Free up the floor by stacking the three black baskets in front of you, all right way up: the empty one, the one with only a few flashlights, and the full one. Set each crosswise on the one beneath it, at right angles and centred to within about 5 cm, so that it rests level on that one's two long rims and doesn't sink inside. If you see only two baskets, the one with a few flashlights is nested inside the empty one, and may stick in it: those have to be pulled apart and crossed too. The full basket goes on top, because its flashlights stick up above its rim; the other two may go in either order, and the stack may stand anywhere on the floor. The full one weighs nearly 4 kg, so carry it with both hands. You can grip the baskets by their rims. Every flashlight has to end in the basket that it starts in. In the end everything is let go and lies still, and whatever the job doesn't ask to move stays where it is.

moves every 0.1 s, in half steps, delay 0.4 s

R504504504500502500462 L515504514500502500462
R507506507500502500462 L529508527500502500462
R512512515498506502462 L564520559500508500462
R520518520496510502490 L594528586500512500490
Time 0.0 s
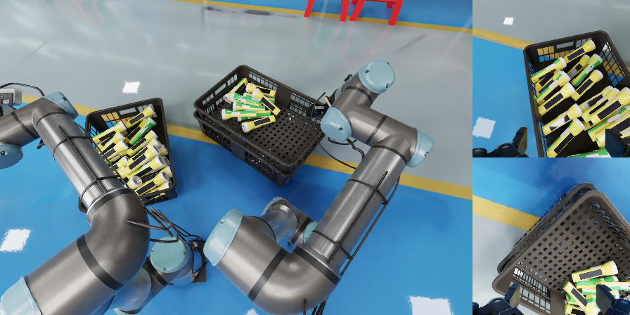C556 R568660401492589545400494493087 L336654382495588548600502506087

R527526529496516502478 L625538616500518500478
R532532536494520503493 L649544636502522500493
R540540544492526503500 L665548650502526500500
R545544549489532505500 L674550659502530498500
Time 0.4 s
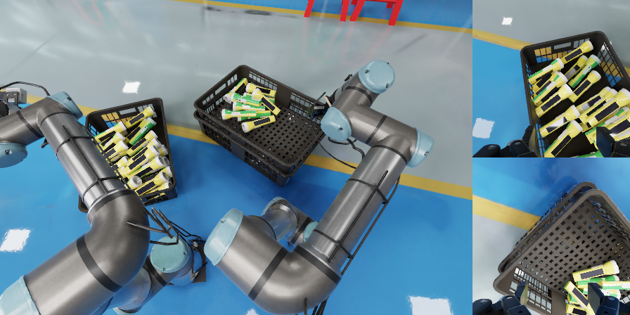C556 R569661401492589545400494494065 L340655385496588548600502504064

R551548554489540505500 L678552661502534498500
R552550556487544507500 L682554664500536498500
R554550558487548507500 L682556664500538498500
R554552558485548507500 L684556664500540498500
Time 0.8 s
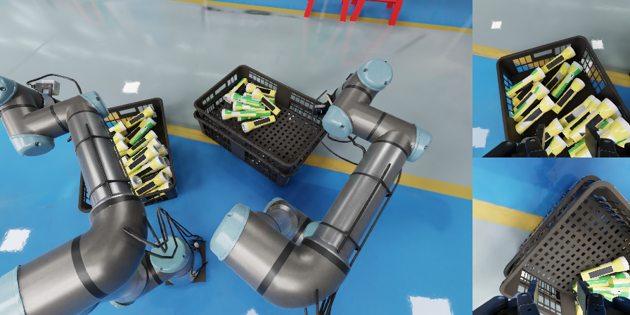C556 R573664405495590543400493502050 L356660401500588548600502496049

R554548558485550507500 L684556666502540498500
R554548558485550507500 L684554666502540498500
R554550558485550507500 L684552666502540498500
R552552558487550507500 L684552666502542498500
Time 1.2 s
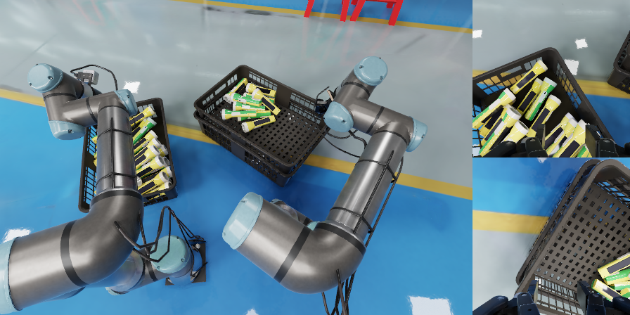C556 R579670412499592539402491520050 L377666421508587548598501481049

R550554558487546505500 L684554666502540498500
R549556555489544505500 L686554666502540500500
R545556553490538503500 L686554666502538500500
R541558549492532503500 L686554666502536500500
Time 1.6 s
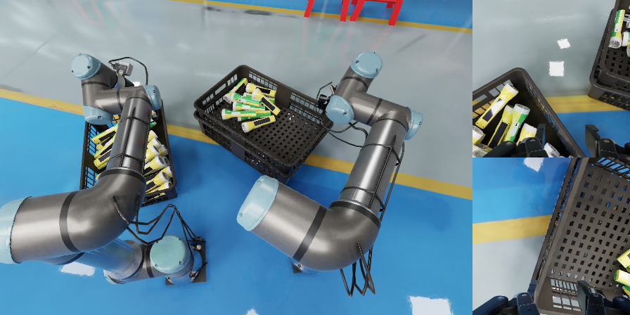C556 R585676419504594533409490540050 L399673441517587546594501465049

R536558544494524503500 L684556666502534498500
R530558539496518502500 L684560666500532498500
R525554533498510502500 L669570654500526498500
R519552526498506500500 L656580643500522498500
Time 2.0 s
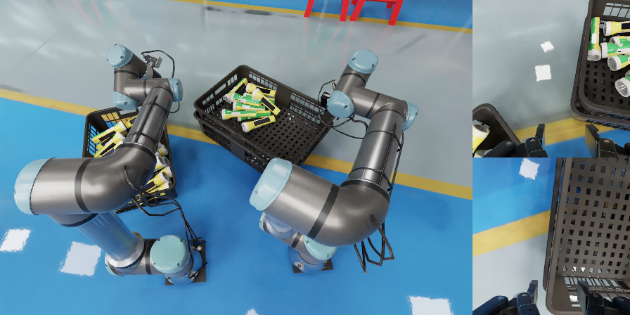C556 R591683425508596527418491557050 L421679461524587543587501450049

R512546519 L623582613500514500500
R509540513 L593578588500508500500
R505528509 L560558557
R504518504 L535538534
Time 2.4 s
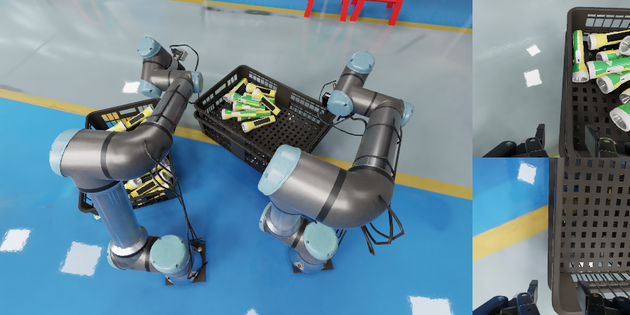C556 R595690430509597524423491564050 L442687481530586540579500439049

R502510502 L518522518
R500506502 L509510509
L506506505
L502502502
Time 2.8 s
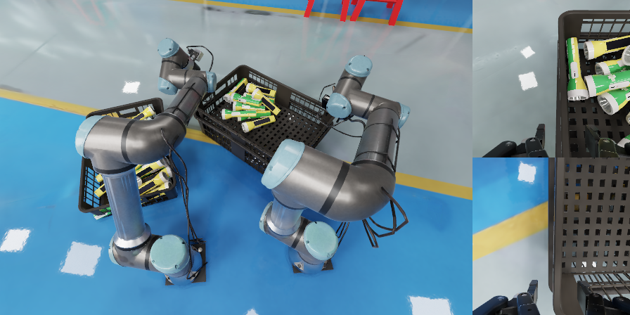C556 R596694432509597524424491564050 L454696492532586538576500435049

hold
hold
hold
hold
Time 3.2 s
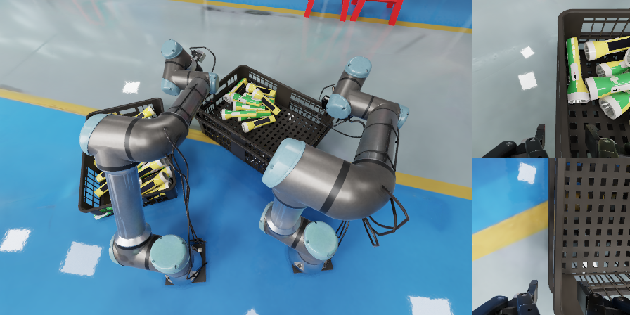C556 R596695432509597524424492564050 L456698494532586538576500435049

R500512502 L504512504
R502528504 L509526509
R503552508 L516548520
R507574515 L525570529500502498500
R506578517 L527574531
R506576517 L527572529
R507568515 L525564527
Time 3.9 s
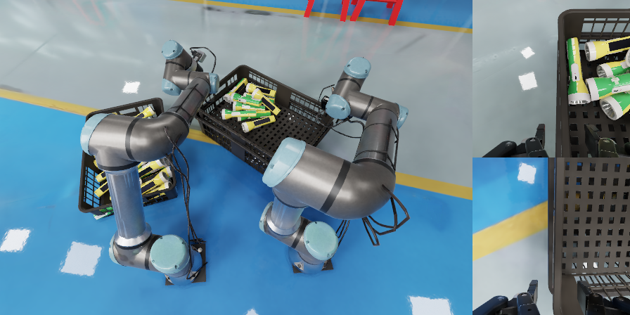C556 R596697433509597523424492564050 L457699494532586539576500435049

R507562513 L524556525
R505544511500500500460 L516540518500500500460
R503528506500500500460 L511524511500500500460
R502514504500500500460 L505512507500500500460
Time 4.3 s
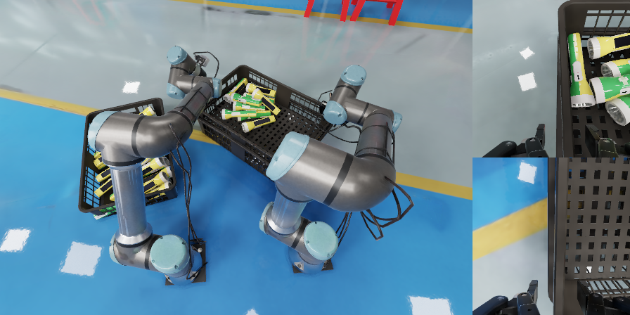C556 R597705434509597523424492564050 L459707498533586539576500435049

R500506502 L504504502
R500500500500500500466 L502500502500500500465
R500496500500500500480 L500498502500500500480
R504490498498502500488 L496490502500498502485
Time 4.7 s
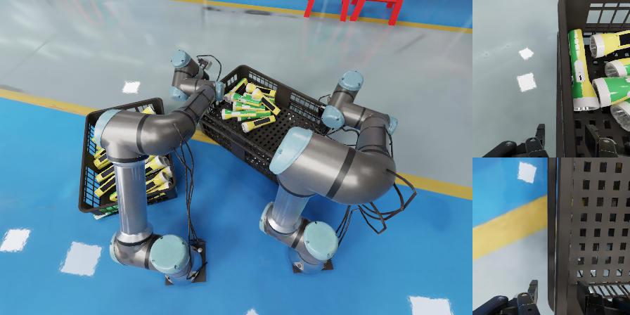C556 R597711436509597523424492564042 L462712500533586539576500435042

R504484498496502502488 L496482504498498504485
R506478501496500504488 L498474504495498506485
R506472503494500503490 L498466504495500506490
R506478503 L498470504495500506490
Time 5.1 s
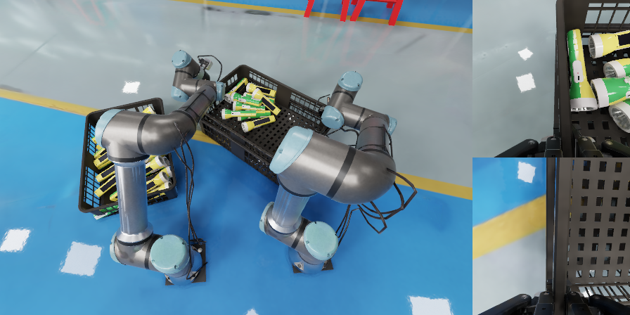C556 R597711436509597524424491564012 L462712500534586538576500435014

R506484503 L496476504
R506488503 L496482504
R506492503 L496488502
R506494501 L496490502
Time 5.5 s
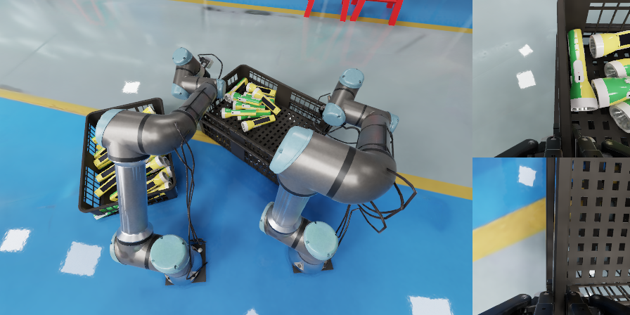C556 R597710436508597521424492565012 L463710500532587537576499435015

R506496501 L496492502
R506496501 L496492502
R506496501 L496492502
R500496484502506498490 L501492508502504500490
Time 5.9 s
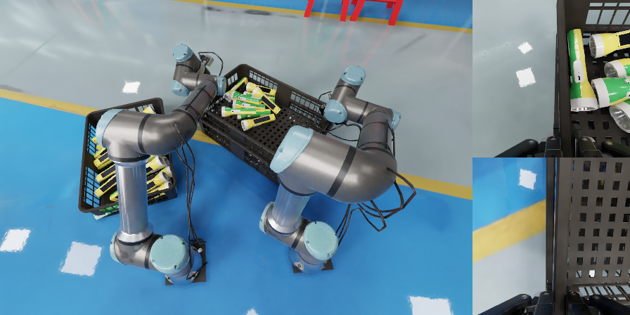C556 R597709436507598520424492565012 L463709501531588535576499435015

R491496467502510498490 L505492513502510500490
R475496431502520498490 L514494522502518500490
R460496401500528498490 L521496528502528500490
R444496378500536500490 L531498533500534500490
R432496360500542500490 L538498538500540500490
R419498351500544500490 L544498537500542500490
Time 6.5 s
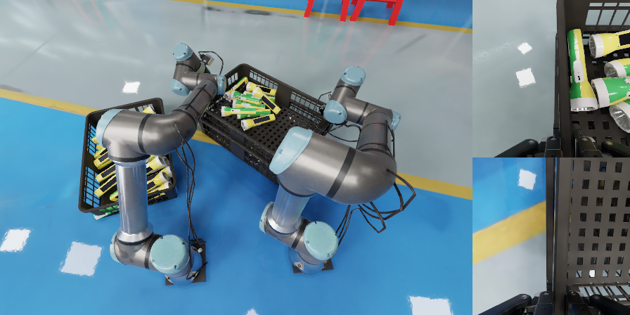C556 R596708434507598520425492566012 L463708501532588535575500434015

R411498348500546500490 L549498535502544500490
R407500350500546498490 L553498532502544500490
R405500353500544498490 L557498528502546500490
R418492379500538498490 L550488521502538500490
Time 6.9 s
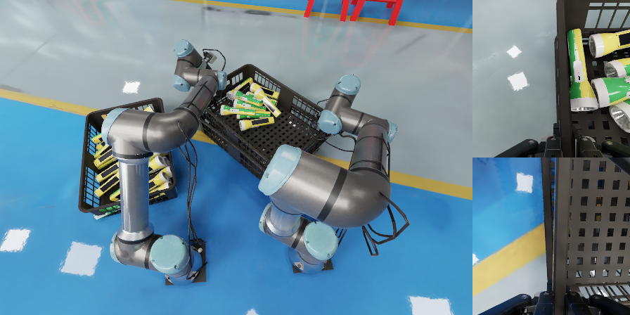C556 R590708421510598519435492576012 L467708505536588530565499424015

R432484402500530498490 L543480515500532500490
R455470435500520498490 L527466509500520500490
R474460459500512500490 L515456506500512500490
R488466477500506500490 L508462505502506500490
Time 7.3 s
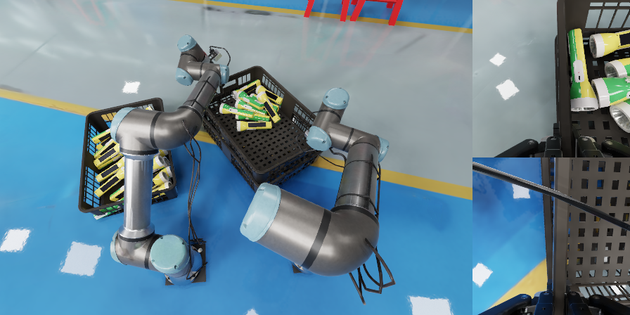C556 R579708403513598517450492586012 L473708508541588523550499414015

R497474488 L502470504
R501482494 L500480504
R502490496 L496488504
R502494498 L496492504
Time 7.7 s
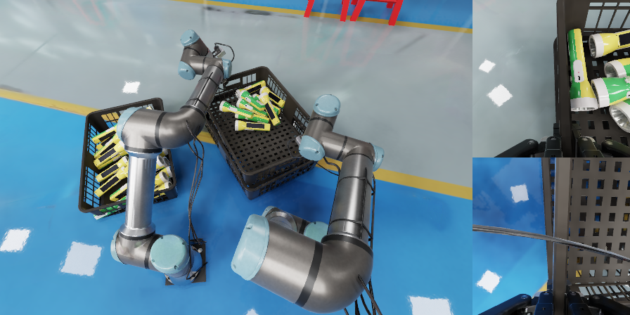C556 R572705394515598516459492591012 L478705509543588518541499409015

R502496498 L496492504
R504496500 L496492504
R504496500 L496492504
R504480500 L496476504
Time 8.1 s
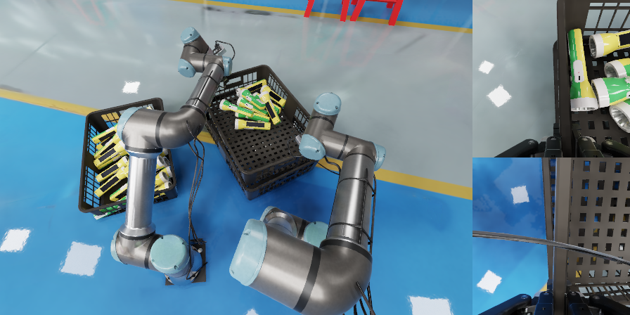C556 R571703393515598515460492591012 L478703510543588518540499408015

R504464500 L496460504
R509438507500498498490 L488434499502496500490
R517416514500494498490 L479412494502494500490
R542422545500480498490 L449416473502478500490
R565436575500466498490 L421428451502464500490
R588458622500446500490 L388450414502444500490
R604476660500432500490 L365470385502430500490
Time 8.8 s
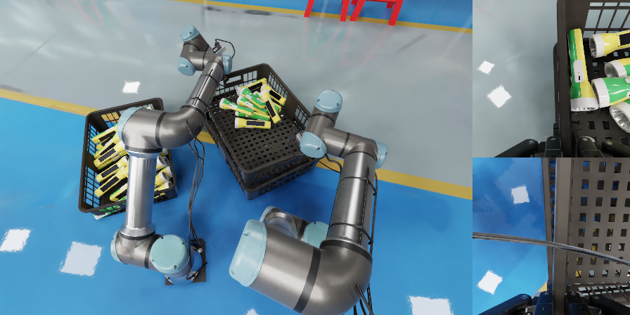C556 R571701393515598515460492591012 L478701510543588518540499408015

R604486694502420500490 L359480352502420500490
R600492720502412500490 L359488328502414498490
R580496736502408500490 L373492308502410498490
R561498748502406500490 L387494293502408498490
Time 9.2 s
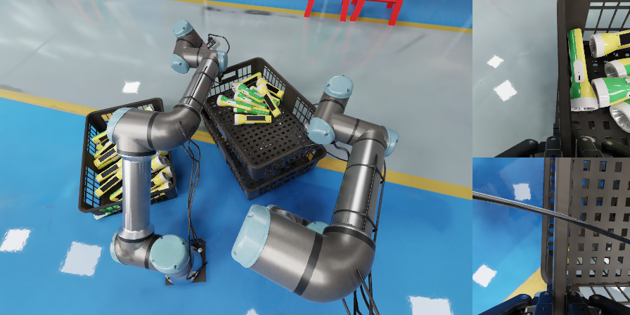C556 R578692401513598517448492585012 L470692504540588524552499415015

R534500753502406500490 L410496281502406498490
R511500757502406500490 L429496273502406500490
R481502755502406500490 L454496268502406500490
R459502753502406500490 L474496264502406500490
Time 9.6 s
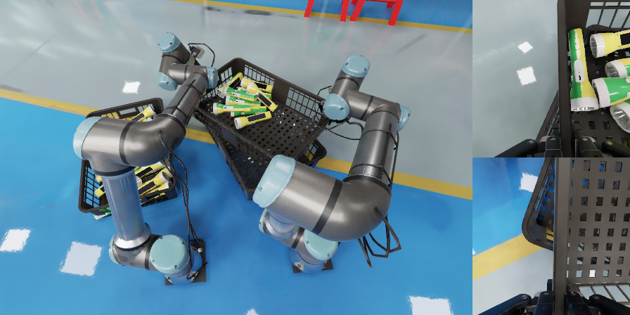C556 R590690426506598520422492562012 L453691485529588536579500438015

R432504742502406500490 L498500269502408500490
R413506732502408500490 L516504272504410498490
R400516705502416502490 L532516294504418498490
R395526680500424502490 L541526315504426500490
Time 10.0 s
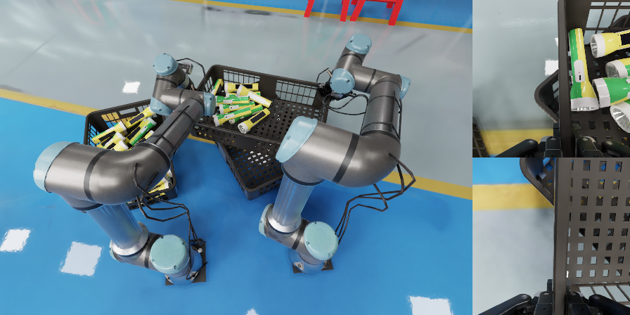C556 R593690456498598521404492528012 L444690458512589545596500474015

R398530646500434502490 L546530346504438500490
R405532621500444500490 L546530372502446500490
R418526594500454500490 L543524398502456500490
R428518577502462500490 L539518416502462500490
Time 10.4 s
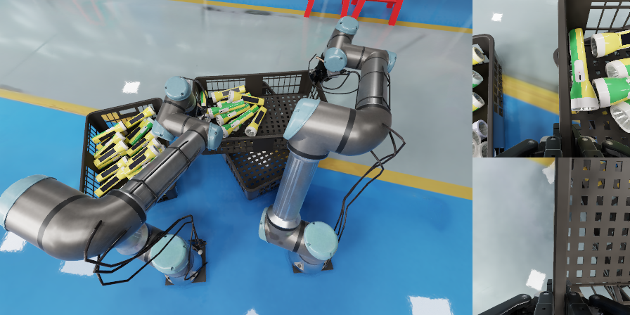C556 R584691484490598519401492490012 L445691431494589546599500511015

R450510553502472500490 L528510443502474500490
R468504533502482500490 L518504464502484500490
R482502518500490500490 L508502479502492500490
R491500509 L503500490
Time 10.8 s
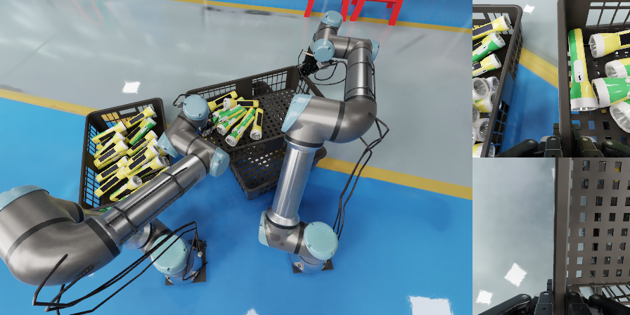C556 R573695500486598516406492466012 L451695414484588544594500535015

R497498506 L501500494
R500498504
hold
hold
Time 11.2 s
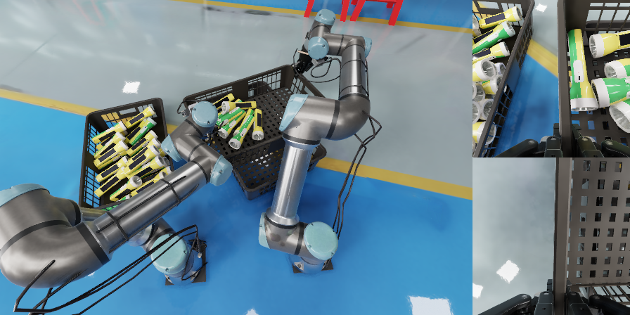C556 R568696505484598515410492458012 L454696408480588543591500542015

hold
hold
hold
R504500500 L498502502
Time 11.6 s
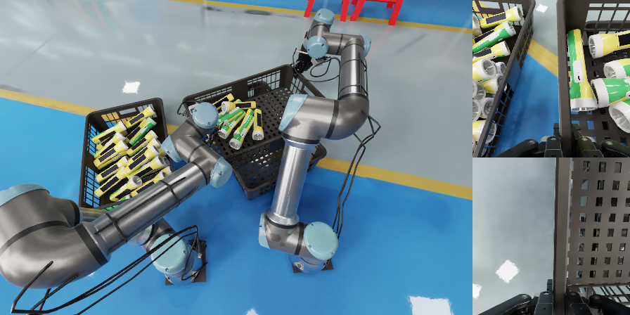C556 R567696505484598514410491457012 L454696408480588543590500543014

R504502500 L498504502
R504504500 L498506502
R504506500 L498508502
R504508500 L498510502
R504508500 L498510500
R504508500 L498510500
R504508500 L498510500
R504508500 L498510500
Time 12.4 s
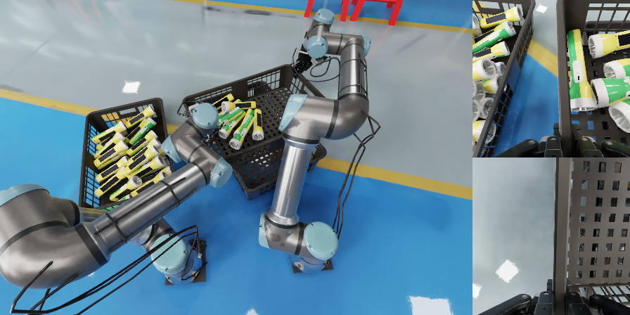C556 R567696505484598514410491457012 L454696408480588544590499543014

R504508500 L498510500
R504506500 L498508502
R504506500 L498508502
R504506500 L498508502
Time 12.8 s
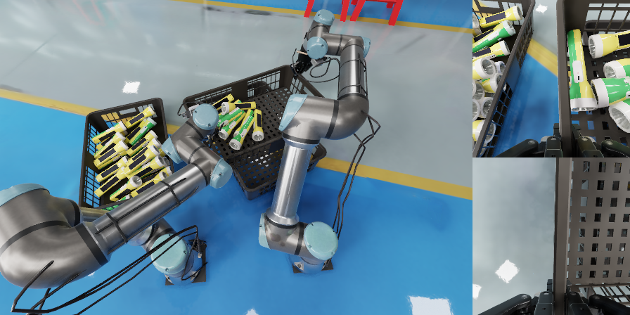C556 R567697505484598514410491457012 L454697408480588544590499543014

R504508500 L498510500
R504508500 L498510500
R504510498 L498510500
R504510500 L498510500
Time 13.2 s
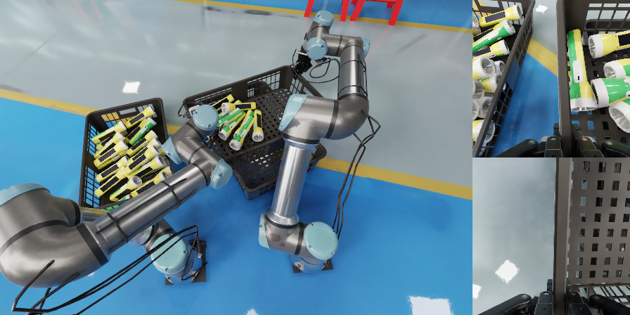C556 R567698505484598514410491457012 L454698408480588544590499543014

R504510500 L498510500
R504508500 L498510500
R504508500 L498510500
R504510498 L498512500
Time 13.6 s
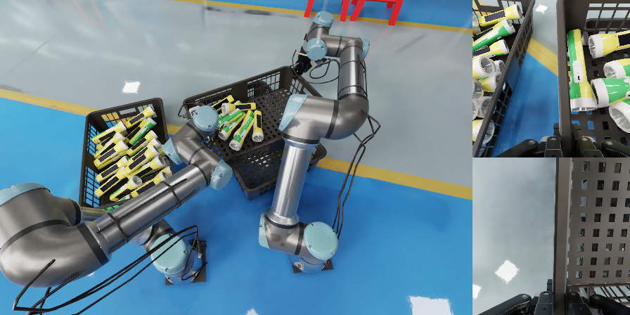C556 R567699505484598514410491457012 L454698408480588544590499543014

R500500500 L500500500
L500500500
R500498498
R498498498
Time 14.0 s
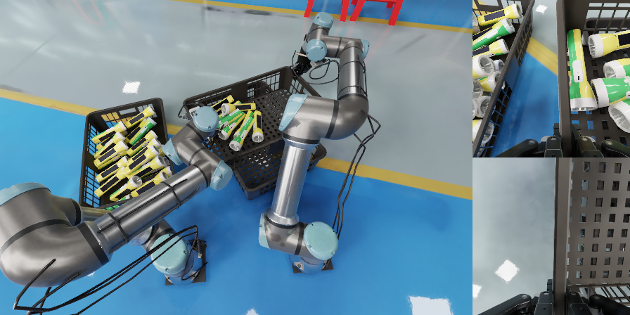C556 R567699506484598514410492457012 L454699408480588544590499543014

hold
hold
hold
R500498498500500500538 L500500502500500500535
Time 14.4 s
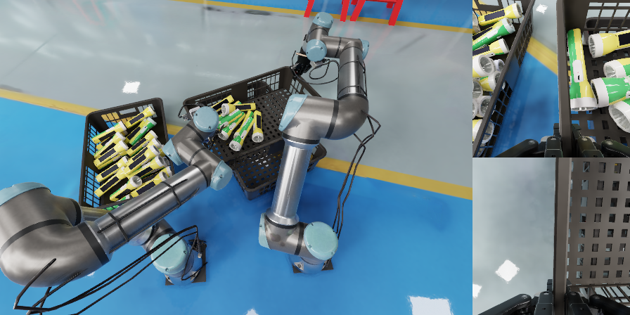C556 R567699506484598514410492457012 L454699408480588544590499543014

R500496498500500500538 L500498502500500498535
R500496498500500500538 L500498500502500498535
R500498498500500500538 L502498500502500498535
R502478496500500500526 L503486492500500498525
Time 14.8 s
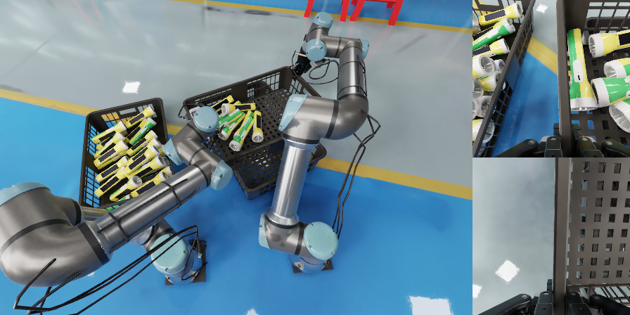C556 R567699506484598514410492457012 L454699408479588544590500543014

R505460492500500500511 L506474485500500500509
R492426481500500500488 L499448470
R479396470500500500489 L494424459
R433400451500500500488 L462418456498500500488
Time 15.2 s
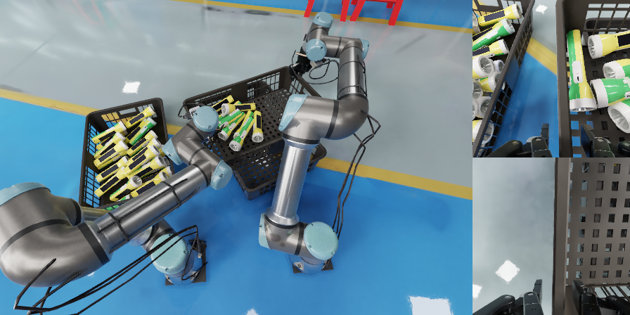C556 R567699505484598514410492457044 L454699408480588544590499543045

R390410434498502500490 L432420455496502498488
R343438421 L389444464494502497488
R312464412494504499500 L352466472490504495490
R292484408494504499500 L325486480489504493500
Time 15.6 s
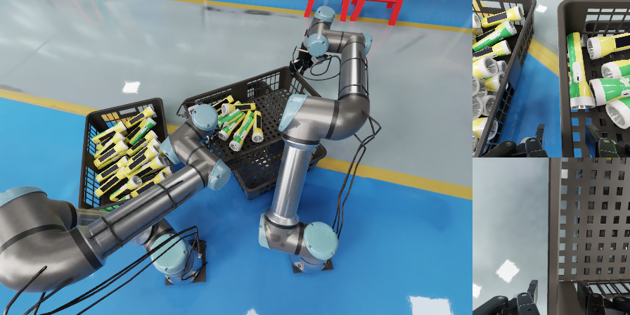C556 R566692503484598514410492457044 L454694405480588544590499543050

R283494407494504497500 L308498486487506493500
R277500404492506497500 L298508489485506490500
R275502404492506497500 L294510491483508490500
R275502404492506497500 L292512490481508490500
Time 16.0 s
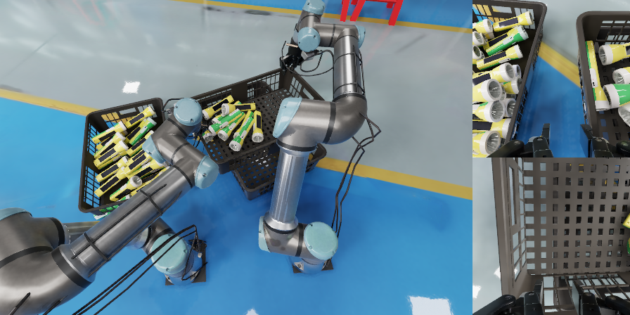C556 R550683495484598513410491458038 L442686401482589542591499542038

R273502404492506497500 L292512492481508488500
R273502404492506497500 L290512492481508488500
R273504404492506497500 L288514492481508488500
R273504404490506497500 L288514492479510488500
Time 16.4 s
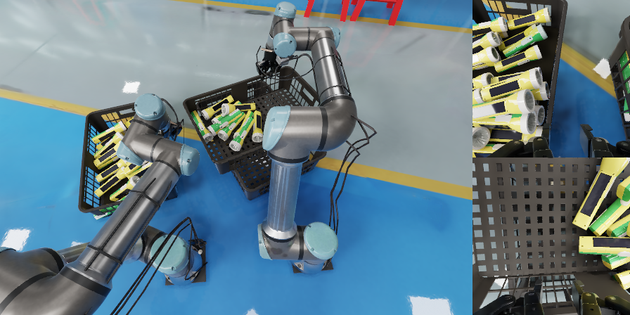C556 R523682484486598511409491460038 L419686400486592536592498540038

R273504402490508497500 L288514492479510486500
R273504404490508497500 L288514490477510486500
R273506404490508497500 L288514490477508486500
R271506404490506497500 L288516490479508486500
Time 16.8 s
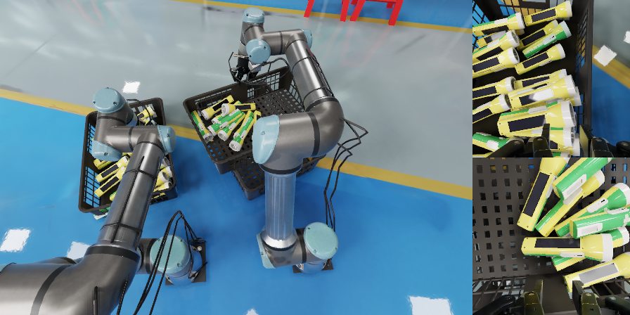C556 R495682472487599508408491463038 L394688399491595529593497537038

R271506404492506497500 L288516490479508488500
R271506404492506497500 L288516490479508488500
R271506404492506497500 L288516490481508488500
R275518406492506497500 L292522490481508488500
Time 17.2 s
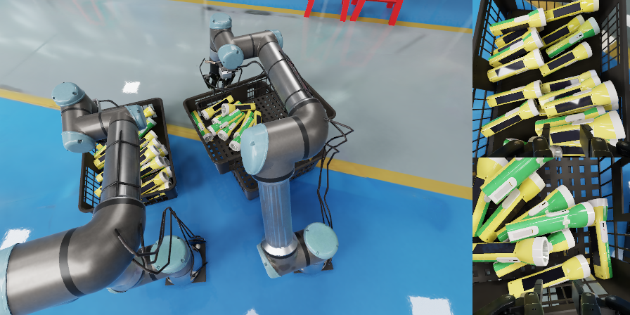C556 R468681460488599505406491466038 L368689398498598520594495533038

R279528406492506497500 L298528491483506488500
R307570420492506497500 L322550493485506490500
R334608430494504497500 L346572494487506493500
R379646449494504497500 L388598496489504493500
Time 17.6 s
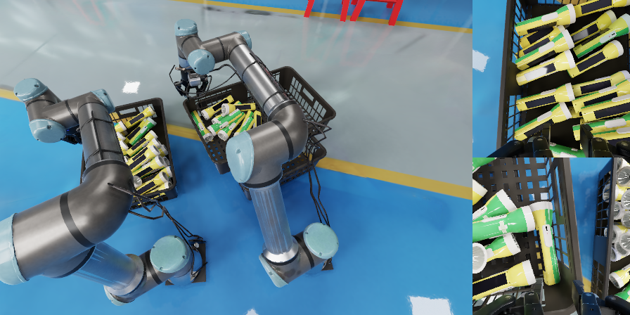C556 R440681449489599502406490469038 L343691398503599512595493531038

R415672467 L422618498490504495500
R448662478 L454612499494502497500
R469644487 L476600499
R483602492 L490572499
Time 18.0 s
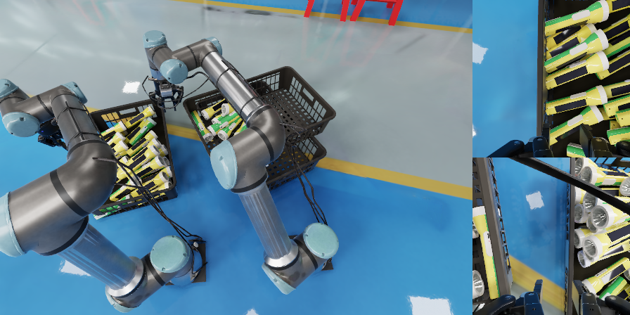C556 R416688439490600499405490471038 L320696397507600506595491528038

R490566495 L496548498
R496540498 L500528498
R498524500 L500516498
R498516500 L500508498
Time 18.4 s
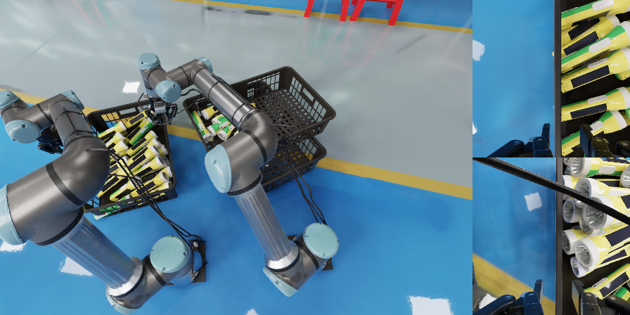C556 R408706436491600499404491472038 L313708397509600503596491527038

R498510500 L500506498
R498506500 L500504498
hold
hold
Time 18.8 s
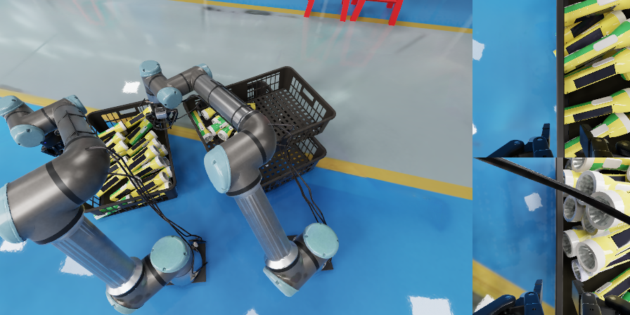C556 R408711436491600498404491472038 L313712397509600503596491527038

hold
R500496500
R500496500
R500496500
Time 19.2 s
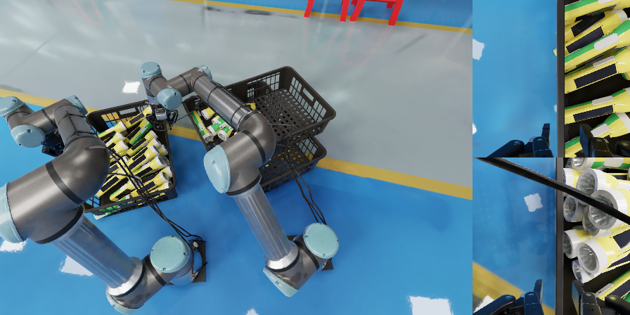C556 R407713436491600498404491472038 L313713397509600503596491527038

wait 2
R493506507 L500512498
R486516517 L501524494
R482538518 L501552490
R480562516 L501574486
R483584510 L503590488
R485600507 L505596492
R490602501 L506590497
R492596499 L506580499
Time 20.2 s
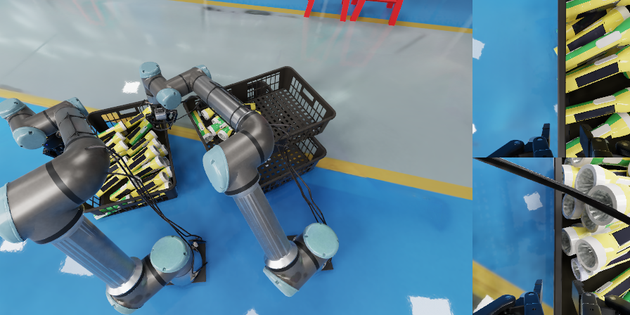C556 R406714437491600498404491472038 L313716396509600503596491528038

R494584497 L506570501
R494574497 L506560501
R496554498500500500462 L506542503500500500462
R498536498500500500462 L504526502500500500462
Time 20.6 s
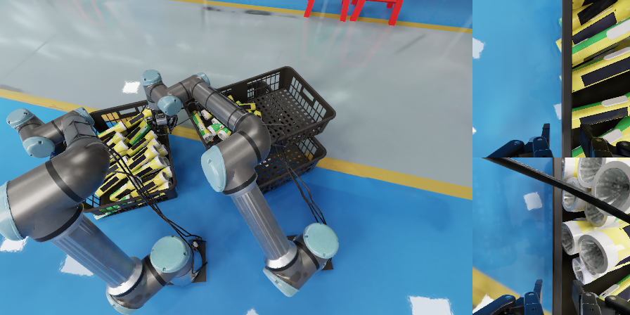C556 R404724438491600498404491472038 L313727395509600503596491528038

R500520498500500500462 L504512502500500500462
R500510500 L502504502
R500504500498500500477 L502498502500500500478
R504502500498500498488 L502490498500500500488
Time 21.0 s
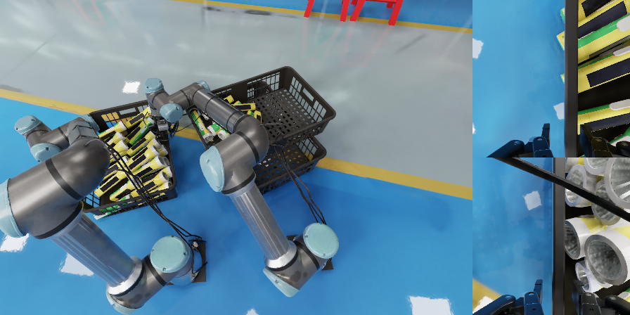C556 R403732438491600498404491472038 L314734395509600503596491528037

R504500500498500498488 L502488498500500500488
R504498500498500498488 L502486498500500500488
R502482502 L502470500
R502466502 L500456502
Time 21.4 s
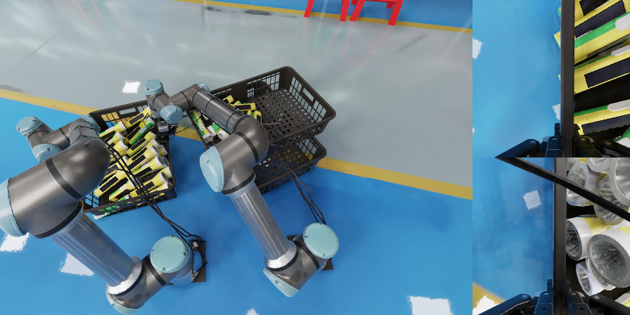C556 R403733438490600498404490472012 L314735395509600503596490528012

R502434504 L498426504
R500408504 L497402506
R500400504 L497398506
R500398504 L497400506
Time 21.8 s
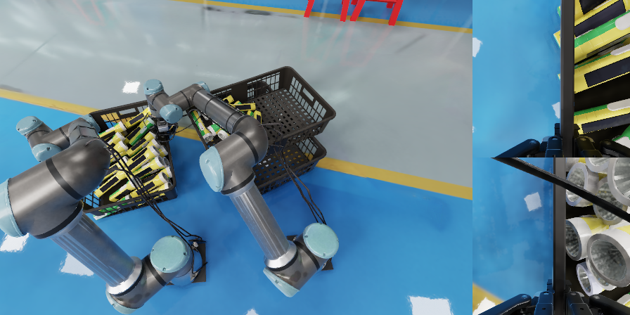C556 R403733437491600497404491472012 L315734395510599502595490528012

R500424504 L498426504
R502446504 L498448504
R502464504 L498466504
R502476504 L498478504
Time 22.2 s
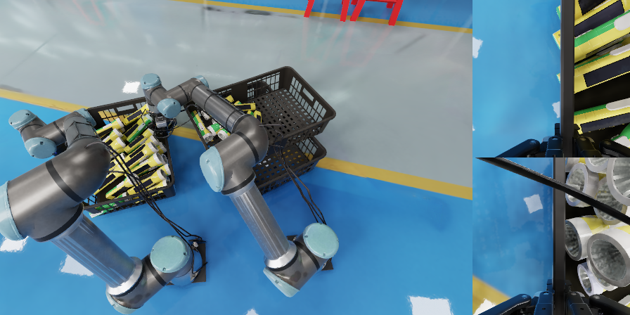C556 R403725437492600496404491472012 L315725395510599502595490528012

R502482504 L498484504
R500486504 L498488504
R500488504 L498490504
R502490504 L498492504
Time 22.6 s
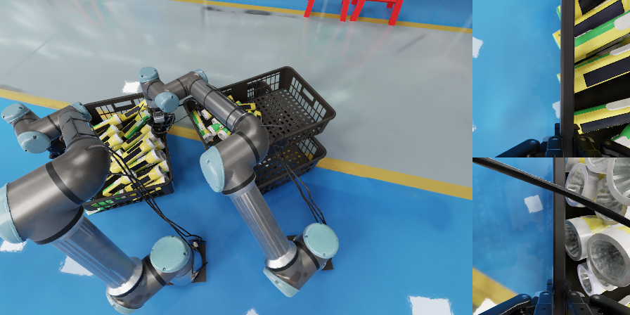C556 R403719437492600496404491472012 L315719395510599502595490528012

R502494502 L500496502
hold
hold
hold
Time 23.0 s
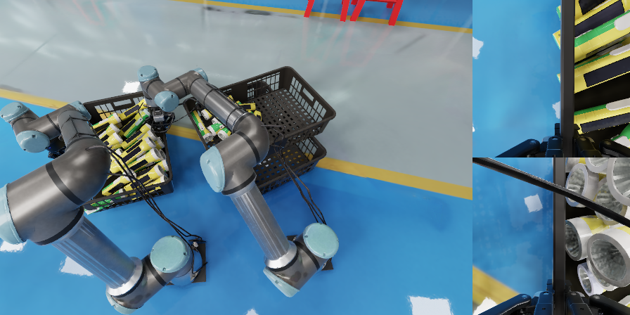C556 R403718437492600497404491472012 L315718395510600502596490528012

R500504500 L500504500
R500506500 L500504498
R500506500 L500504498
R504492496 L505490494
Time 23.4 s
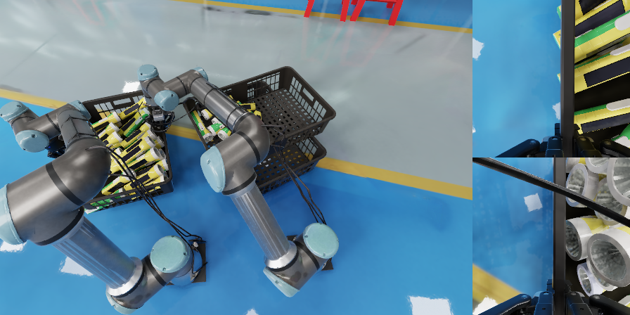C556 R403717437491600497404491472012 L315717395509600503596490528012

R511476493 L509476491
R520444484 L518444482
R529418477 L527416475
R542380466 L540380464
R551352459 L549350455
R557330454 L556328448
R559316452500498500490 L562314442498498500490
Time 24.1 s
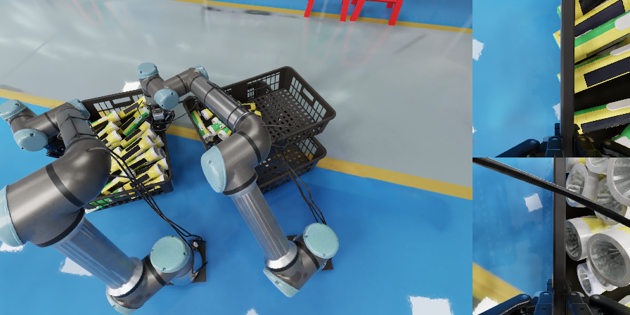C556 R404713437491600498404491472012 L316713394509600503596490528012

R567310455 L571310441
R575310458500496500490 L579308440498496500490
R594324470 L598322450498494500490
R609340479500494500490 L615338458498494500490
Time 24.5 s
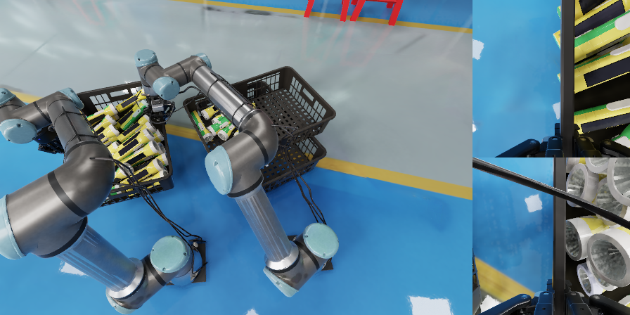C556 R409696432491600498404491472012 L321696390509600503596490528012

R633370498500494500490 L641370475498492500490
R653396514500494500490 L662396491498492500490
R673430534500492500490 L682430509498492500490
R688460548498492498490 L699458521498492500490
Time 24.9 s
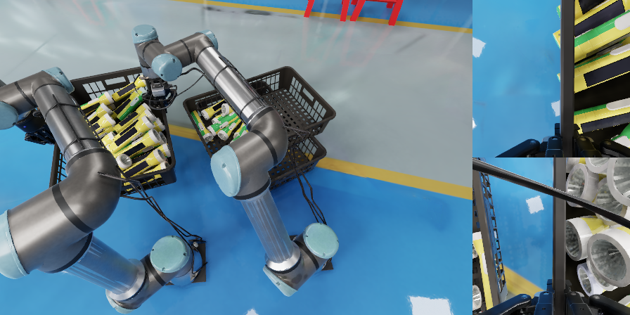C556 R418673427491600498405491471012 L330673384509600503595490529012

R697482559498492498490 L708480532498492500490
R703496563498492498490 L715494537498492500490
R706504568498492498490 L717502541498492500490
R706508570498492500490 L719506543498492500490
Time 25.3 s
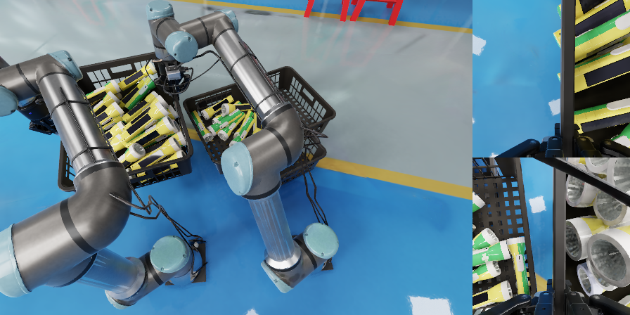C556 R436658428490600498406490468012 L349658382509600504594491532012

R708510572500492500490 L719506545498492500490
R708510572500492500490 L720508545498492500490
R708510572500492500490 L720506545498492500490
R708510572498492500490 L720508545498492500490
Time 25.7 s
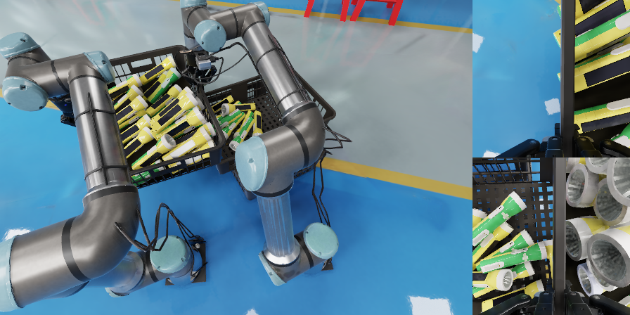C556 R460656436491600497407491465012 L375656387509600504593491535012

R708510572498494500490 L720508545498492500490
R708510570498494500490 L720508545498494500490
R708510568498494500490 L720508547498494500490
R710510568 L720508547498494500490
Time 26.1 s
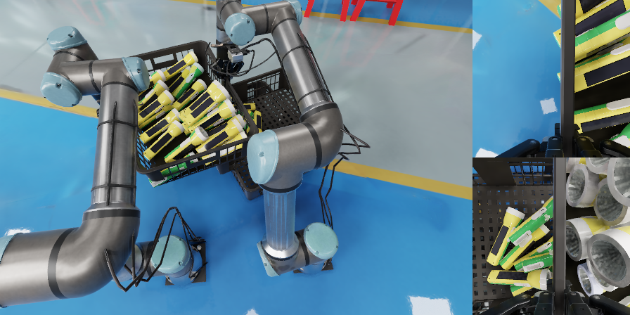C556 R485656445491600498408491461012 L402656393509600504592491538012

R710510568498494500490 L720508549
R710510568 L718506551498494502490
R706512566 L714508551
R704512564 L710508552
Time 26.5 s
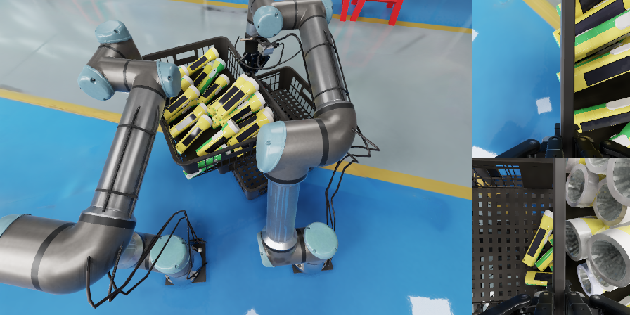C556 R510656453491600497409491459012 L428656399509600504591490541012

R681524555 L684518547
R660534549 L660530543
R617546534 L617542530
R580556524 L580552520
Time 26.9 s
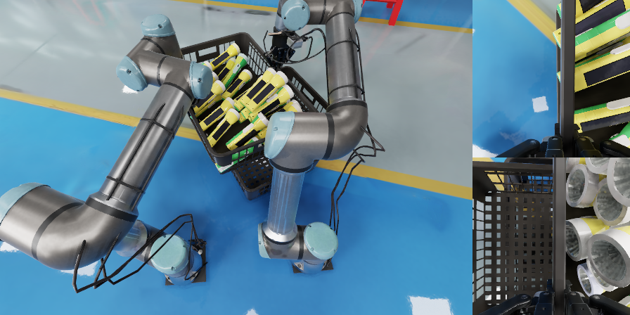C556 R535656461491600497410491457012 L454656405509600504590490543012

R548548517 L547544513
R525542511 L525536507
R513530507 L514526503
R508522505 L506518503
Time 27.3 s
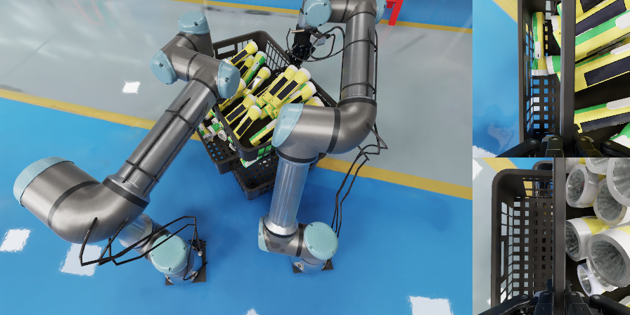C556 R555658467491600497410491457012 L474658410509600504590490543012

R504516504 L504514500
R502514504 L502512500
R502512504 L500510500
R500512504 L500510500
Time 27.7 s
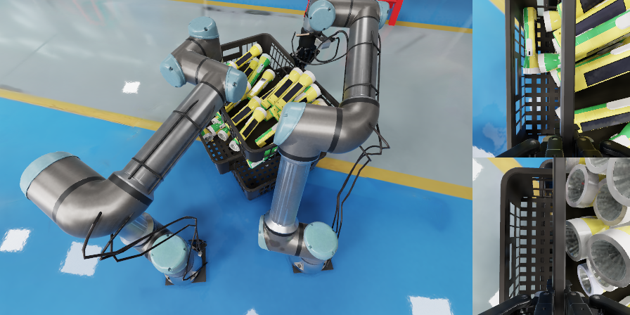C556 R559662468491600497410491457012 L478661411509600504590490543012

R500514504 L500512500
R500516504 L500512500
R500516504 L500514500
R500516502 L500514500
R500516502 L500514500
R500514502 L500514500
R500512502 L500514500
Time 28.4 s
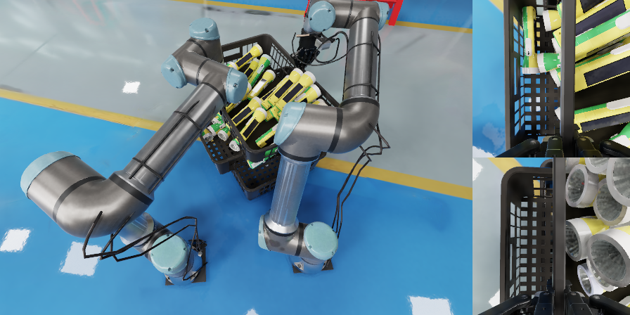C556 R559663468491600497410491457012 L479662411509600504590490543012

R500512502 L500512500
R500512502 L500514500
R500512502 L498514500
R500510502 L498512500
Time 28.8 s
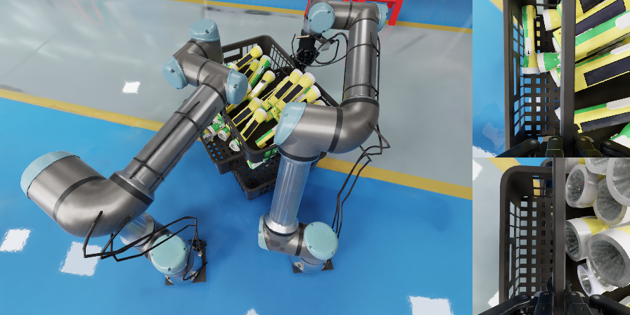C556 R559664468491600496410490457012 L479663411509600504590491543012

R500510502 L498512498
R500512502 L498512498
R500512502 L498512498
R500512502 L498512498
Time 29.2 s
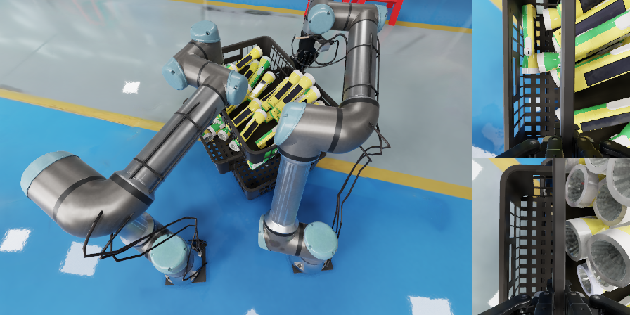C556 R559665468491600496410490457012 L479664412509600504590491543012

R500512502 L498512498
R500512502 L498512498
R500500500 L500500500
hold
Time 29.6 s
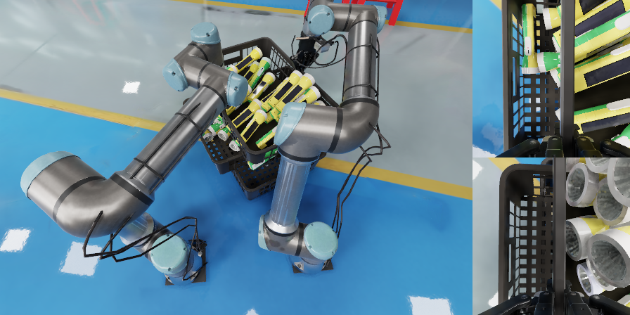C556 R559665468491600496410490457012 L479665412509600504590491543012

hold
hold
hold
R500504502500500500526 L500504500500500500526
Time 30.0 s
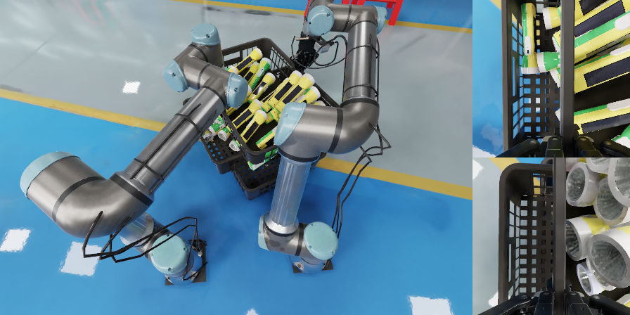C556 R559666468491600497410491457012 L479666411509600504590491543012

R500504502500500500526 L500504500500500500526
R500504502500500500526 L500504500500500500526
R500504502500500500526 L500504500500500500526
R500488500500500500515 L500486498500500500515
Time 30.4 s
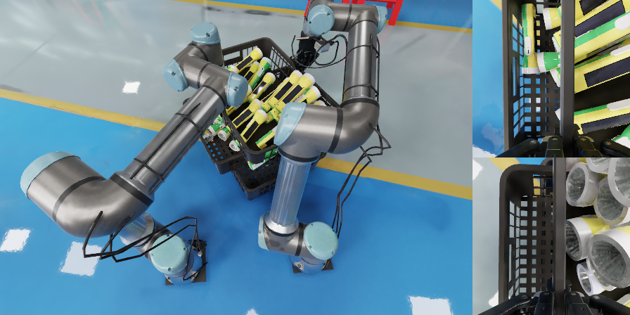C556 R559665468491600497410491457012 L479665411509600504590491543012

R502470500 L498468498
R504432500 L494430495
R508402503 L492398495
R512386503498500500540 L489384493500500500540
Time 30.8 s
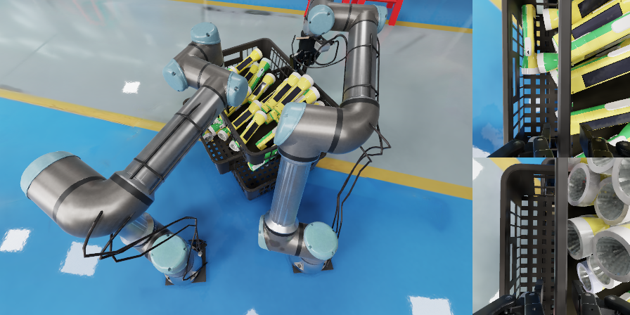C556 R560665468491600497410491457037 L479665412508600504590491543038

R515382506498500500540 L485378490500500500540
R525388509498500500540 L476384481500500500540
R533394513498500500540 L468392475500500500540
R548410517506500501534 L458404463500500500534
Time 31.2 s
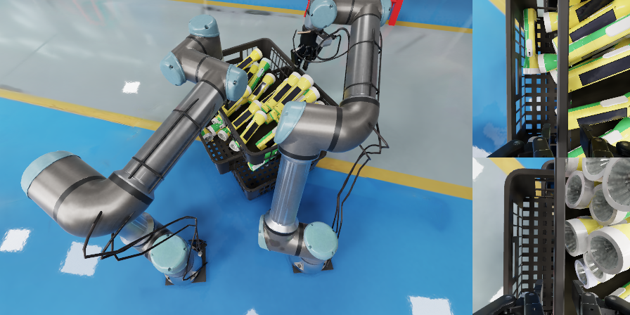C556 R560658469492600497410491457038 L478658411508600504590491543038

R541438512506500501520 L463430470500500500519
R530464505506500501510 L472454475500500500510
R516484502504500500509 L484474484500500500510
R508494501 L491486491
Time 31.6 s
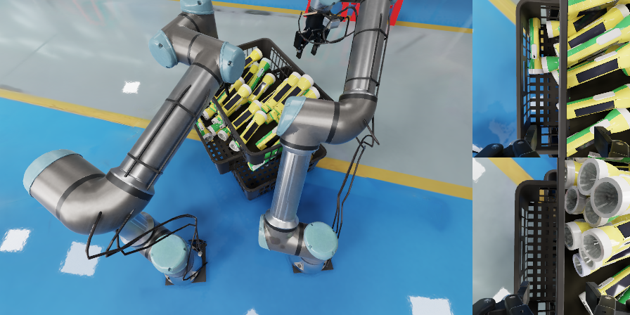C556 R563643470492600497410491457073 L476644409508600504590490543073

R500500500 L500500500
R500500500 L500500500
R500500500
R500500500
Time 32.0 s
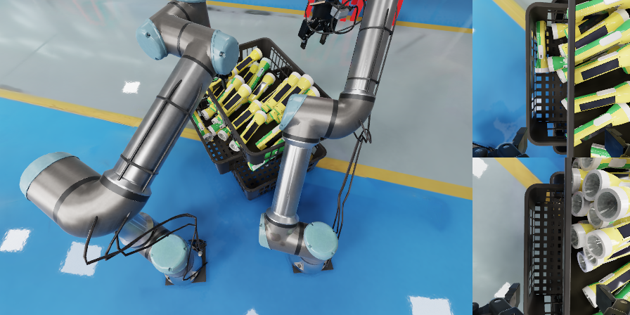C556 R567636471492600500410493457087 L473638406508600504590491544087

R502504502
hold
R502506504
R494512499
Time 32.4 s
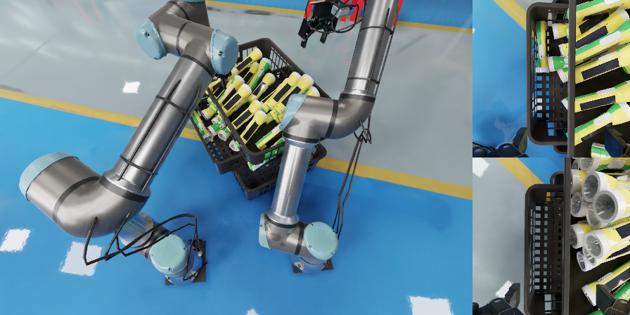C556 R566635471492600501410493457087 L472637406508600504590491544087

R494512499
R496524504
R496524504
R496526504494500501500
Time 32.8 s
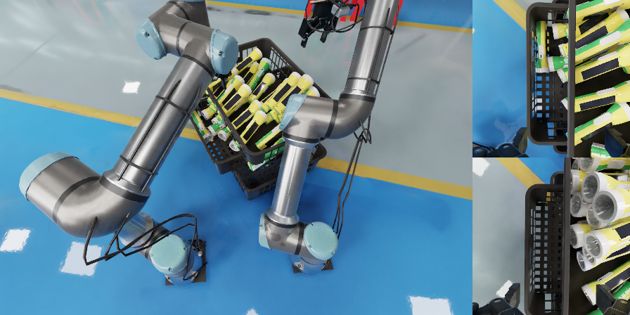C556 R566634470492600502410494456087 L472637406508600504590490544087

R500526500494500501500
R503522494
R512510483
R519504474
R525502468
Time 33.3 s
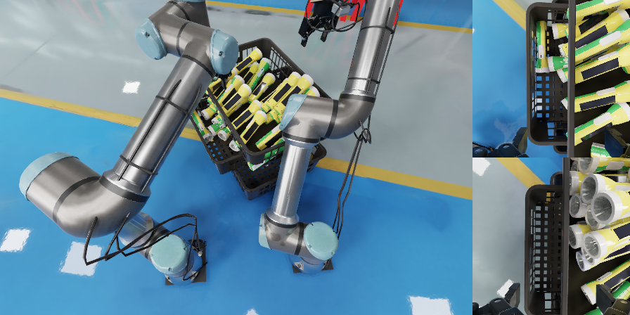C556 R566633470493600502410494456087 L472637406508600504590491543087

R528502465
R530502463
R530502461
R530500461
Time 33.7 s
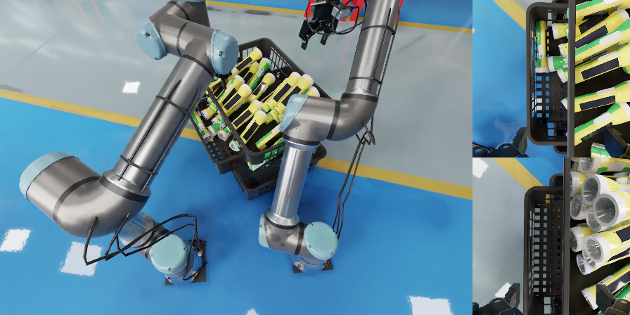C556 R567636469492600500410493457087 L472638406508600504590491543087

R530500463
R530500463
R530502463
R528502463
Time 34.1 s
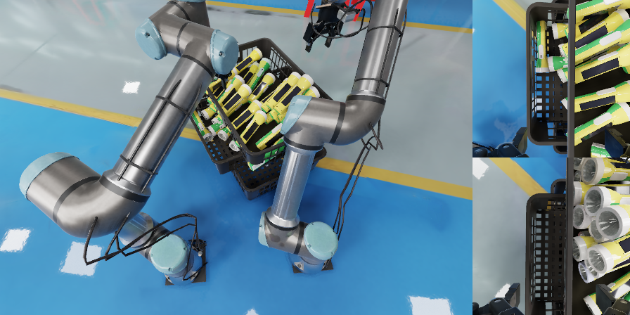C556 R571636465492600500410493457087 L472638406508600504590491543087

R528502465
R526500466
R523500470
R519500476
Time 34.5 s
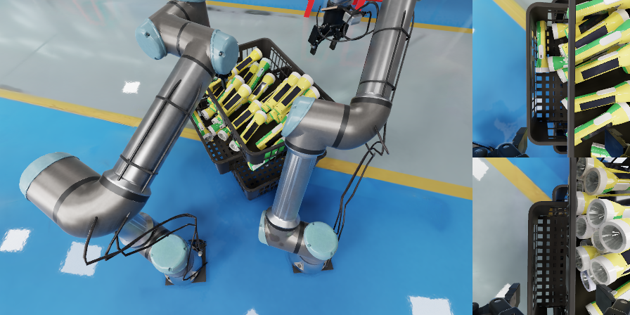C556 R575636461492600500410493457087 L472638406508600504590491543087

R516500478
R516500480
R514500479
R514500481
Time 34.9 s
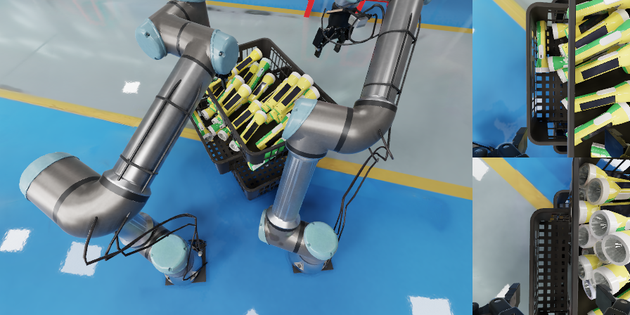C556 R578637457492600500410493457087 L472638406508600504590491543087

R512500481
R512500483
R512500485
R509500487
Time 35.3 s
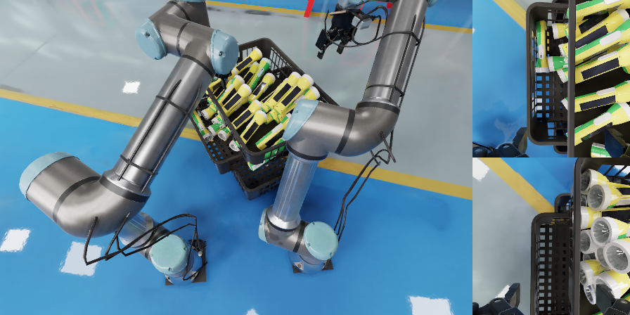C556 R580637455492600500410493457087 L472638406508600504590491543087

R509500487
R507500489
R507500489
R505500490
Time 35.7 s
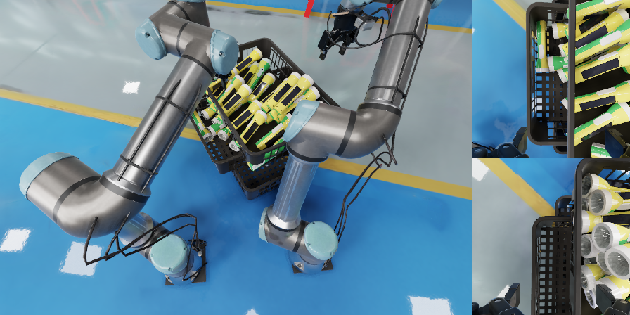C556 R581637453492600500410493457087 L472638406508600504590491543087

R505500490
R505500490
R505500490
R505500492
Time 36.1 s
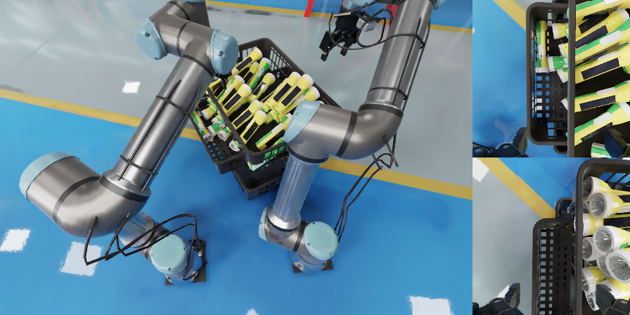C556 R582637452492600500410493457087 L472638406508600504590491543087

R505500492
R505500492
R505500492
R505500490
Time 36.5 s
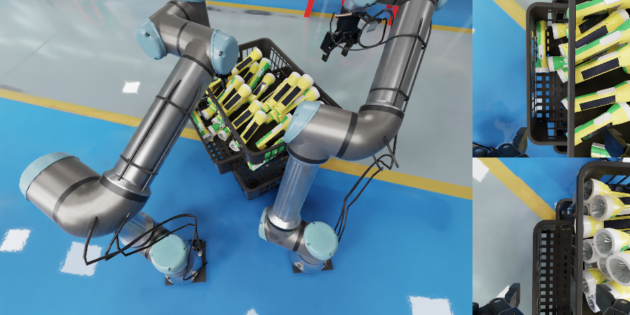C556 R583637451492600500410493457087 L472638406508600504590491543087

R505500490
R503500492
R503500494
R500500496
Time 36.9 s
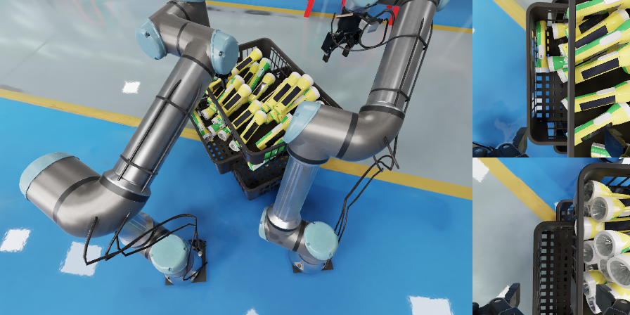C556 R584637450492600500410493457087 L472638406508600504590491543087

hold
hold
hold
hold
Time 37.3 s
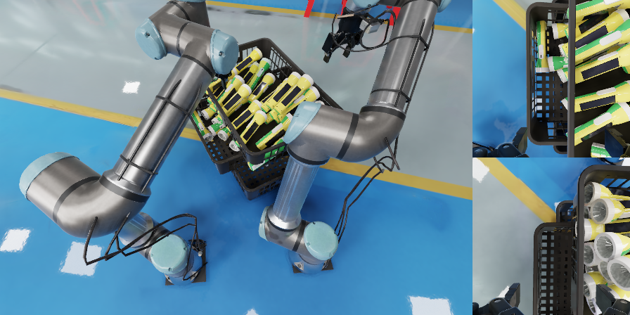C556 R584637449492600500410493457087 L472638406508600504590491543087

hold
hold
hold
hold
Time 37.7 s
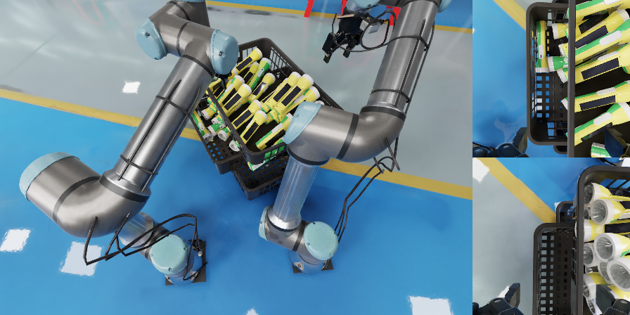C556 R584637449492600500410493457087 L472638406508600504590491543087

hold
hold
hold
hold
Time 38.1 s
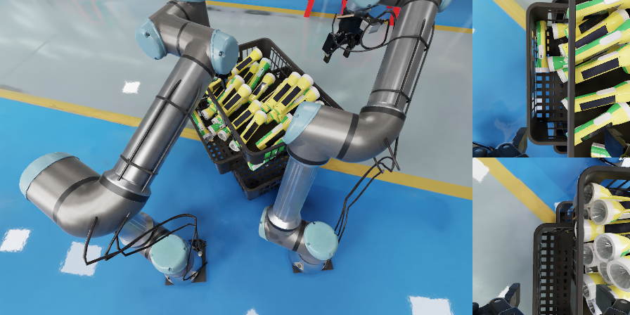C556 R584637449492600500410493457087 L472638406508600504590491543087

hold
hold
hold
hold
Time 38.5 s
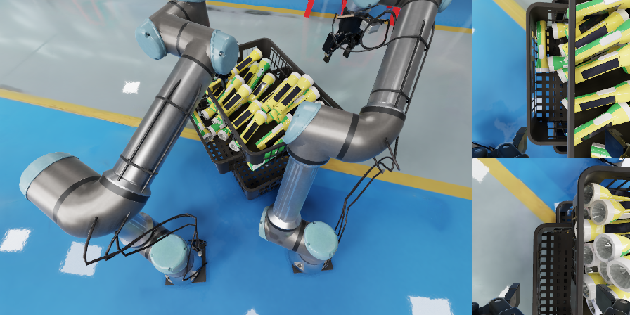C556 R584637449492600500410493457087 L472638406508600504590491543087

done
